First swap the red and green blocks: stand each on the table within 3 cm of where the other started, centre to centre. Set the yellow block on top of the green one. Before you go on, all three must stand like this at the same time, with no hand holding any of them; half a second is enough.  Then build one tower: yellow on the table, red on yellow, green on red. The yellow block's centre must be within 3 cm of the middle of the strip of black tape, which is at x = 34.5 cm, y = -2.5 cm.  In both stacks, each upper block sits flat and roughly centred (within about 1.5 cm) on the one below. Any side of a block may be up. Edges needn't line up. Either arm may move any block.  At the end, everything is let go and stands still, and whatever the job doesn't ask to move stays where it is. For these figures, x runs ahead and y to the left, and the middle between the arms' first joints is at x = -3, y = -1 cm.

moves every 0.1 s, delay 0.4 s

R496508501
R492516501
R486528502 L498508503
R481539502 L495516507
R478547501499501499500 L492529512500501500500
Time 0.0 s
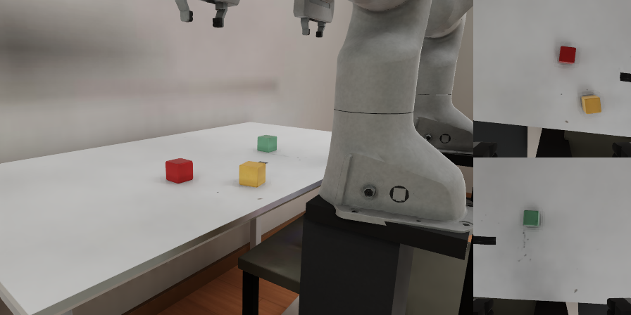C514 R557473532499600501560500580078e650390462 L484477427501600498557501582078e577389362

R477550500 L490539516500502500500
R476551499 L490547518
R476550499499503500500 L490550520500503499500
R476550499499503500500 L490550520500503499500
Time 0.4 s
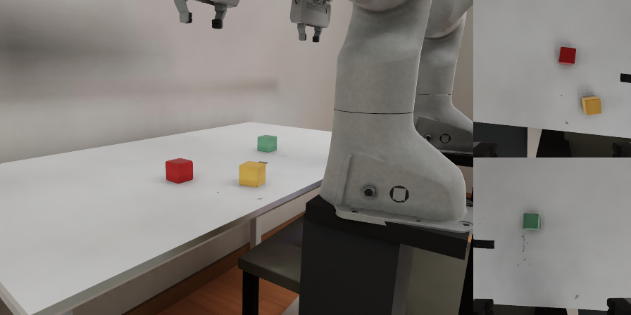C514 R554478533499600502559499580078e646388465 L483478428501600498558501582078e575388363

R476549499499503500500 L489549520500503499500
R476549499499503500500 L489549520500503499500
R476548500498503500500 L489548521500503500500
R475548500498503500500 L488547522500503500500
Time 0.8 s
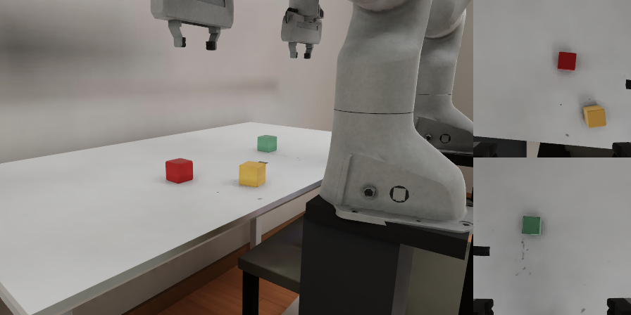C514 R549491534499600502560499580078e635384473 L480490432500600498559501581078e565385370

R473548501498503500500 L487546523500503499500
R472548502499503500500 L486547523500503499500
R472549502499503499500 L485547523500503499500
R472549502 L485548522500503500500
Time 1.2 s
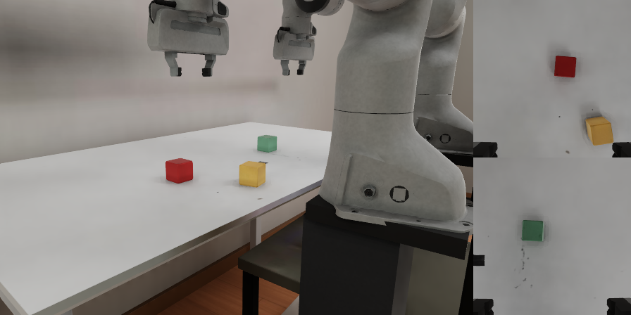C514 R544504534499600502560499580078e623383481 L477503437500600499561501580078e552383379

R473549503 L486549522500503500500
R473550503 L486549522500504500500
R474550503 L486550522500504500500
R475550503 L487548521500503500500
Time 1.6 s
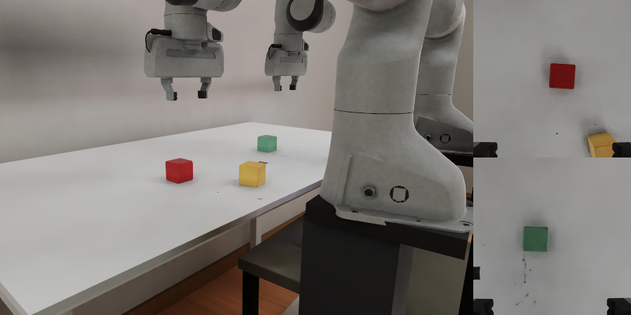C514 R538516534499600501562500579078e609385490 L473515442500600499562501578078e539384390

R477546503500502500500 L488545520
R480539503 L490537517500502500500
R483533503 L491532514
R486528503 L492526512
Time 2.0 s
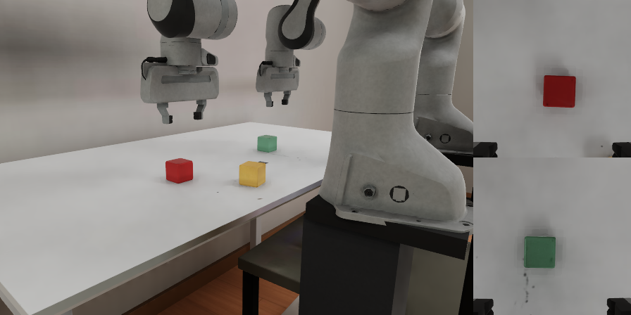C514 R532528535500600500562500578078e596389498 L470528447500600500564500577078e526389400

R488524503 L493522510500502501500
R491521503 L495519508
R493517503 L496515507
R494516503 L497514505
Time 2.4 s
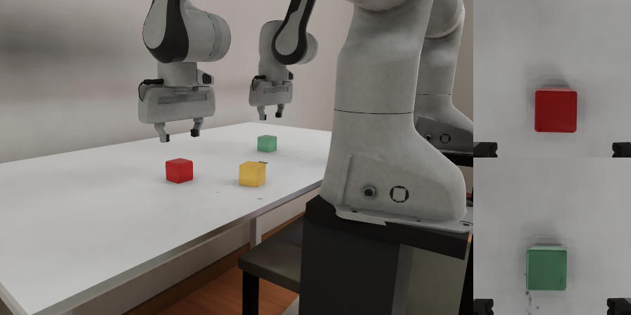C514 R527538535500600499563501578078e587395504 L467538451501600500565500576078e517395407

R494515503 L497513505
R494515502 L497513504
R495515502 L497513504
R496513502 L497511503
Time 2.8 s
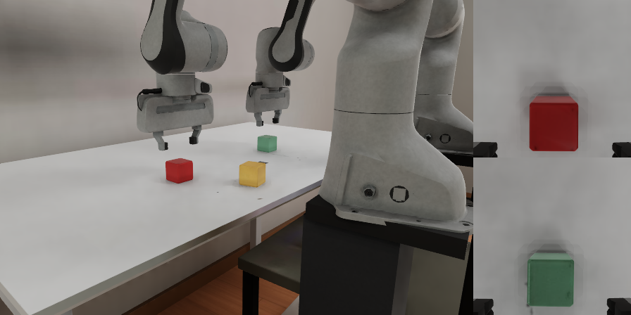C514 R525542535500600499563501578078e583398507 L466543453501600500566499575078e513399410

R496511502 L498509502
R497509502 L498506502
R497507501 L498504501
R498506501 L499504501
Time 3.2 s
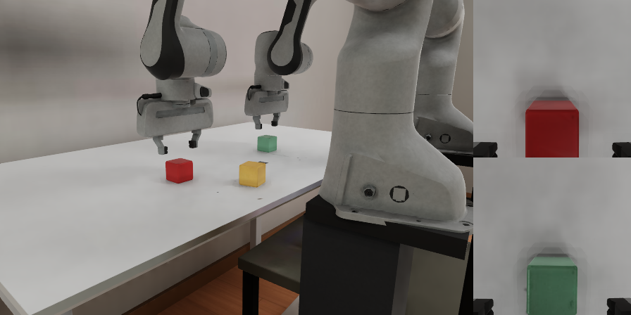C514 R524545535500600499563501578078e581400508 L466545454501600500567499575078e511400412

R498506501 L499503501
R498505501 L500503501
R499504501 L500503501
R499502501
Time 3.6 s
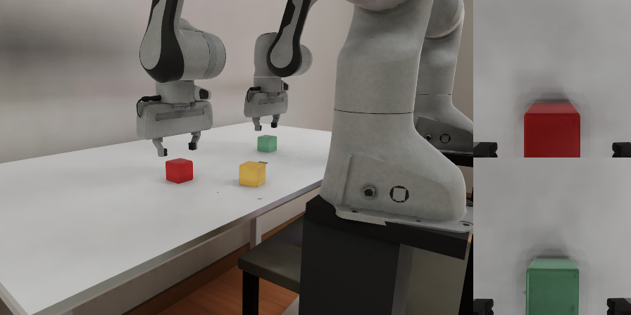C514 R524546536500600499563501578078e580401508 L465546454501600500567499574078e510401412

hold
hold
hold
hold
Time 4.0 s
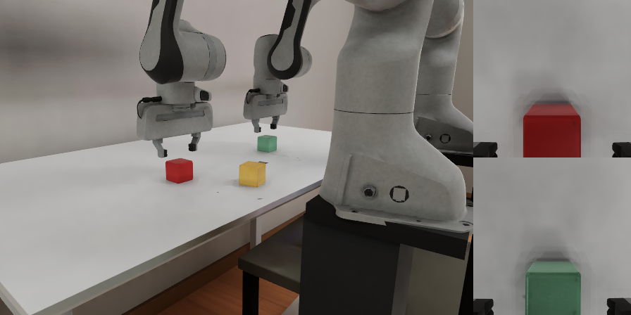C514 R524547536500600500563500577078e578402508 L465547454500600500567500574078e510402413

hold
R501508499 L500507500
R501517499 L501515500
R501527499 L501525500
R501535499500501500500 L500533500
R500535500 L500532500
R499532501 L499530501
R498522501 L498520502
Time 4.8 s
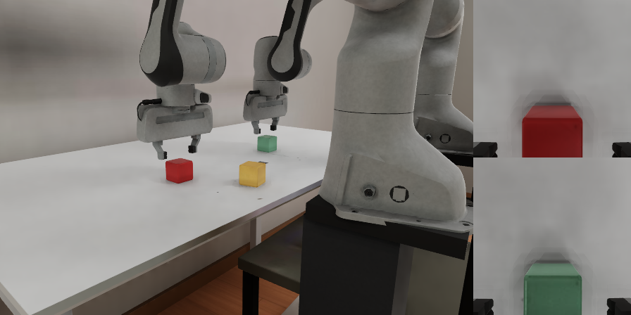C514 R524549536500600500563500577078e577403509 L465549454500600500567500575078e509403414

R497512502 L498511502
R497505502 L498504502
R497501501 L498500501
R498500501 L499499501
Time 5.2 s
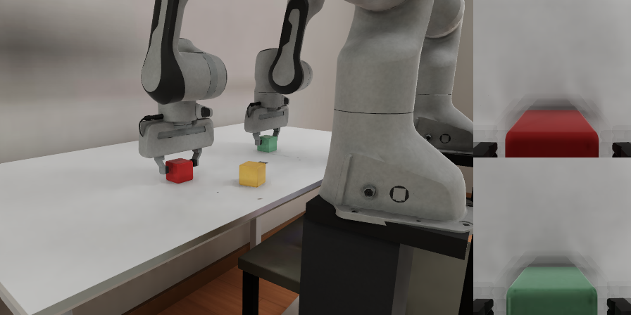C514 R525558535500600500564500577078e572409512 L466558453500600500567500575078e505409418

hold
hold
hold
R500500500500500499460 L500499500500500500460
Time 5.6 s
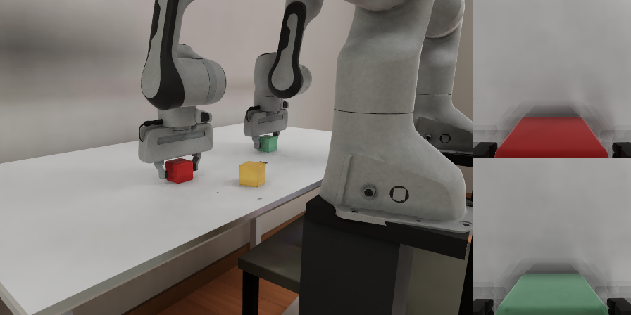C514 R524560536500600500564500577078e570411513 L465560454500600500567500575078e503411419

R500500500500500499460 L500499500500500500460
R500500500500500500460 L500499500500500500460
R500500499499500500460 L500499500500500500460
R500500500499500500460 L500499500500500500460
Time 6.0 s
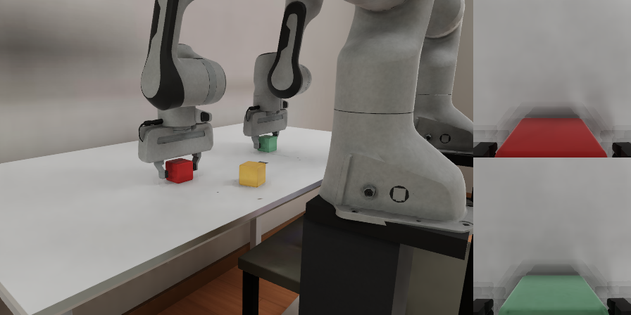C514 R524560536500600500564500577069e570411512 L465560454500600500567500575069e504411419

R500500500499500500460 L500499500500500500460
R501491500 L500490500
R501482500 L501481501
R507469501 L506471508
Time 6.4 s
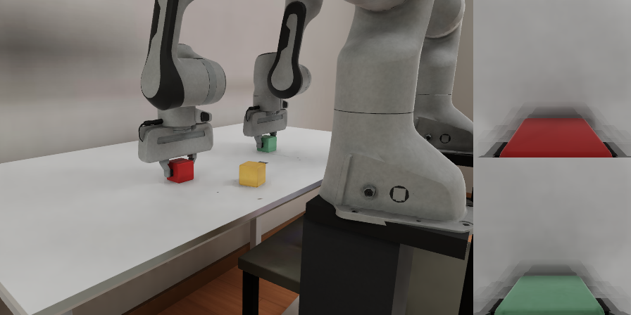C514 R524560536500600501564500577048e570411512 L465560454500600500567500575048e504411419

R514458502 L513463514
R527455503499499499490 L524465521
R540456503 L531470527499499498490
R549461503499497499490 L536478529499498498490
R555467503498496499490 L537484530499498498490
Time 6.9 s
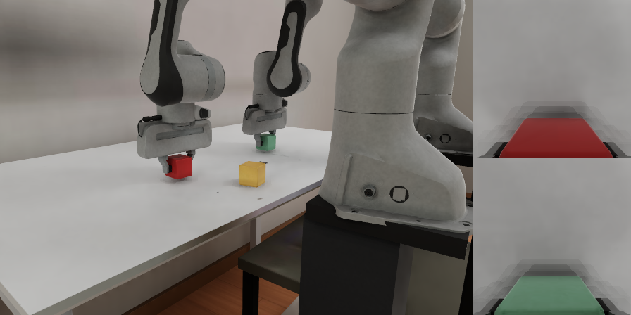C514 R523558537499600501564500577048e571410512 L464556456499600501567500575048e505409419

R556471502498495499490 L536488530498497497490
R556474502498495499490 L534491530498497497490
R555475502499495500490 L531492532498497497490
R554477502499495500490 L529492534499497498490
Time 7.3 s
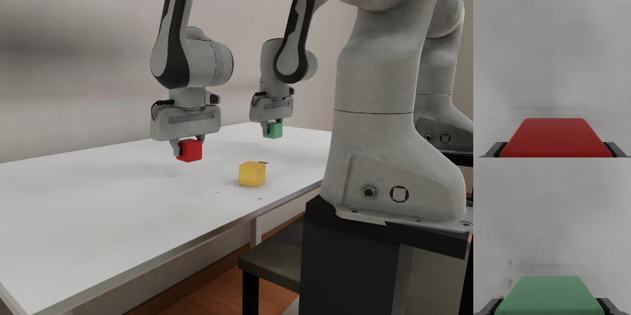C514 R530548540500600501565499576048e580402510 L471549466498600501566501575048e512404420

R554478501500495500490 L529493535499497498490
R553478502500495501490 L529495536499497497490
R553479502500495501490 L529497536498497497490
R553480503500495501490 L528499536498497497490
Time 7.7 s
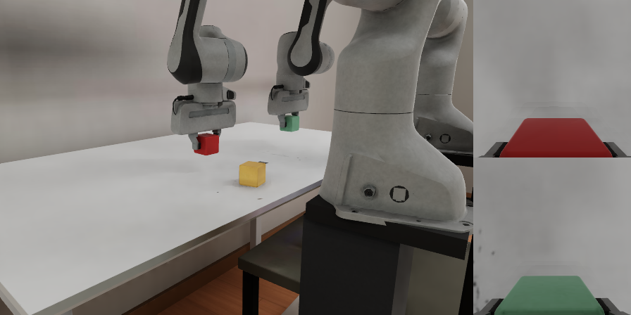C514 R545544543501600500564499577048e589396510 L481547476498600501565501576048e518404423

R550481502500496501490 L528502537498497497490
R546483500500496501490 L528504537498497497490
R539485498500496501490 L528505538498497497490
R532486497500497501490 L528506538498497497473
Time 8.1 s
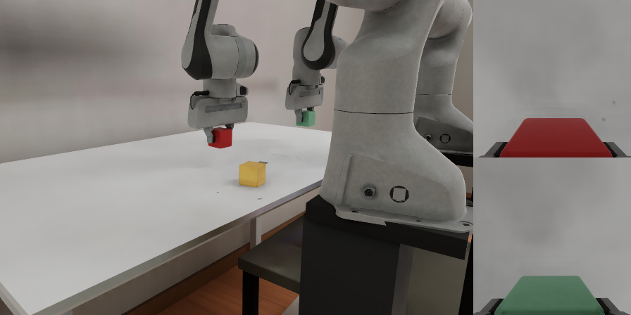C514 R558540546501600500562499579048e598392509 L489545488498600502564500577048e523404427

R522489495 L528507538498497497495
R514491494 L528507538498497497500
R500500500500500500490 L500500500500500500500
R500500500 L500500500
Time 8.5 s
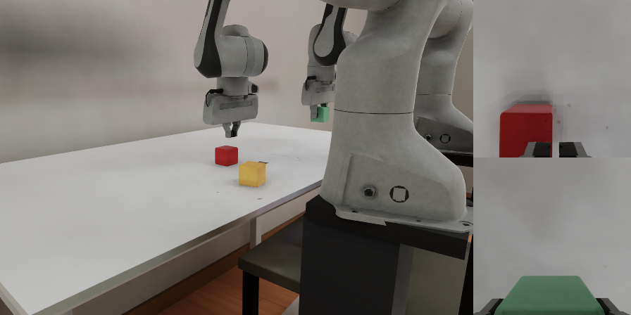C514 R570537549501600500560499580048e604389507 L497545499498600502563500578003e527406431

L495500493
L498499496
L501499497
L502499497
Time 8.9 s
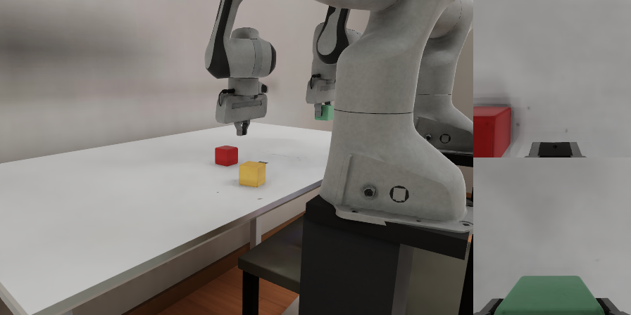C514 R573536549501600500559499580048e607388506 L503545508497600502562500578000e530408435

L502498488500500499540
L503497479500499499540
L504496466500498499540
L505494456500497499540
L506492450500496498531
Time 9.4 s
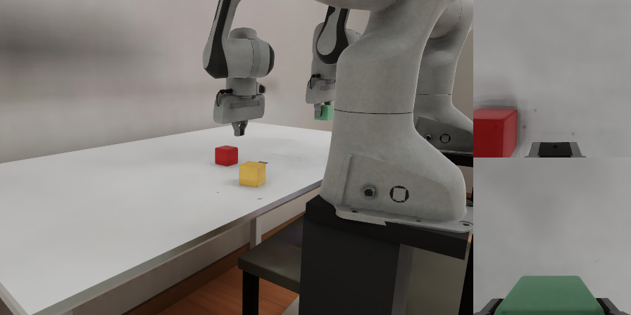C514 R573536550501600500559499580048e606388506 L502545507497600502562500579005e530408435

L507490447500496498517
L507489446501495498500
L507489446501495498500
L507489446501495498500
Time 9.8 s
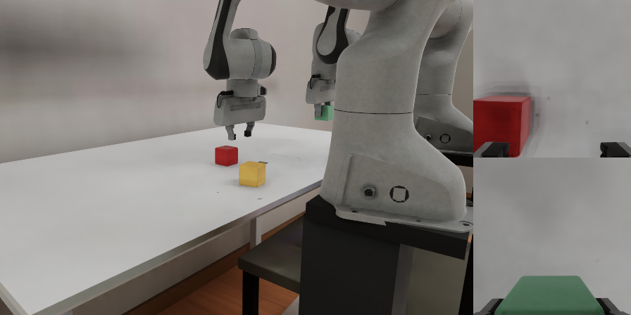C514 R573536550501600500559499580048e606388506 L503546500497600501561501579069e530406433

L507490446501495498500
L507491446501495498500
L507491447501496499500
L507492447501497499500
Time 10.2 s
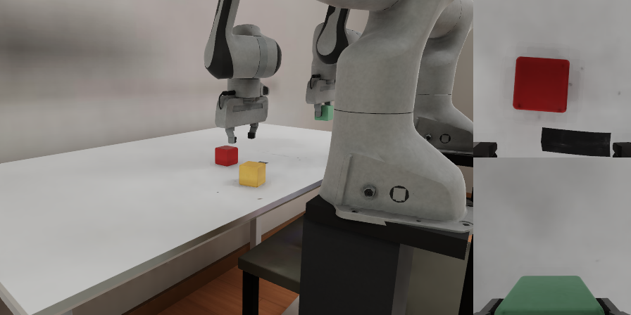C514 R573536550501600500559499580048e606388506 L504545486498600500558501582078e530401428

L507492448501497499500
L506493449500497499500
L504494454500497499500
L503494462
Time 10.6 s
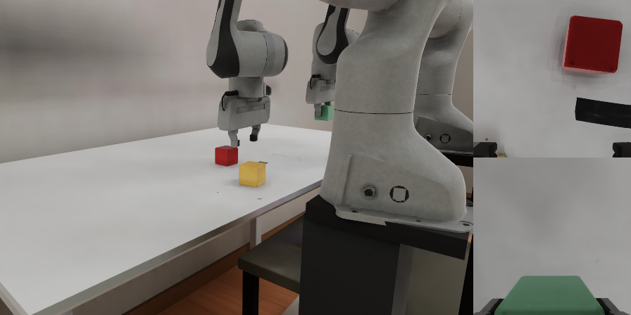C514 R573536550501600500559499580048e606388506 L505545473499600500553501584078e531398422

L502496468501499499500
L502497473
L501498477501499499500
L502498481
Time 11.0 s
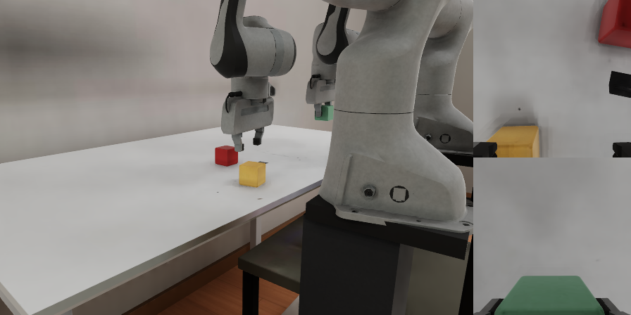C514 R573536549501600500559499580048e606388506 L508544459500600499550501587078e531395417

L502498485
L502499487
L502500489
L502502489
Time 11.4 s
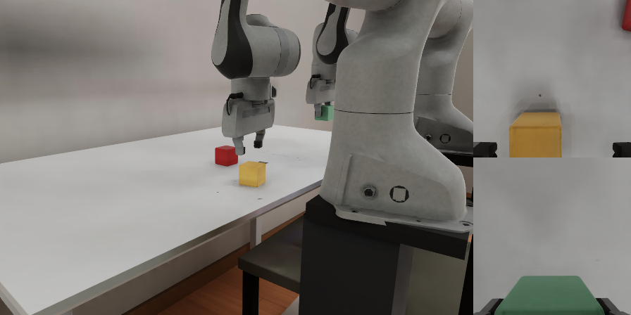C514 R573536549501600500559499580048e606388506 L508545452500600499548501588078e530394415

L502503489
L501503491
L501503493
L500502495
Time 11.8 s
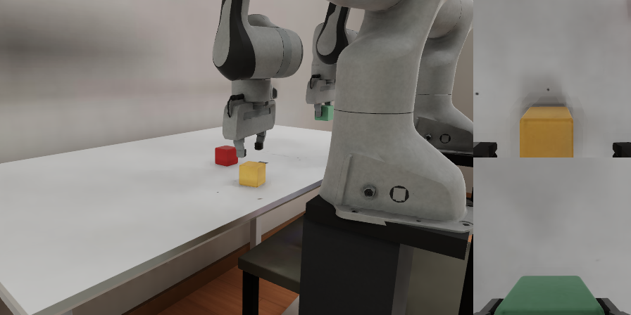C514 R573536549501600500559499580048e606388506 L508545449500600499547501588078e529394415

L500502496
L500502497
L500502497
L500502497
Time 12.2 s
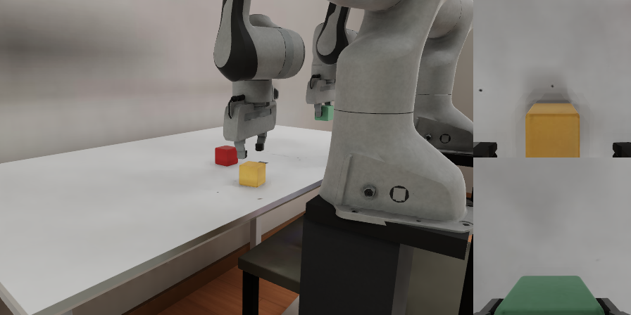C514 R573536549501600500559499580048e606388506 L509546447500600499547500588078e529394414

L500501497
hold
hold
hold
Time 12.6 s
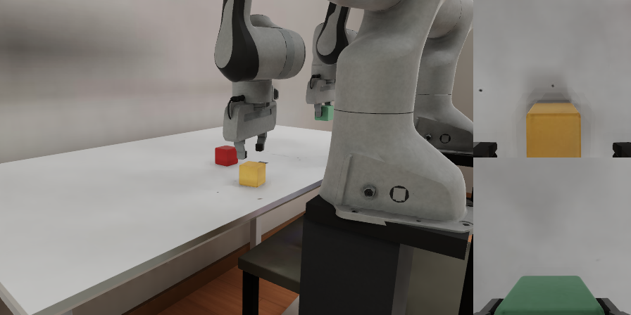C514 R573536549501600500559499580048e606388506 L509546447500600500548500588078e529394414

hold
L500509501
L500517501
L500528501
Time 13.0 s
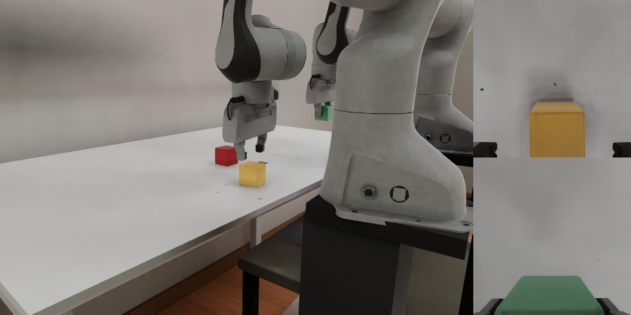C514 R573536549501600500559499580048e606388506 L509546446501600500548500588078e528394414

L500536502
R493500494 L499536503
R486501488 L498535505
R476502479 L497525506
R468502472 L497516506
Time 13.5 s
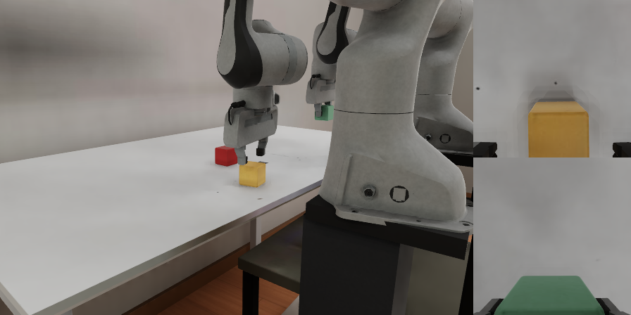C514 R573536549501600500559499580048e606388506 L509549445500600501548499588078e526397418

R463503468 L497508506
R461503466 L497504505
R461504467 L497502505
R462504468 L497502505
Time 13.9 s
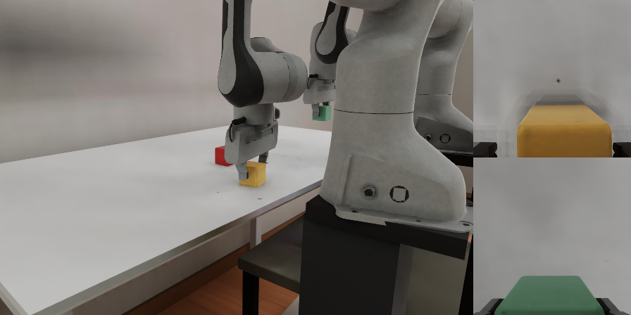C514 R569536546501600500560500580048e605388505 L510558445501600500548500588078e521404426

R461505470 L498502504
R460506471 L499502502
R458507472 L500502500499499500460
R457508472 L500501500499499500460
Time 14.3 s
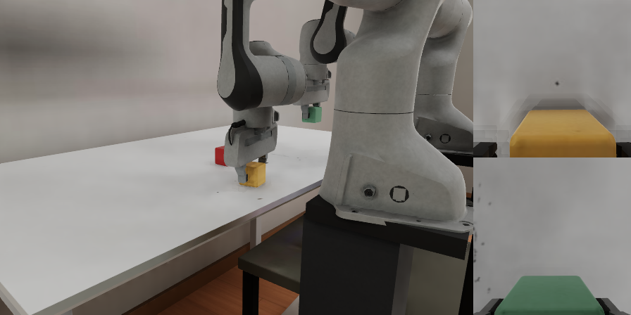C514 R559536535501600500560500580048e602388502 L509559446501600500548499588078e520405427

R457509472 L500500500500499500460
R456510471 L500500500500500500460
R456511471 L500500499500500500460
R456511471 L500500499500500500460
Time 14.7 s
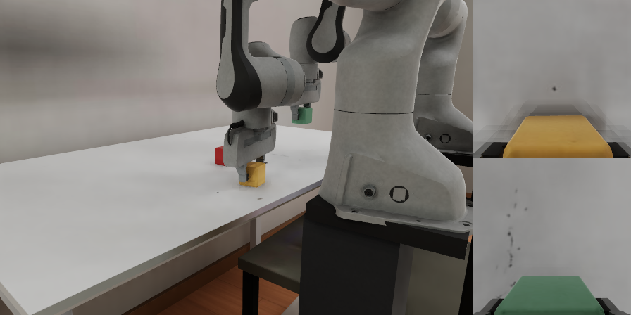C514 R549535525500600500560500580048e598389498 L509559447501600500548499588054e520406427

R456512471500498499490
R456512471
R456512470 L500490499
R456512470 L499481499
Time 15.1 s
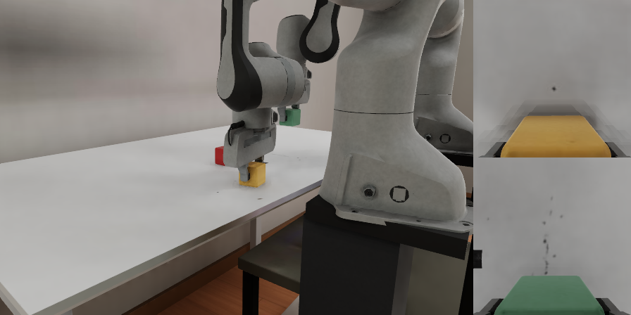C514 R538536516500600500560500580048e594390496 L509559447501600500548499588047e520406428

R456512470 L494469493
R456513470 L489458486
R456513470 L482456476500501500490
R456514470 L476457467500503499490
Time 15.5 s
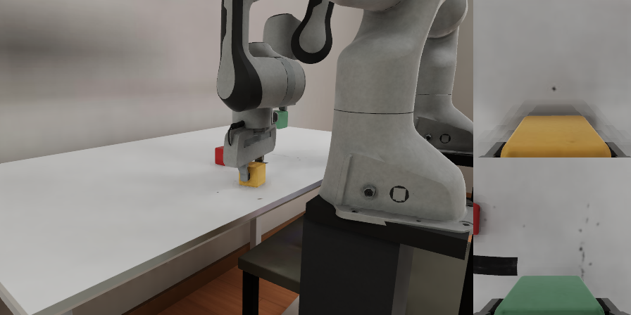C514 R527536506499600500559500581048e588392494 L509559447500600500548499588047e520405427

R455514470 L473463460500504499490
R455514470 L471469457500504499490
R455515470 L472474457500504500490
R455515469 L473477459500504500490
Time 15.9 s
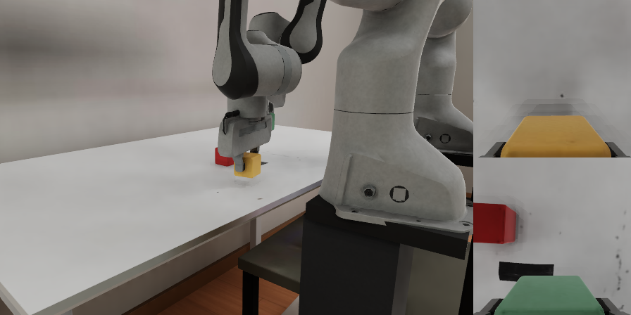C514 R516537497499600500559500581048e583394491 L505552445500600500547500588047e522400420

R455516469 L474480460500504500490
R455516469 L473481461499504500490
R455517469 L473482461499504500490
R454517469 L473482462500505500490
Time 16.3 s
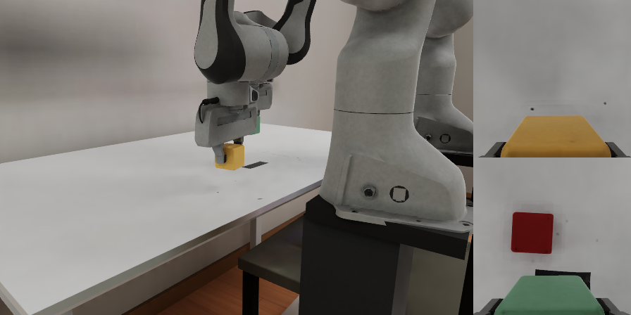C514 R505537487500600500559500581048e577398489 L495545434500600501549499587047e521393407

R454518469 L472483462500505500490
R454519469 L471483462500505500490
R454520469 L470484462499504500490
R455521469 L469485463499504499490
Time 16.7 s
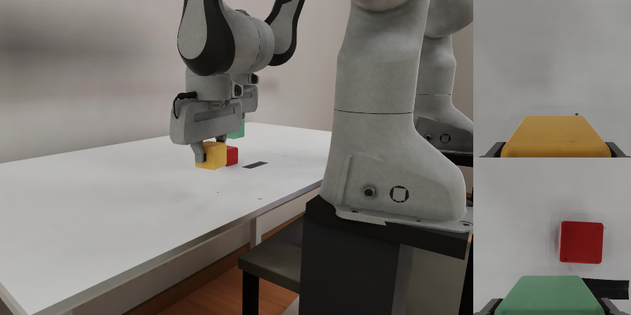C514 R495538477500600499559501581048e571402485 L486542423500600500551500586047e520391398

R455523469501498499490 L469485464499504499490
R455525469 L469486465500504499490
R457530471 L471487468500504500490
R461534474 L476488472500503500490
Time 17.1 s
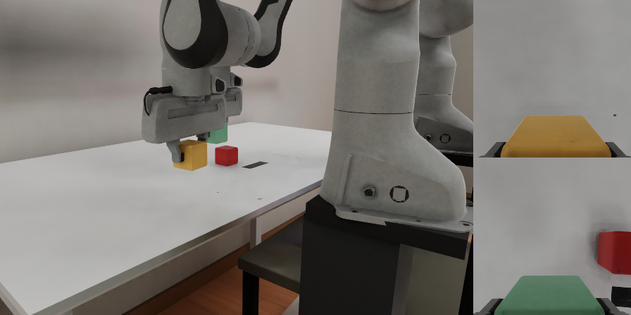C514 R484540468500600499559501581048e565407482 L476539411500600501554499584047e519390390

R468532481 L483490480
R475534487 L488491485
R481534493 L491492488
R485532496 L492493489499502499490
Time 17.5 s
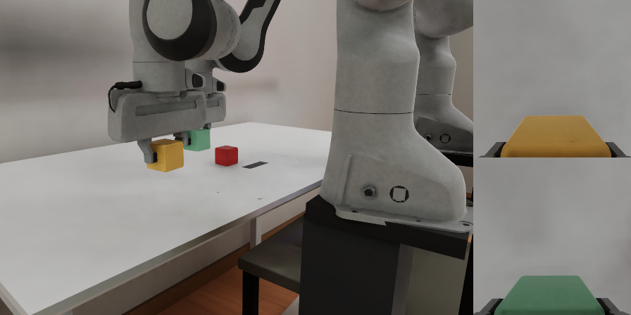C514 R474543458500600499558501581048e559414479 L467537401500600501557499582047e519389386

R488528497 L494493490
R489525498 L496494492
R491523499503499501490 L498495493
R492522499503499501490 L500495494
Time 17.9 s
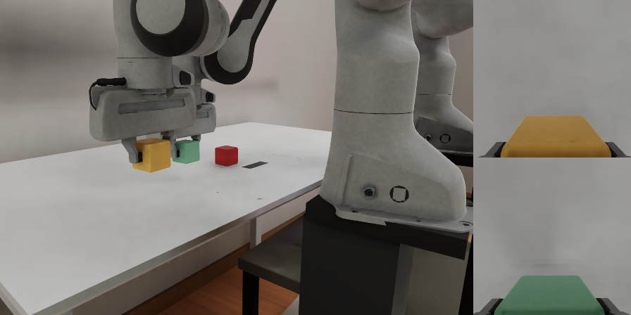C514 R469549454501600498559501581048e554422477 L463536397500600501558500582047e519389384

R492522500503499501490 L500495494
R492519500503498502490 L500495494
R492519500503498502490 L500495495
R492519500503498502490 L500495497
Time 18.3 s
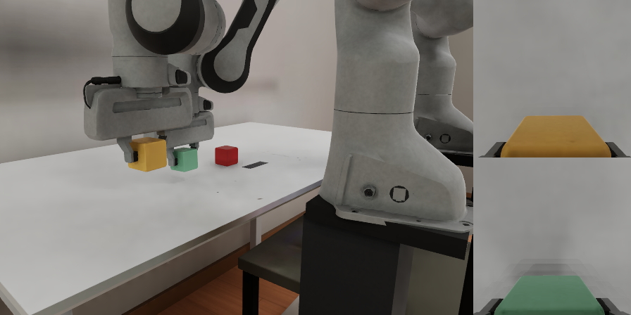C514 R468554453502600497559501581048e552425477 L461536396500600500558500581047e519389384

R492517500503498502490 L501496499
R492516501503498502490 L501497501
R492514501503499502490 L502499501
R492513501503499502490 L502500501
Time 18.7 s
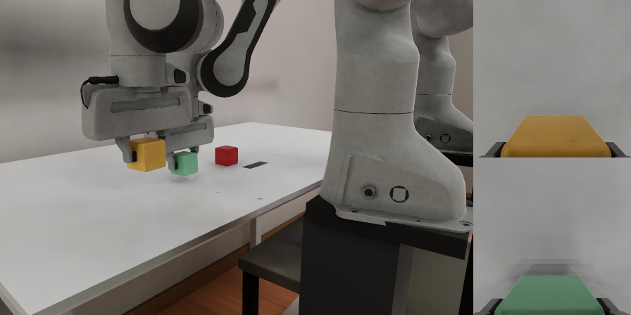C514 R468556453502600497559501581048e551427476 L461535395501600500558500581047e519389383

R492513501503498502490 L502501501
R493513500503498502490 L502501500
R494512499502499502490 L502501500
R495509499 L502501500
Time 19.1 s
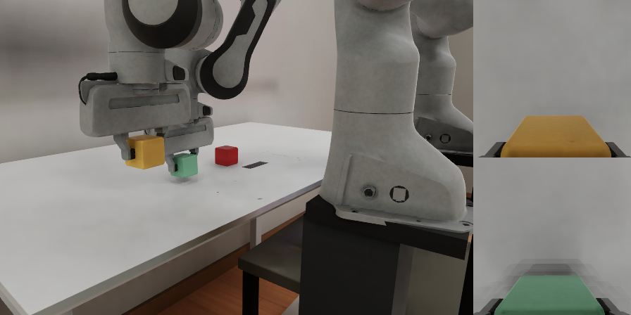C514 R468557453503600497559501581048e551428476 L461534394500600500559500581047e520389383

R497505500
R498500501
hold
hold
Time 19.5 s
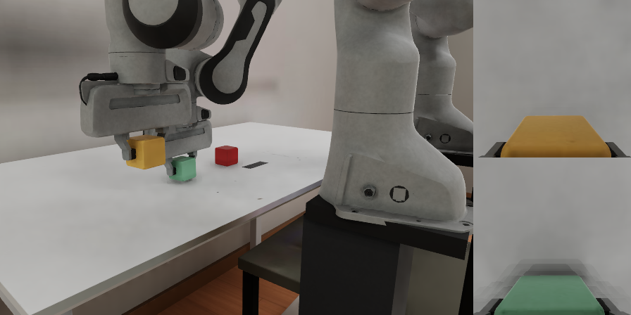C514 R467559453502600499558499581048e550430475 L461534394501600500559500581047e520389383

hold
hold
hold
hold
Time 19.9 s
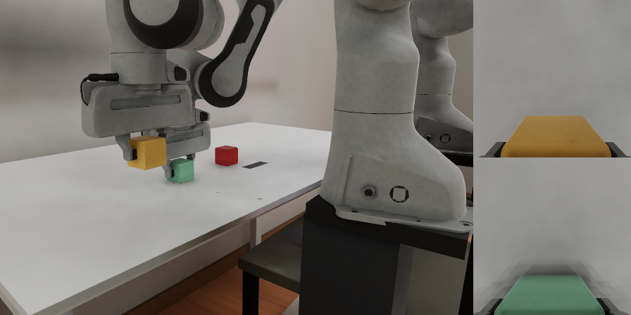C514 R465560453501600500558500581048e549431474 L462534394501600500559500581047e520389383

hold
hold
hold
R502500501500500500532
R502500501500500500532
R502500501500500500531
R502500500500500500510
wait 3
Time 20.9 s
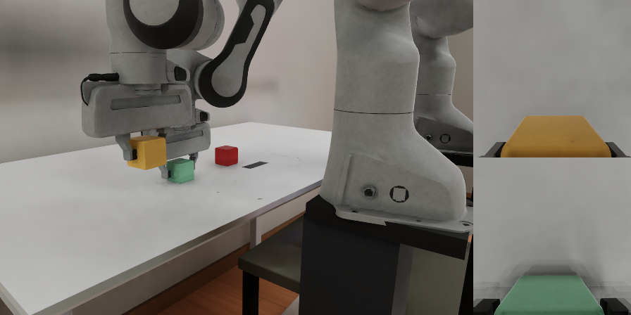C514 R465560453500600500558500581074e549431474 L462534394501600500559500581047e520389383

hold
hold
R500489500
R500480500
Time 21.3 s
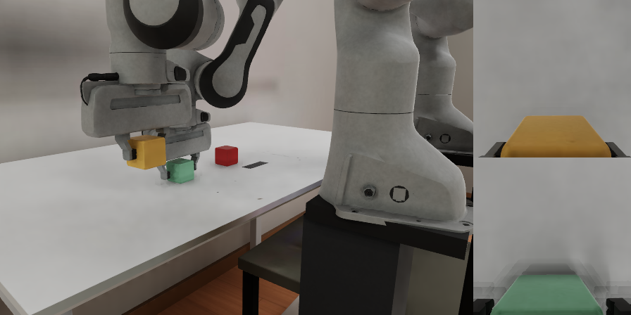C514 R466560453500600500558500581077e550431474 L462534394500600500559500581047e520389383

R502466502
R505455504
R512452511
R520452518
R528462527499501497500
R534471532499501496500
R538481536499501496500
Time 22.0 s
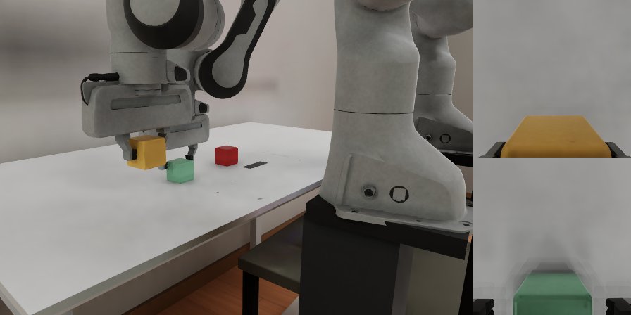C514 R464553454498600500558501581077e552426475 L462534394500600500559500581047e520389383

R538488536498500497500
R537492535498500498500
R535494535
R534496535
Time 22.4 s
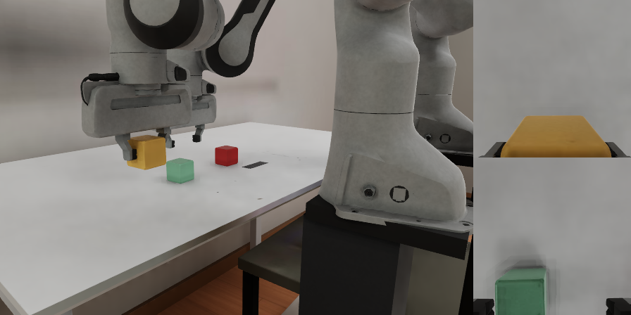C514 R469543462498600502561500579077e557417478 L462534394500600500559500581047e520389383

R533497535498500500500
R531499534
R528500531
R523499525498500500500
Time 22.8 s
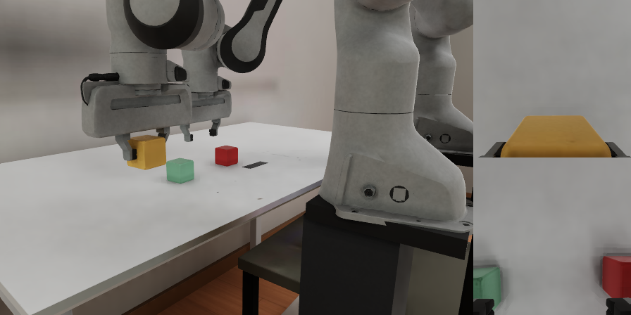C514 R479542474500600502563498578077e562411483 L462534394500600500559500581047e520389383

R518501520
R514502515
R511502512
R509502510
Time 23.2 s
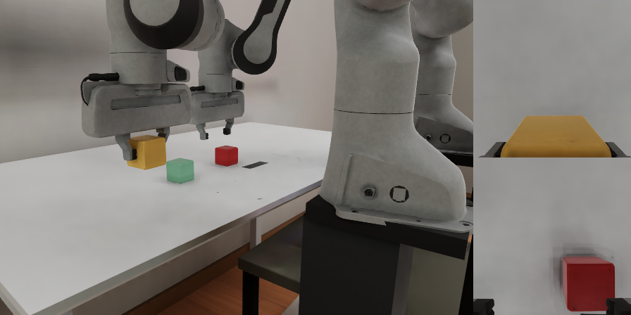C514 R487543485500600502564499577077e565408488 L462534394500600500559500581047e520389383

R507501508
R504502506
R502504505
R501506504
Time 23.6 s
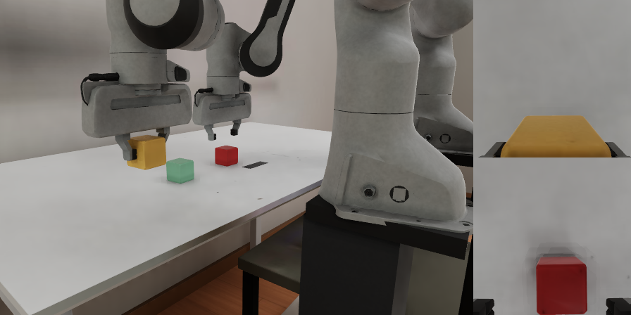C514 R491544490500600501565499576077e566407490 L462534394500600500559500581047e520389383

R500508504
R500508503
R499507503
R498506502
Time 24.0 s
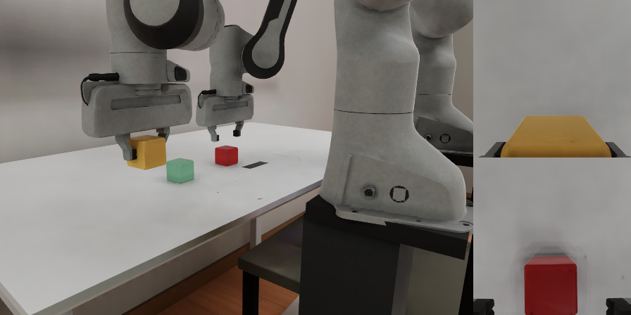C514 R493545492500600501565499576077e566407490 L462534394500600500559500581047e520389383

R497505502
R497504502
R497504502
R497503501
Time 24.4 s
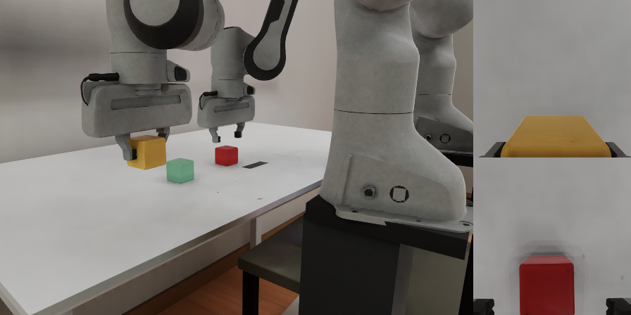C514 R494546492500600501565499576077e566407491 L462534394500600500559500581047e520389383

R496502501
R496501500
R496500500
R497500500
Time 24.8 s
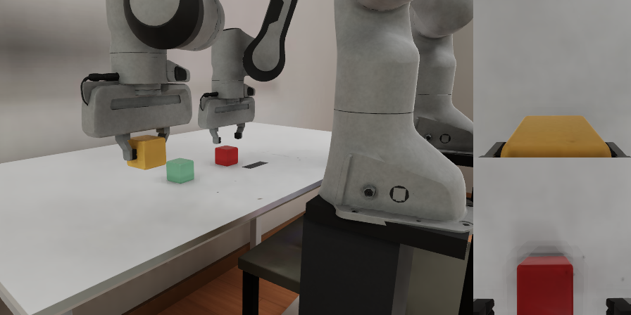C514 R494547492500600500564500577077e566408491 L462534394500600500559500581047e520389383

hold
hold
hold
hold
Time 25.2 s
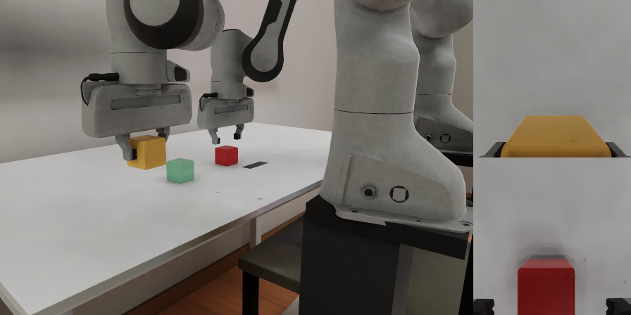C514 R493548493500600500563500577077e565408491 L462534394500600500559500581047e520389383

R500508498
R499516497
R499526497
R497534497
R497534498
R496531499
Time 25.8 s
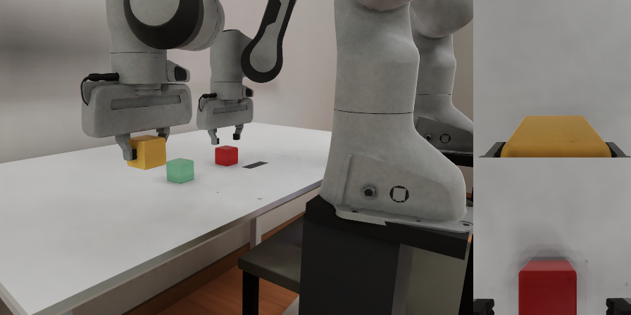C514 R493548493500600500563500577077e564409491 L462534394500600500559500581047e520389383

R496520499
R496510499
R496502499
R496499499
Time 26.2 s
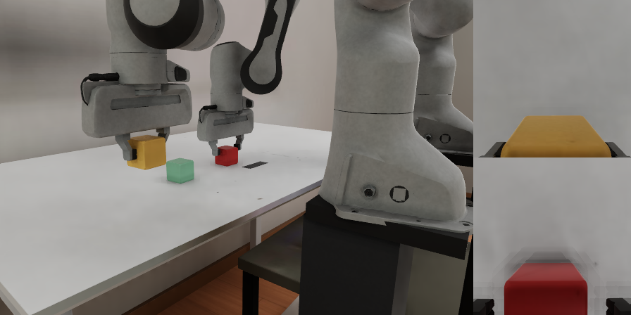C514 R493557492501600499564500577077e560414492 L462534394500600500559500581047e520389383

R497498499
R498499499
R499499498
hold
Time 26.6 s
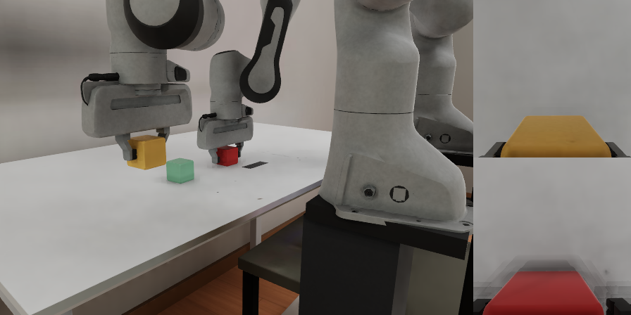C514 R493561492501600498564500577077e558417492 L462534394500600500559500581047e520389383

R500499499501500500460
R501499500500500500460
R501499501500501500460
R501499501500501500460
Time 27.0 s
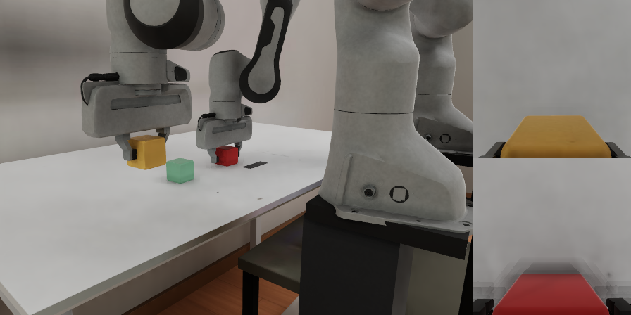C514 R492561492500600499563500578077e557417491 L462534394500600500559500581047e520389383

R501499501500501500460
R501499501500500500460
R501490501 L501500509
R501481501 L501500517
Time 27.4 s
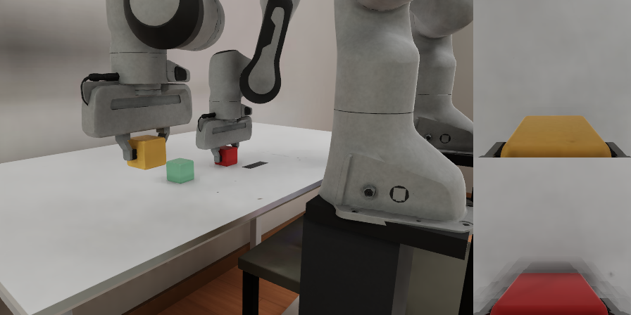C514 R492561492500600500563500578048e557417491 L462534394500600500559500581047e520389383

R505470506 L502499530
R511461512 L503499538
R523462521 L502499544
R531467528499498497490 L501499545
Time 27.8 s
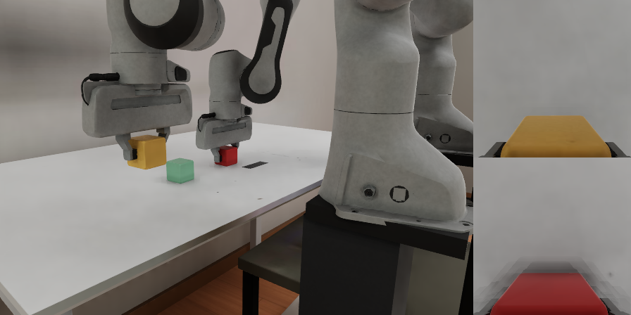C514 R492560492500600500563500578048e558417491 L462534395500600500559500581047e521389384

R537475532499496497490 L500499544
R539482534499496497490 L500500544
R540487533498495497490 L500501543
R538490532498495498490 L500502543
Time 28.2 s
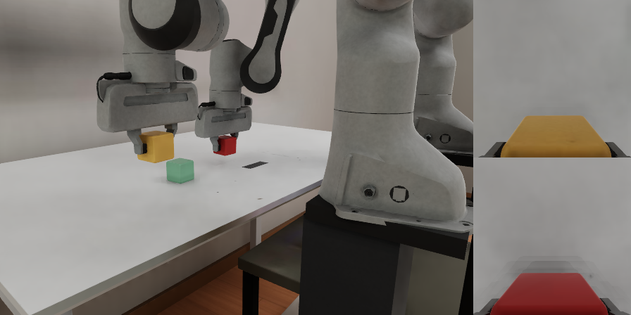C514 R492553496498600501564501576048e562412492 L463534406500600500559500581047e521389387

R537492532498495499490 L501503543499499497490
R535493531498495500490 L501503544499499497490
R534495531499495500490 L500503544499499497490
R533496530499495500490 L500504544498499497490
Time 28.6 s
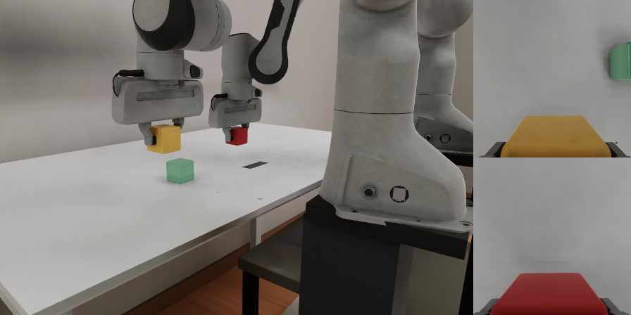C514 R501549508500600501564499577048e568407497 L464533420498600501559500580047e521389391

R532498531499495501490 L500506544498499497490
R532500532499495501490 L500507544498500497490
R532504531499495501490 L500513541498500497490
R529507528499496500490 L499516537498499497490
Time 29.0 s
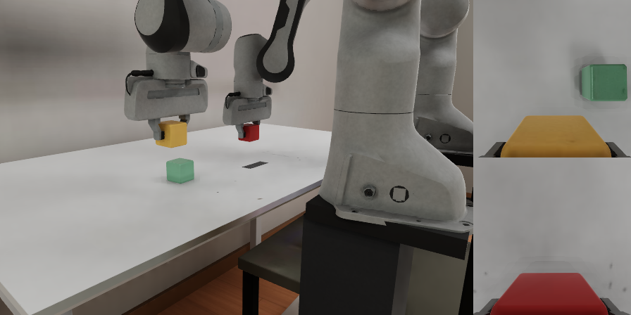C514 R510548519501600501562499578048e572405502 L465533433498600502559500581047e520390395

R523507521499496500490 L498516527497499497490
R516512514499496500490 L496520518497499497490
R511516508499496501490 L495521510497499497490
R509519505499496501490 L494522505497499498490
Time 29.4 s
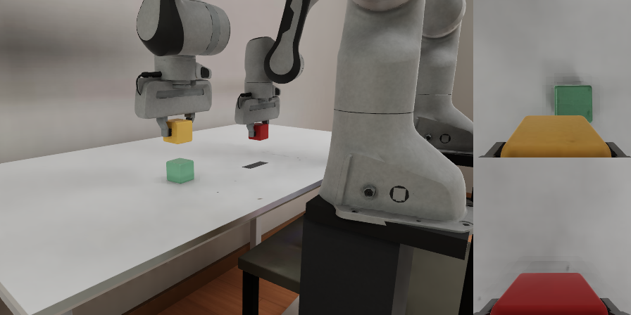C514 R517549528501600501561499579048e574404507 L467534445498600502559499580047e518392399

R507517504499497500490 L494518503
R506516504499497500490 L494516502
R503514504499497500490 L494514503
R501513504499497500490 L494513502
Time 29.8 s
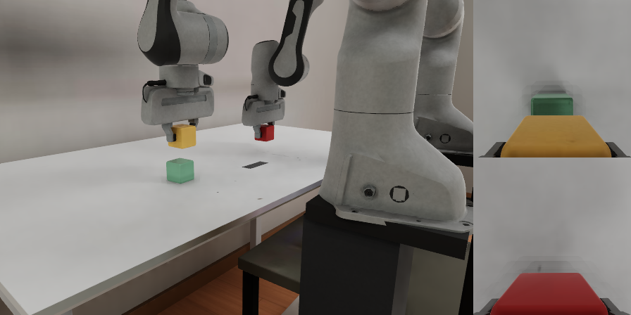C514 R522552534501600501560499580048e575405511 L468539452500600502559499581047e514396404

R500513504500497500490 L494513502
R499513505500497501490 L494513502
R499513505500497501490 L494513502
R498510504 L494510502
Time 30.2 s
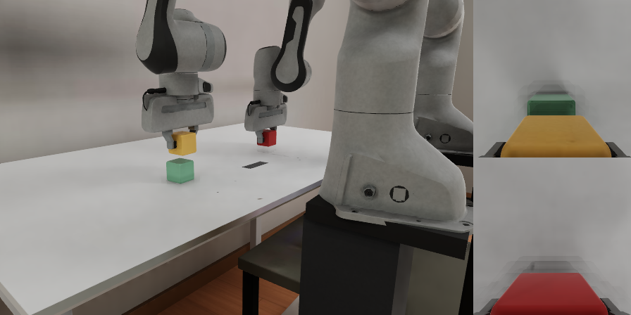C514 R524556534501600500560499580048e573408512 L468542453501600500559499581047e511398406

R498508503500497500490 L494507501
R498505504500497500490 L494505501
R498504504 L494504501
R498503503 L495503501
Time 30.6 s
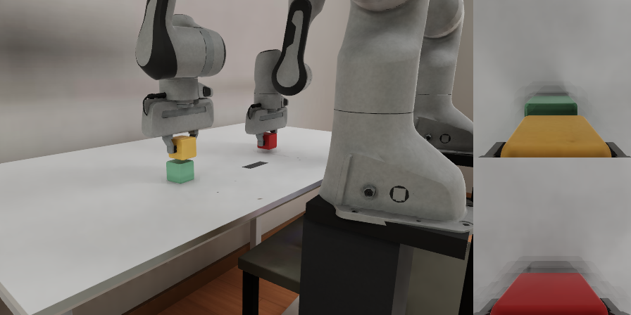C514 R525558534500600500560500580048e572410513 L468545453501600500559499581047e509400408

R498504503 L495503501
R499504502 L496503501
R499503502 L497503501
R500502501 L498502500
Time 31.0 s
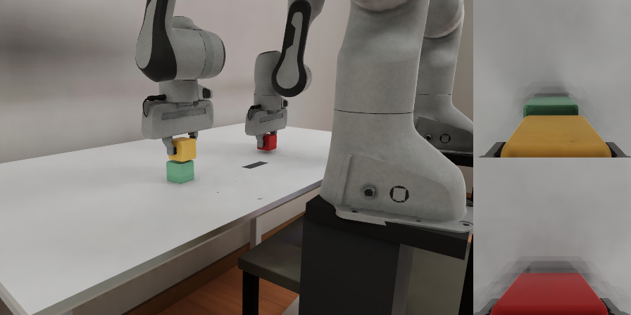C514 R524559535500600500560500580048e571410514 L467546453501600500559499581047e509401408

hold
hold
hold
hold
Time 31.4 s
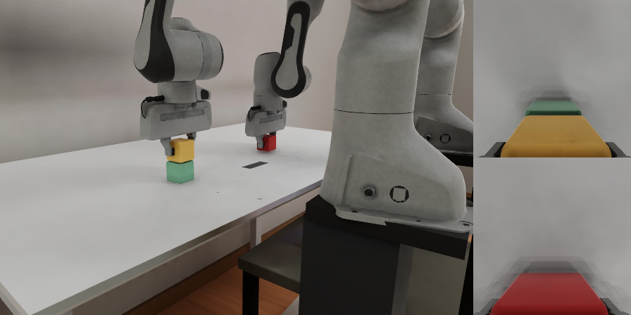C514 R524560535500600500558500582048e571411514 L466547453501600500559500581047e508401409

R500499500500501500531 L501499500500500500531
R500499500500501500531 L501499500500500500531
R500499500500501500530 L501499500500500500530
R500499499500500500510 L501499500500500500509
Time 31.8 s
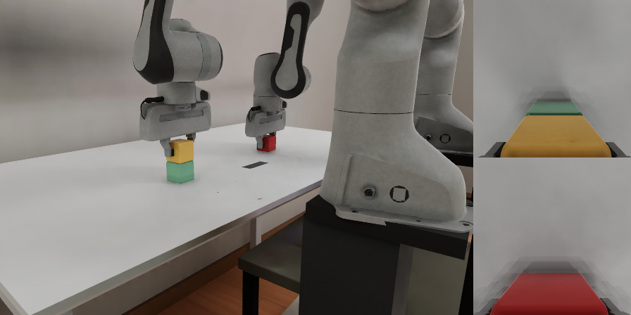C514 R524560535500600500558500582048e571411514 L466547453501600500559500581047e508402409

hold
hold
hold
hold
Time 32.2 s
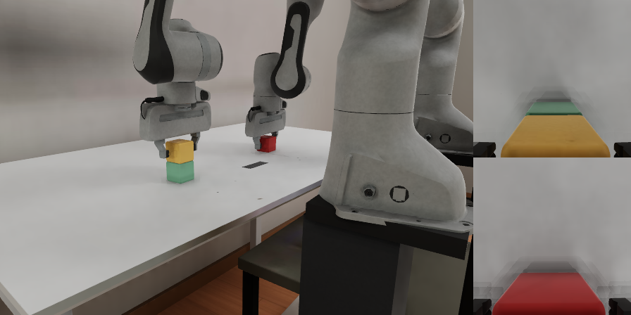C514 R524560536500600500558500582080e571411514 L466547453501600500559500581079e508402409

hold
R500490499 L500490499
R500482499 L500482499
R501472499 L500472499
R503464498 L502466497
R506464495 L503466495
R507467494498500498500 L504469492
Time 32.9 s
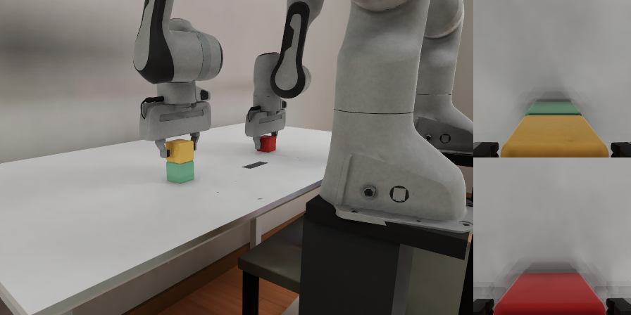C514 R524560536500600500558500582077e571411514 L466546454500600500559500581076e508401409

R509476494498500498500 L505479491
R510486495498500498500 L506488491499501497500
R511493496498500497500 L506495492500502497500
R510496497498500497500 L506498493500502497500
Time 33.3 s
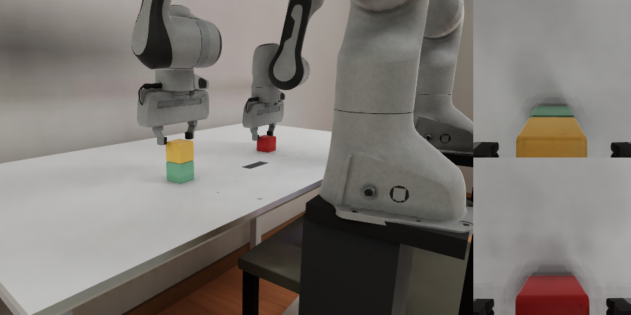C514 R521552537498600502558500582077e574406512 L464539455498600501558500581076e512397406

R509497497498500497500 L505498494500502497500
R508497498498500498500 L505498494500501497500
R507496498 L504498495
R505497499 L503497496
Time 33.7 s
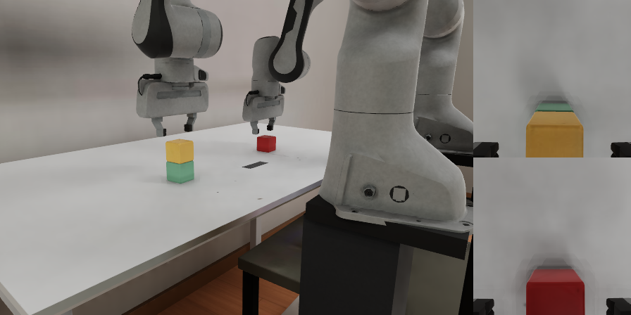C514 R522548536498600502558500582077e577403510 L464535454498600500558501582076e515395404

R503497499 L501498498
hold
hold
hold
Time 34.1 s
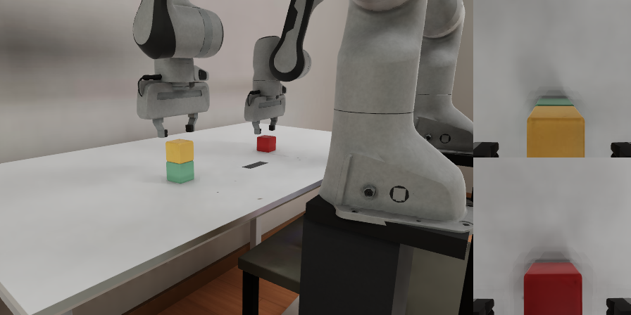C514 R523548535500600500558500582077e578403510 L465535453500600501558499581076e515395403

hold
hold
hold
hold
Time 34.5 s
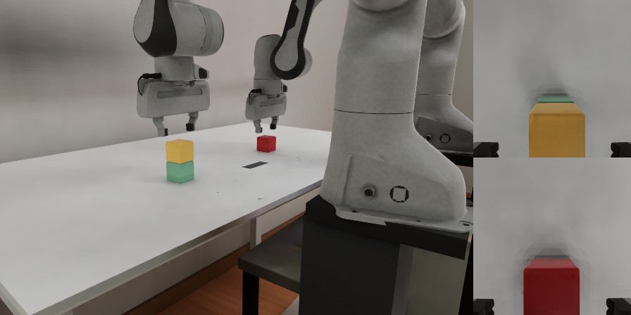C514 R524547535500600500558500582077e579402510 L466534453501600500559499581076e516394402

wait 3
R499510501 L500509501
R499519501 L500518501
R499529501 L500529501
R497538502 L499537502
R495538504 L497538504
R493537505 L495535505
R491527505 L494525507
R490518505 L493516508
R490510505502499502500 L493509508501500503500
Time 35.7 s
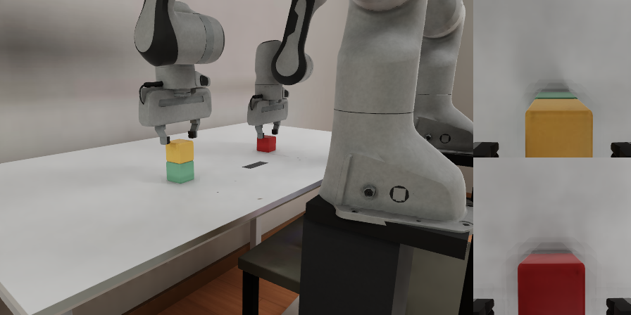C514 R526553534501600498558501582077e577405512 L467540451503600500559499581076e513397404

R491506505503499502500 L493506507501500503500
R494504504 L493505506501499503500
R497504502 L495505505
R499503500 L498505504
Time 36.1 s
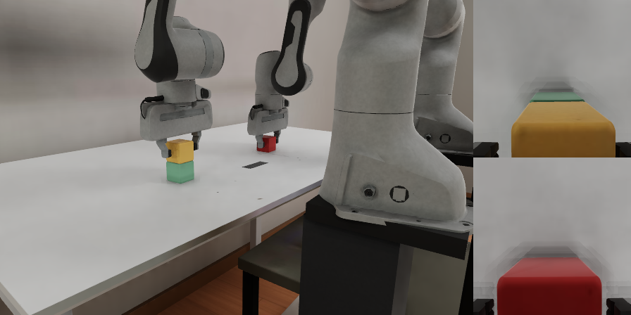C514 R526559534502600498558501581077e572410514 L467546451504600500559498581076e508400408

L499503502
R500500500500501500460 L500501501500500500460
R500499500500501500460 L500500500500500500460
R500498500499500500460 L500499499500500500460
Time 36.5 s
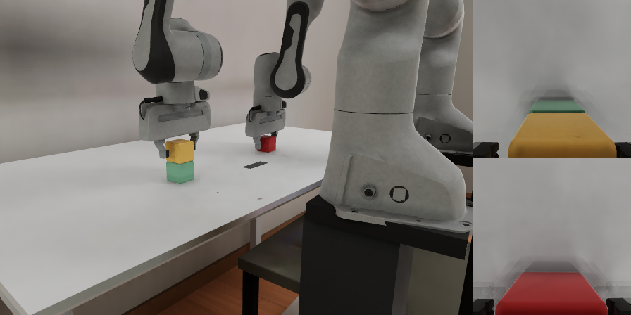C514 R524560535500600500557500582077e571411514 L466547453501600500559499581076e507401408

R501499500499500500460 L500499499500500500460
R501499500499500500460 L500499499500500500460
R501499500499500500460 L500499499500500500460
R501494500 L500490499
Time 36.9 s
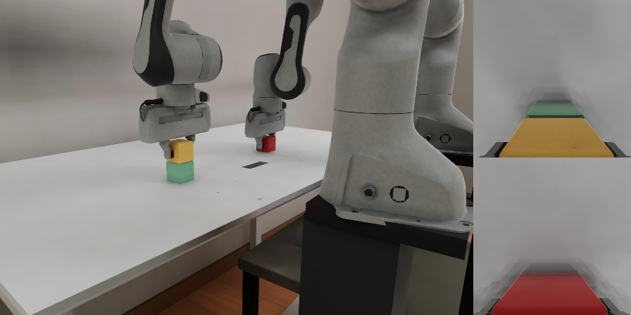C514 R524561535500600500557500582048e570412514 L466548453501600500559499581047e507402409

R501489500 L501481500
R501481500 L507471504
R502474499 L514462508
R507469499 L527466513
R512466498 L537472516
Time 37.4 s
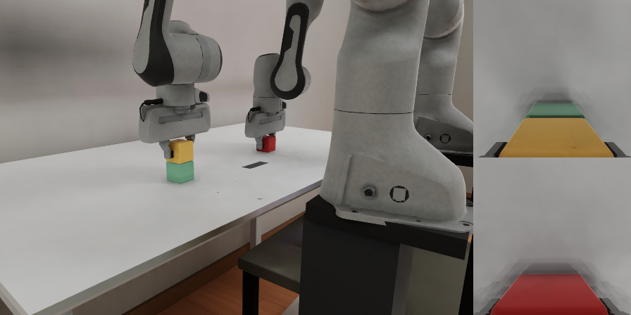C514 R524561535500600500558500582048e570412514 L465548453501600500559499581047e507402409

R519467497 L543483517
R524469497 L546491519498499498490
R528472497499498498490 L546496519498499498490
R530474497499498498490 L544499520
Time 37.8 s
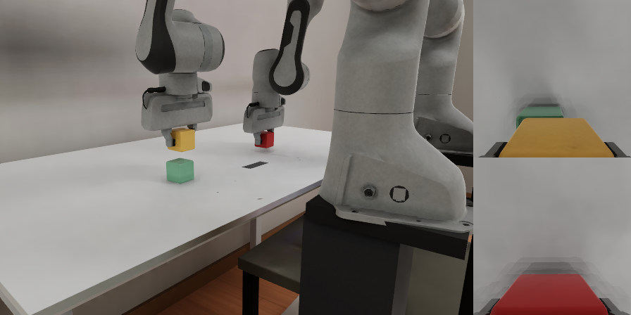C514 R522556537499600501558500581048e573409514 L467541458499600502559499581047e511399408

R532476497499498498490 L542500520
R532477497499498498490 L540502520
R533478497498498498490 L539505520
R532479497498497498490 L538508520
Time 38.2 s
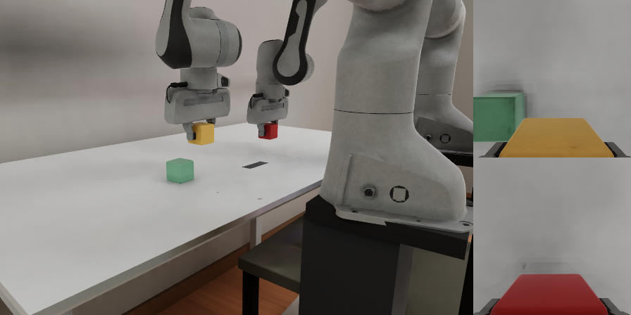C514 R526550538499600501559500581048e578404512 L479539466500600502559499580047e517397410

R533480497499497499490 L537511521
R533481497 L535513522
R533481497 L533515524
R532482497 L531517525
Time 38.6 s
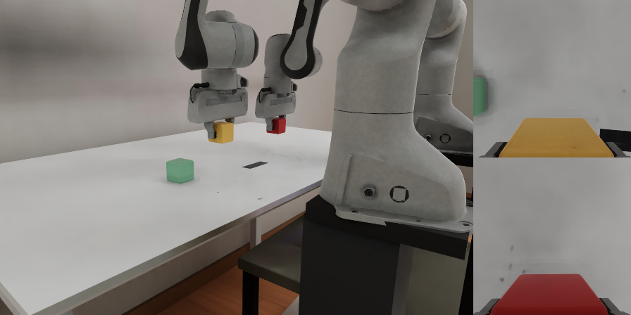C514 R533546539499600501559500581048e584399511 L491540474500600501559499581047e520397415

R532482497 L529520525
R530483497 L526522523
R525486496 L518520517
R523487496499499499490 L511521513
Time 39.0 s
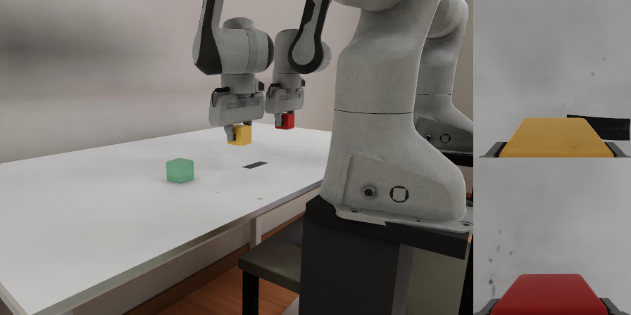C514 R540542540500600501559500581048e589396510 L503543480501600500559499581047e523399421

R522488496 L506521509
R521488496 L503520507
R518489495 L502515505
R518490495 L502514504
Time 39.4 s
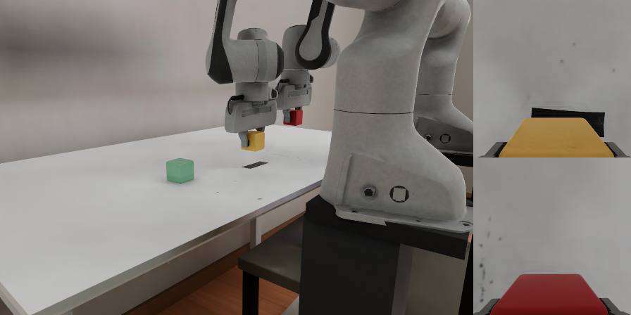C514 R546539541500600501558499581048e594393508 L511548486501600500559499581047e525403427

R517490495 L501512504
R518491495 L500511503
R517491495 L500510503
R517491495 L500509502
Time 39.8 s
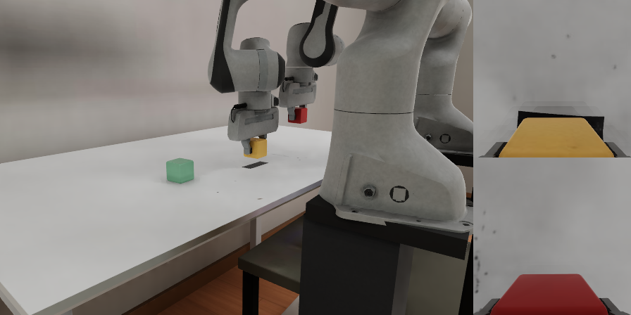C514 R550538541500600501559499581048e597391507 L512554488501600500559499581047e525407432

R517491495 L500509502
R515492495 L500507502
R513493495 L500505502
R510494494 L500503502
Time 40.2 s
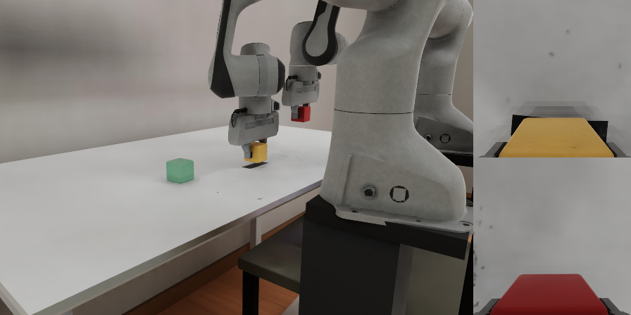C514 R553537542500600501559499581048e599390506 L513557488501600500559499581047e525409434

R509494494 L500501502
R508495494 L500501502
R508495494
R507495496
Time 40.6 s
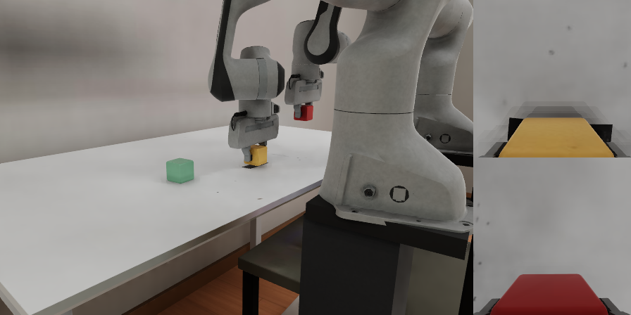C514 R555536542500600502559499581048e600390505 L513558488501600500559499581047e524410435

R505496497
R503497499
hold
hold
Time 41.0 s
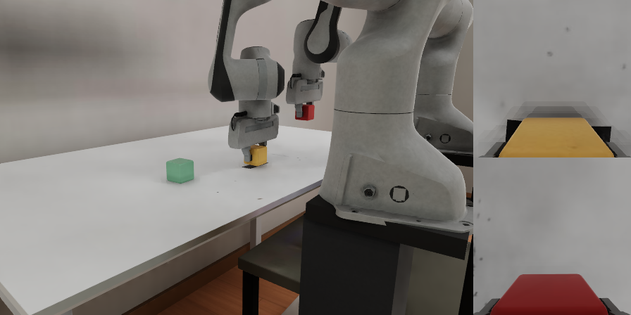C514 R556535541500600500558500581048e601389504 L513559489501600500559499581047e524411436

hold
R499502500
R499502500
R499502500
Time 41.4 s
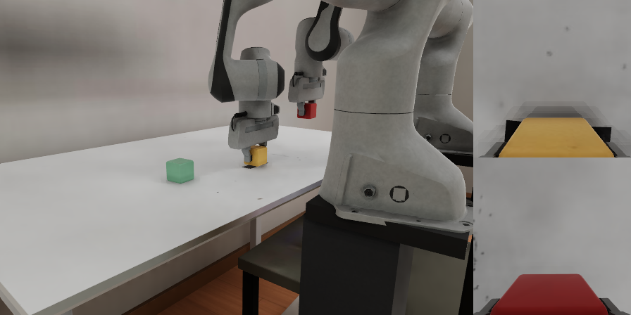C514 R557534541501600500558500582048e603388502 L513559489501600500559499581047e524411436

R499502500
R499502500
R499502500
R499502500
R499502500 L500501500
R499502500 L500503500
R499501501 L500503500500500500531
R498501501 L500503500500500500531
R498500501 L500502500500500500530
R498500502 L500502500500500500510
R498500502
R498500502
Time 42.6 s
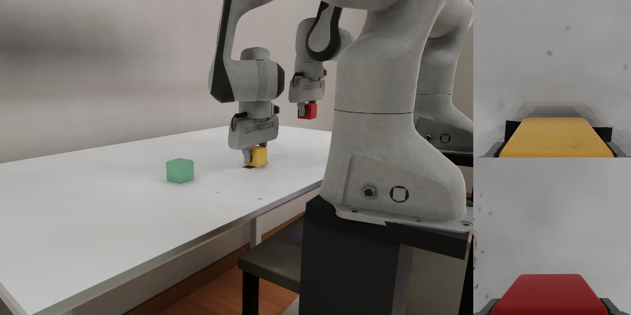C514 R557534540501600500558500582048e603388503 L513559489501600500559499581058e524411436

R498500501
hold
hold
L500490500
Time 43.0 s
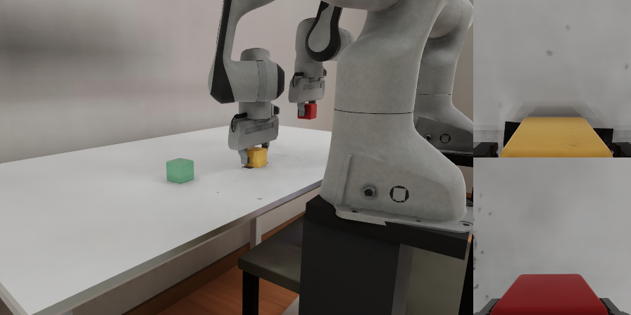C514 R557534540501600500558500582048e603388503 L513560489501600500559499581077e524412436

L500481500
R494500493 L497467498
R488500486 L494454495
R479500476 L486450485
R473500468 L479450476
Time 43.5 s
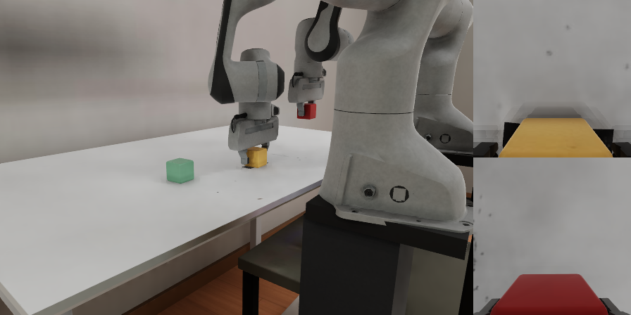C514 R557534541501600500558500582048e602388503 L512560489501600501559499581077e524411436

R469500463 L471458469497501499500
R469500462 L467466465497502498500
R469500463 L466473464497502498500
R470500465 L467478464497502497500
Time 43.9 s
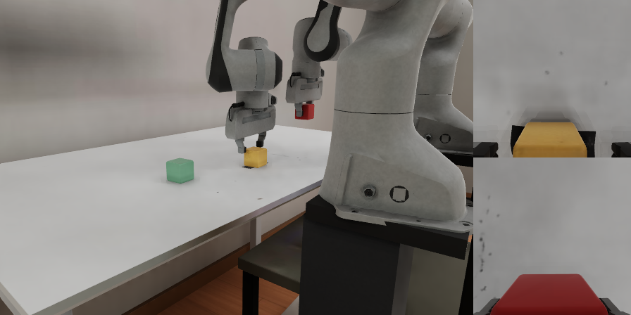C514 R554534537501600500557500582048e601388502 L509551491499600503558498582077e525406431

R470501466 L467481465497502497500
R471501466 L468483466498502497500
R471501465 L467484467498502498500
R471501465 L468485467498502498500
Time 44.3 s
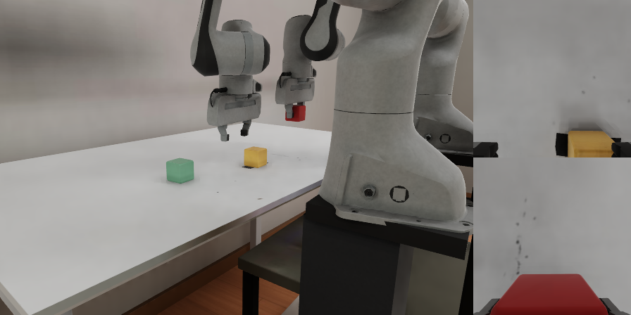C514 R544534526500600500557500582048e598389499 L497543484498600502557499582077e522400422

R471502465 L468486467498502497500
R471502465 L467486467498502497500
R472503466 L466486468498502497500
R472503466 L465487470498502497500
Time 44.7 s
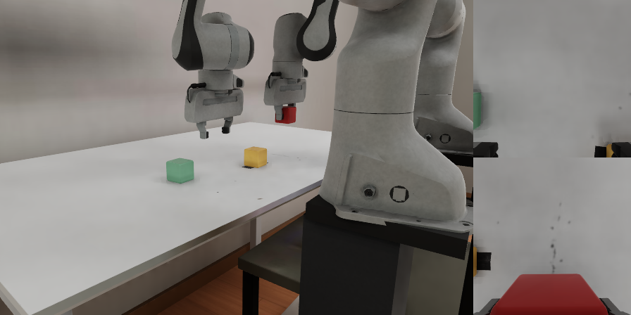C514 R535534515499600500558501582048e594390497 L485540476498600502557499582077e519398416

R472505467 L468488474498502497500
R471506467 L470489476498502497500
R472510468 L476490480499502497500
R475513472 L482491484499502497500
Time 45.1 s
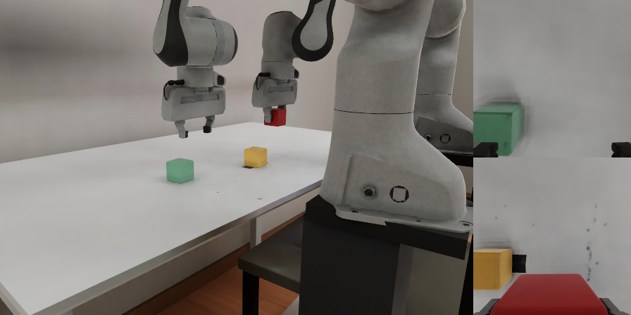C514 R526535504498600499558502582048e590391494 L473538468498600501557500582077e516398411

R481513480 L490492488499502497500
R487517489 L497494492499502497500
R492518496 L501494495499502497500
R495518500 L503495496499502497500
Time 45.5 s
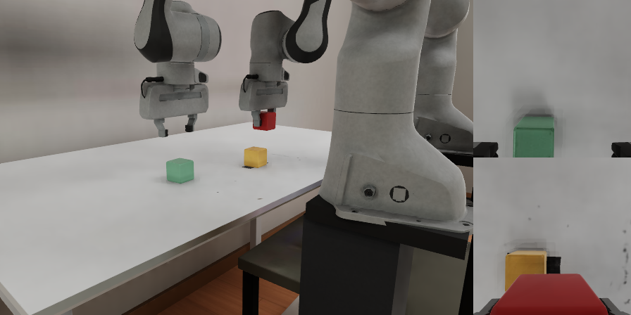C514 R518536493498600499557502582048e584394492 L463536462498600501557500582077e513397408

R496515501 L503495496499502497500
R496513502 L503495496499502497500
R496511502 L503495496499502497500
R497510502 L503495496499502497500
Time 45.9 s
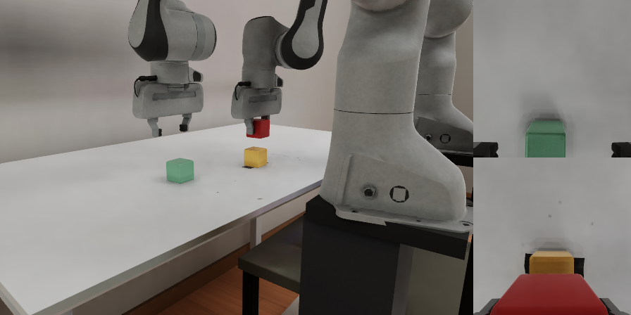C514 R514541487500600498558501582048e578397491 L460536460498600501557500582077e513397407

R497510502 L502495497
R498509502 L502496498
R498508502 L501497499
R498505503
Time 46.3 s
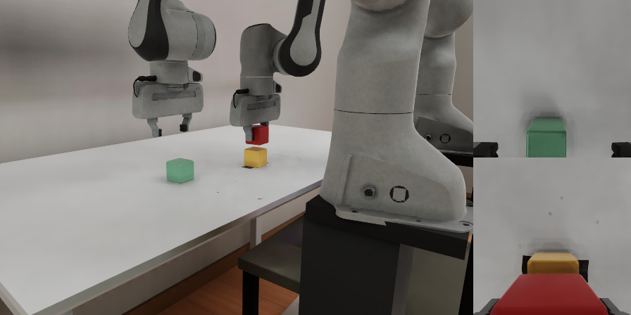C514 R514545487501600498558500582048e574400492 L461536460499600501558500582077e513397407

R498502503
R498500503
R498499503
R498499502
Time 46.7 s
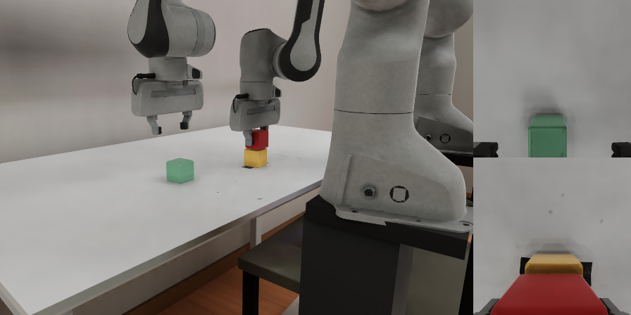C514 R514548487502600498558500582048e572402492 L461534459501600500559499581077e514397406

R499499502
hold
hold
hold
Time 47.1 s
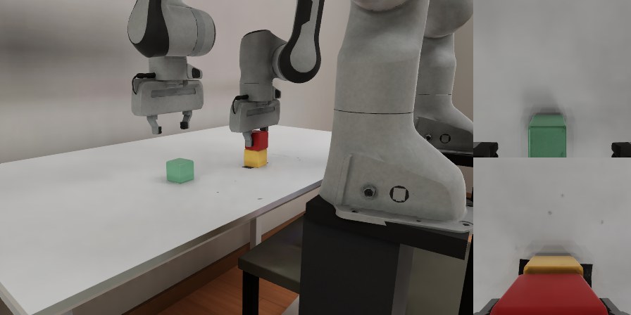C514 R513549487501600499558500582048e571402492 L461534459501600500559499581077e514396406

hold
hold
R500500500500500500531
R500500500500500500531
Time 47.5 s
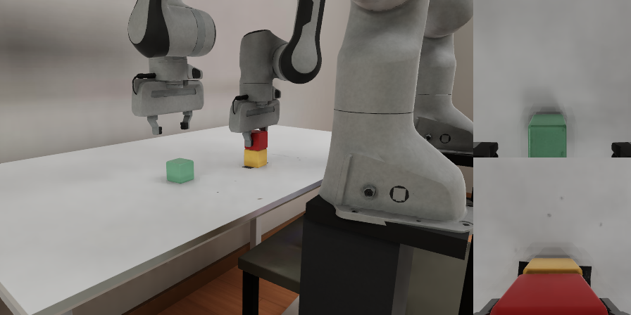C514 R513549488501600500558500582048e571402491 L461534459501600500559499581077e514396406

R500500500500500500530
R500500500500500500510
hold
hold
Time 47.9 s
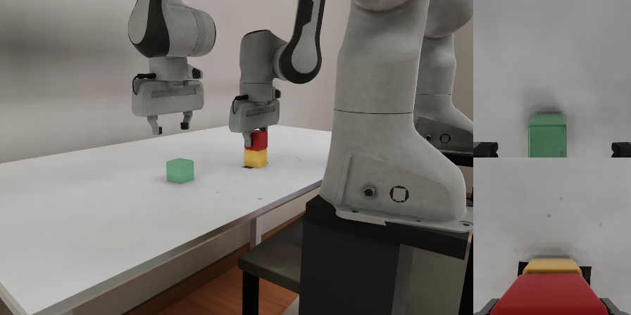C514 R513549488501600500558500582058e571402491 L461534459501600500559499581077e514396406

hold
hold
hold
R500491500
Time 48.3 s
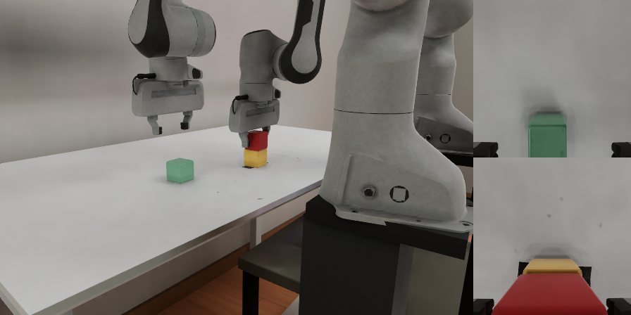C514 R513549488501600500558500582077e572402491 L461534459501600500559499581077e514396406

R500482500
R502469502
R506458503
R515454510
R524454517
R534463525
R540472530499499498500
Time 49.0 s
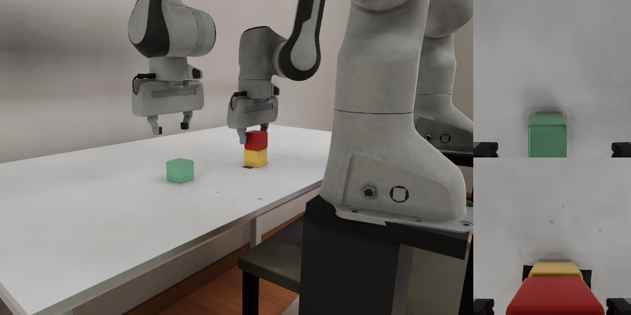C514 R511545488499600501558500582077e574400491 L461534459501600500559499581077e514396406

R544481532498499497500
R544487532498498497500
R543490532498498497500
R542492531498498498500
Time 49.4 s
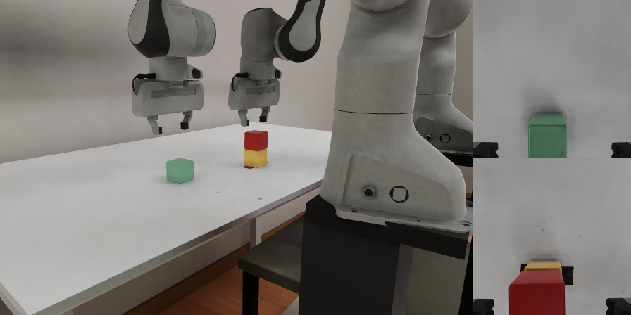C514 R513534493498600501559500581077e584394491 L461534459501600500559499581077e514396406

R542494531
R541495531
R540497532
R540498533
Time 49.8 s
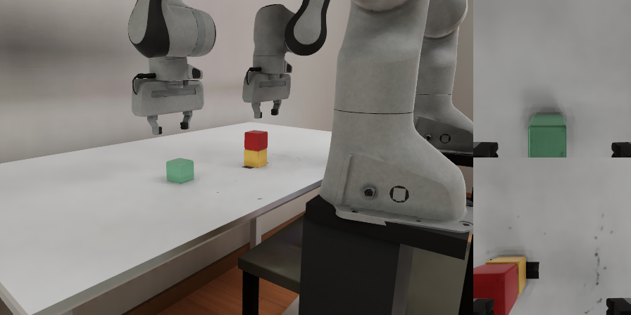C514 R523531504499600501559500581077e591390492 L461534459501600500559499581077e514396406

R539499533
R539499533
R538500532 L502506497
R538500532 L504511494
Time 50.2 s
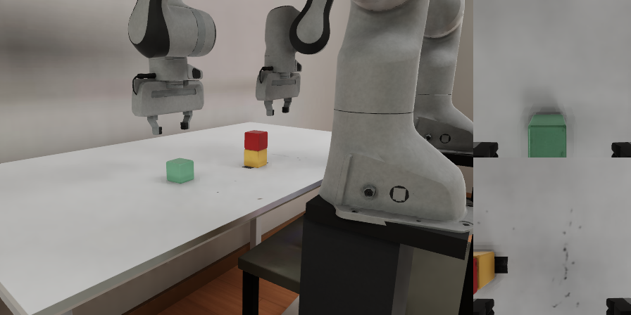C514 R532531514501600500559499581077e596388494 L461534459501600500559499581077e514396406

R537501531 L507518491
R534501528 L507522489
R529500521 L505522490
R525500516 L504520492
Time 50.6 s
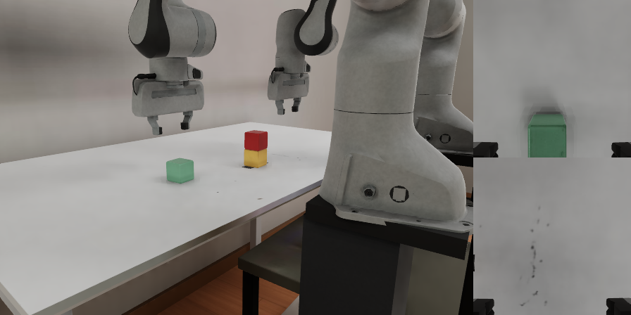C514 R540531524501600500559499581077e599388496 L461535459501600500559499581077e514396406

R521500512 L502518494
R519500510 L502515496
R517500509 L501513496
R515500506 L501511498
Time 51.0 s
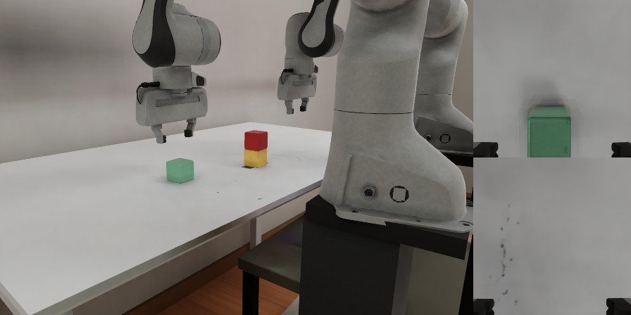C514 R549532534501600500559499581077e601388498 L464539456501600501558498581077e512398407

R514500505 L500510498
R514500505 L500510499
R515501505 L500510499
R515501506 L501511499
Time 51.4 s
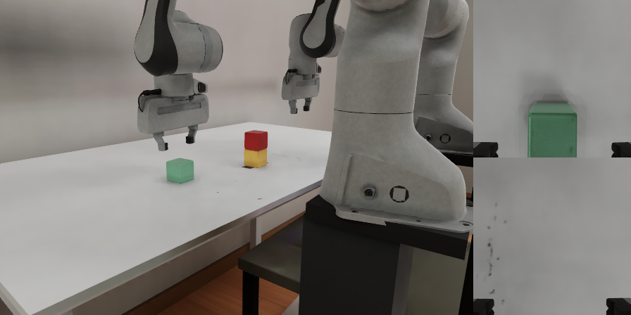C514 R552532538501600500559499581077e602388499 L465543454502600501558498582077e510399408

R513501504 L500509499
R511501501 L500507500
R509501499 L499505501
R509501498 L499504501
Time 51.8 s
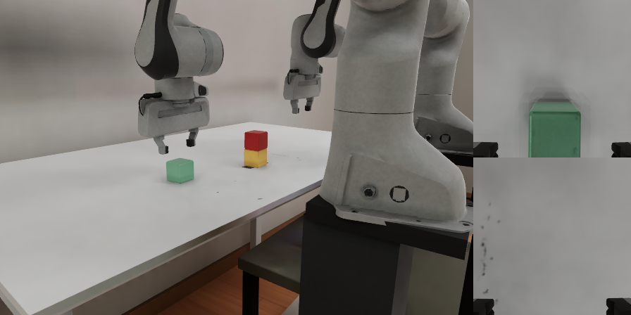C514 R554532540501600500559499581077e602388500 L465545453502600502558498582077e509400408

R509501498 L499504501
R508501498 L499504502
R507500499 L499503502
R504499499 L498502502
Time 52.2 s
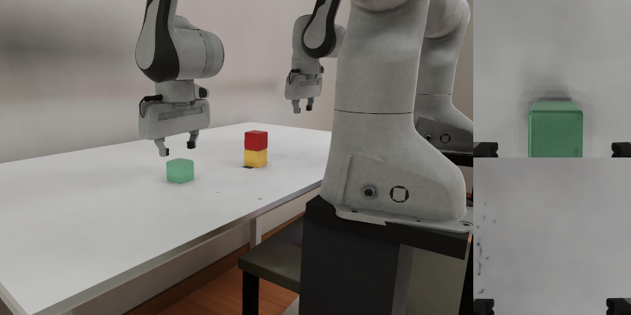C514 R555532541501600500559499581077e603388500 L466546453502600501558498581077e509401409

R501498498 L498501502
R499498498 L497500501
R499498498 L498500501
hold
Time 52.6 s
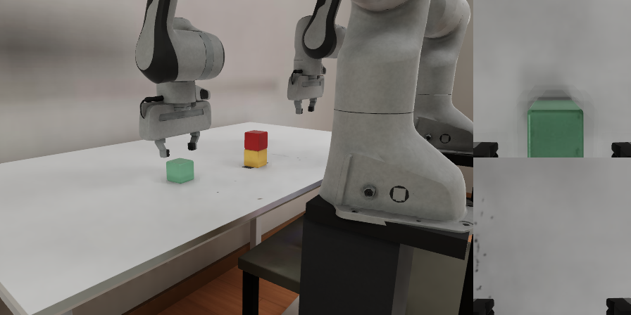C514 R557533541501600499558500581077e603388500 L466546453501600500559499581077e509401409

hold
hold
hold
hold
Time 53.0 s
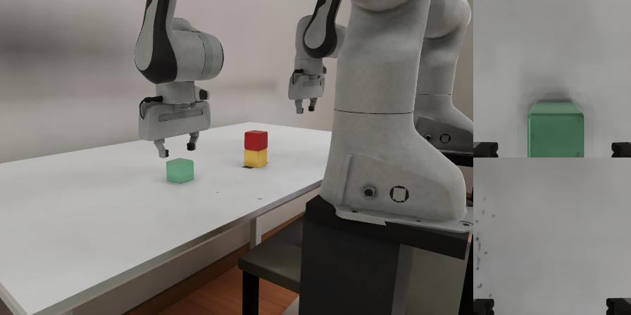C514 R557532541500600499558500582077e603387500 L465547453501600500559499581077e508401410

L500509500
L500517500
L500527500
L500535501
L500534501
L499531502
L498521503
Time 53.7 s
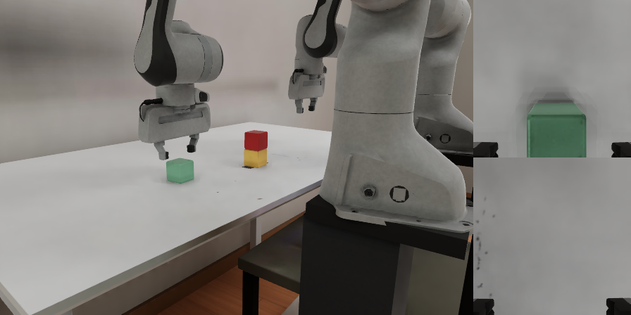C514 R557532541500600499558500582077e604387500 L466549453501600500559499581077e507403411

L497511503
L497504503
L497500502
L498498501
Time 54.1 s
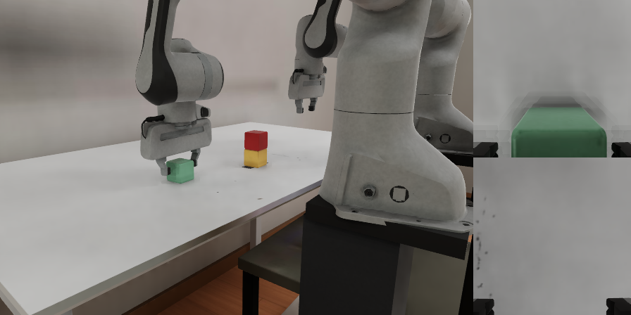C514 R557532541500600499558500582077e604387500 L466558452502600500559499581077e502409415

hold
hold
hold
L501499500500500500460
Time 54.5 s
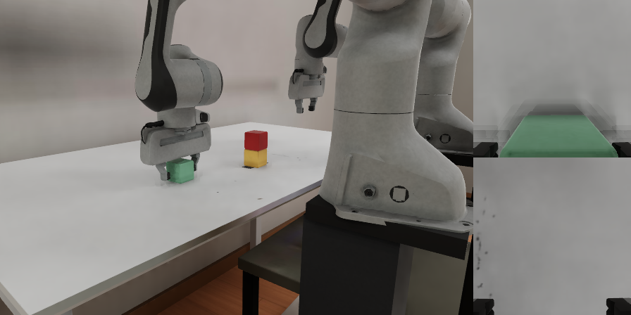C514 R557532541500600499558500582077e604387500 L466560453502600500559499581077e501411416

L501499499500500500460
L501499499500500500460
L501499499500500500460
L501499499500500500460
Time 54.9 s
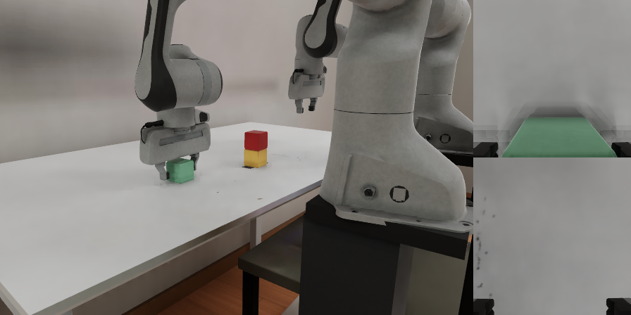C514 R557532541500600499558500582077e604387500 L465560453501600500559499581069e501411416

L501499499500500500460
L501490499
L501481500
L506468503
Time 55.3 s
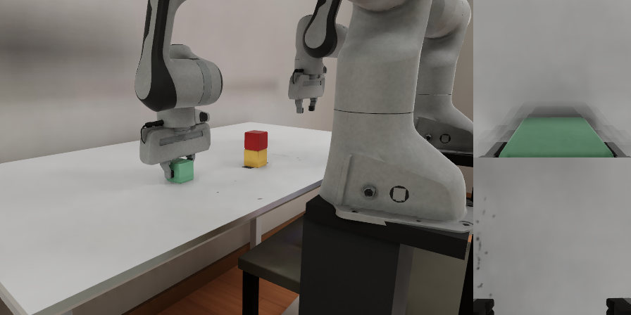C514 R557532541500600499558500582077e604387500 L465560453501600500559499581047e501411416

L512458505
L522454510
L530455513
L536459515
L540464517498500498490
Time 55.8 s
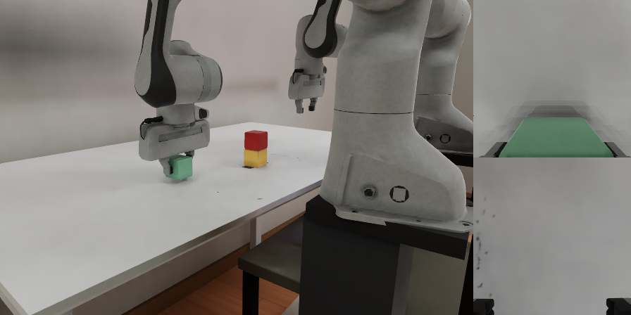C514 R557532541500600499558500582077e604387500 L465557454500600501559499581047e503409415

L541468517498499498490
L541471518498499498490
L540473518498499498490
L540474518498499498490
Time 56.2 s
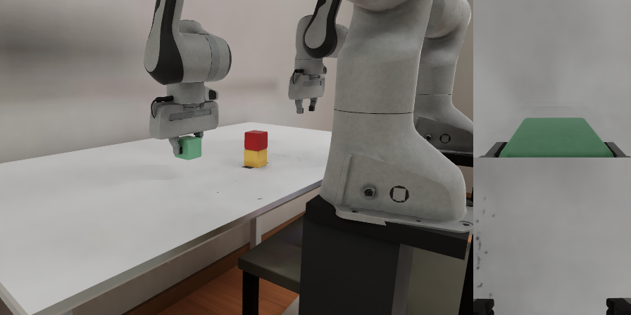C514 R557532541500600499558500582077e604387500 L471546460499600502560499580047e511401413

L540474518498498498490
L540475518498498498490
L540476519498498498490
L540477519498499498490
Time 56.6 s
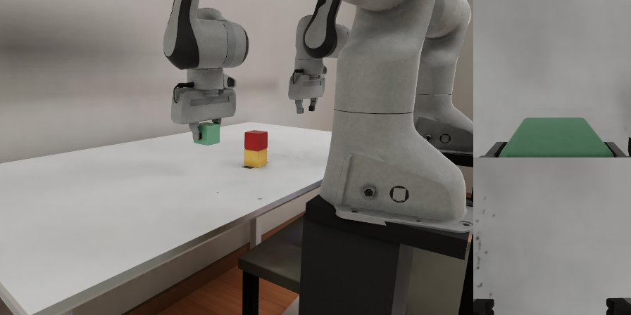C514 R557532541500600499558500582077e604387500 L482539467499600502560499580047e520396412

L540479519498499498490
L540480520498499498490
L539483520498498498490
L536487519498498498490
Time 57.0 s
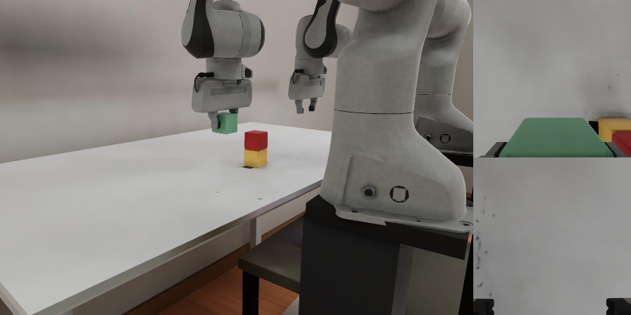C514 R557532541500600499558500582077e604387500 L493533475499600502560499580047e526393412

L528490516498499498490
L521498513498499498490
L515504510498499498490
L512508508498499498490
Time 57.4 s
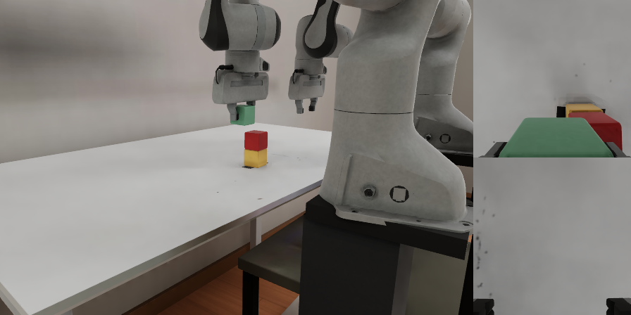C514 R557532541500600499558500582077e604387500 L505529482499600502560499580047e532391411

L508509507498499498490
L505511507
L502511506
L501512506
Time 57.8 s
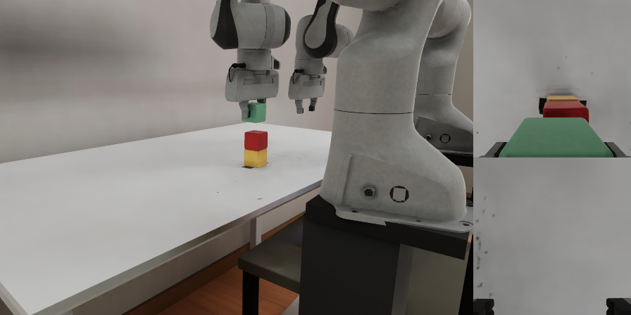C514 R557532541500600499558500582077e604387500 L511528485499600502559499580047e534391412

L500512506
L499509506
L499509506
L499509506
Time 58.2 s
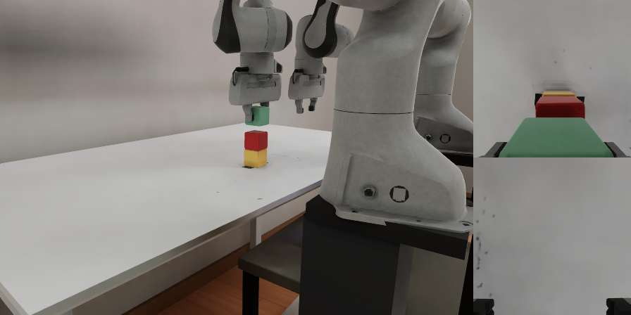C514 R557532541500600499558500582077e604387500 L513531486500600501559499581047e533392414

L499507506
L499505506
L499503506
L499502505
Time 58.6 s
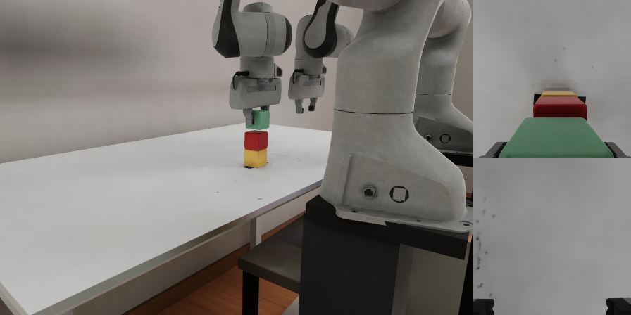C514 R557532541500600499558500582077e604387500 L513533486500600500559500581047e532394416

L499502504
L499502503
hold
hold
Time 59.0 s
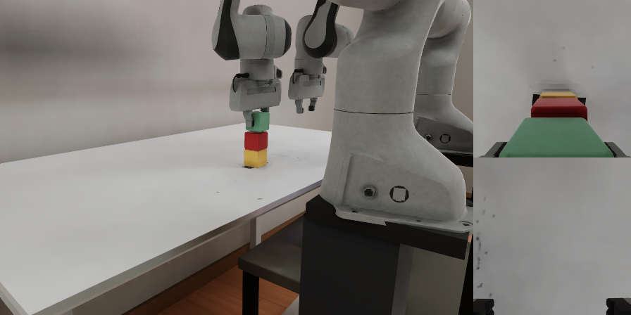C514 R557532541500600499558500582077e604387500 L513534486501600500559499581047e531394417

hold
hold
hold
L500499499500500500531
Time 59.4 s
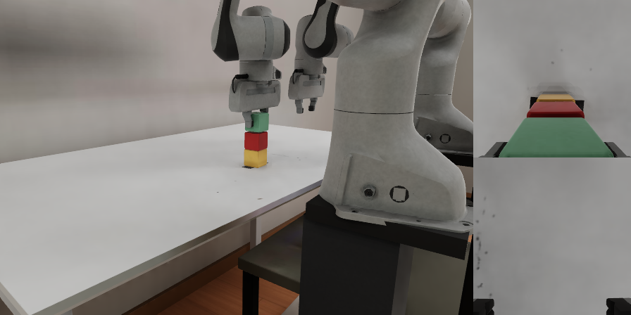C514 R557532541500600499558500582077e604387500 L513535487501600500559499581047e531395418

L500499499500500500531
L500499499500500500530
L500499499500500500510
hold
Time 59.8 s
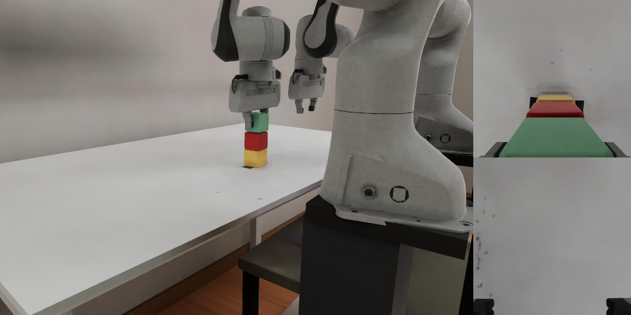C514 R557532541500600499558500582077e604387500 L513535487501600500559499581048e531395418

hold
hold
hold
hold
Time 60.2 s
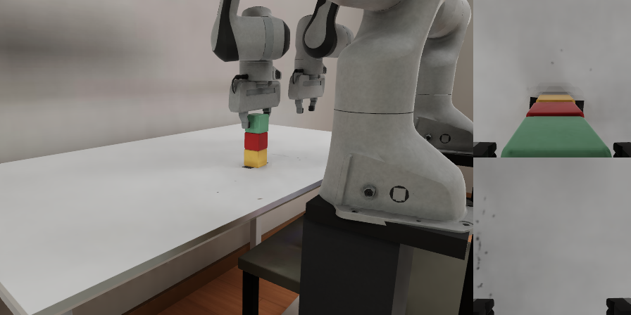C514 R557532541500600499558500582077e604387500 L513535487501600500559499581078e531395418

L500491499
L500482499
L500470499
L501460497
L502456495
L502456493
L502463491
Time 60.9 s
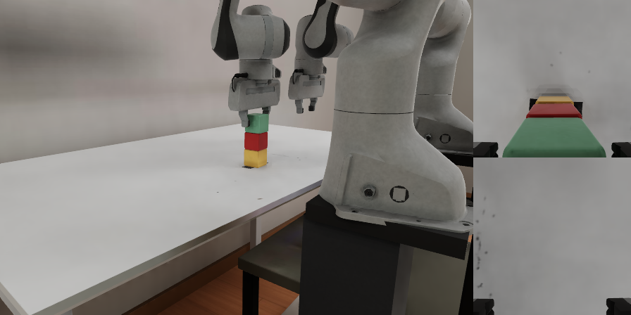C514 R557532541500600499558500582077e604387500 L513533488500600501559499581077e532394417

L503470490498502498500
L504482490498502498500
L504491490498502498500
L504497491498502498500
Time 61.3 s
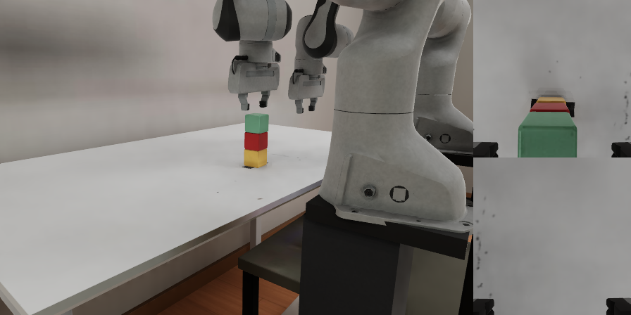C514 R557532541500600499558500582077e604387500 L512522490499600502557499582077e536390410

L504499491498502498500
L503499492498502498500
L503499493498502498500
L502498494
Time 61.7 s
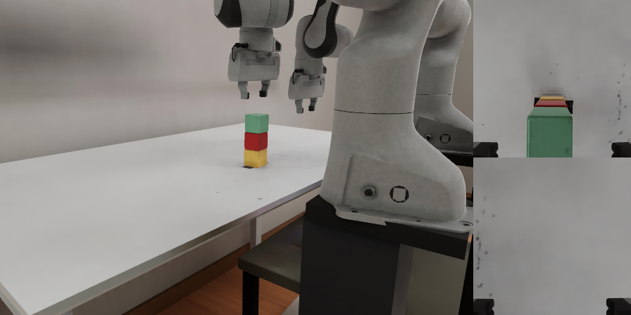C514 R557532541500600499558500582077e604387500 L512516489499600502558499582077e539388406

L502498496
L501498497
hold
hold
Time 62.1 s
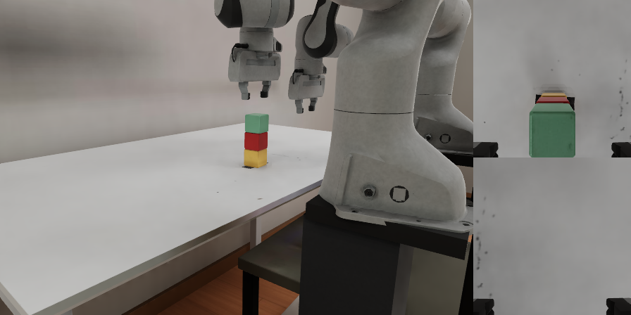C514 R557532541500600499558500582077e604387500 L513517488500600501559500581077e539388405

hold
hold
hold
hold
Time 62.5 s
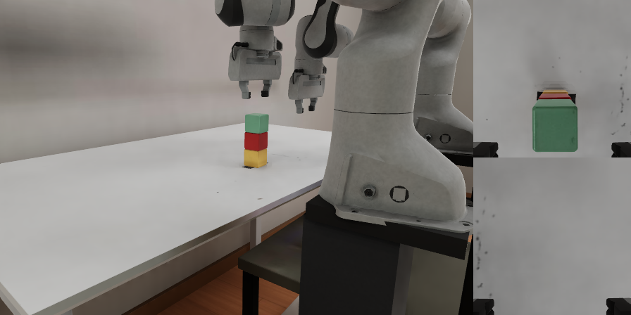C514 R557532541500600499558500582077e604387500 L513516487500600500559500581077e540387404

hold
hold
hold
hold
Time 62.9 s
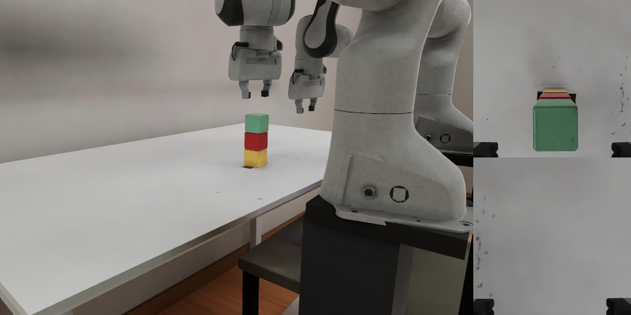C514 R557532541500600499558500582077e604387500 L513516487500600500559500581077e540387404

hold
hold
hold
hold
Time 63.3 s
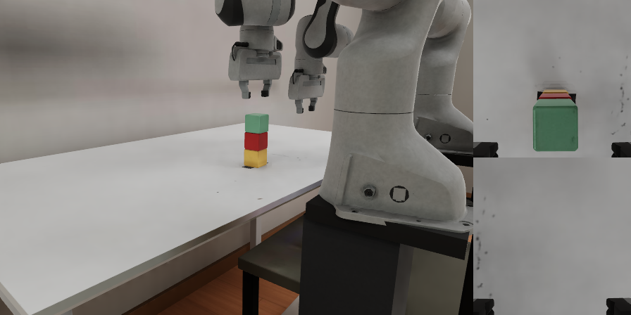C514 R557532541500600499558500582077e604387500 L513516487500600500559500581077e540387404

hold
hold
hold
hold
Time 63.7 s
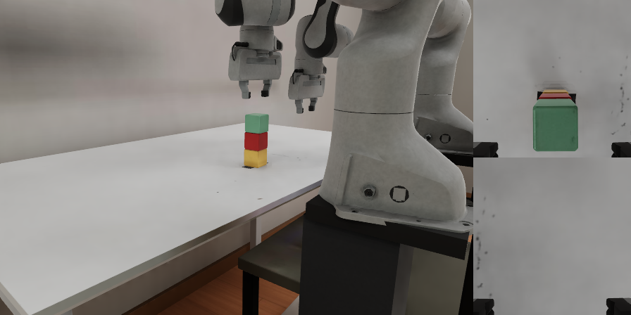C514 R557532541500600499558500582077e604387500 L513516487500600500559500581077e540387404

done
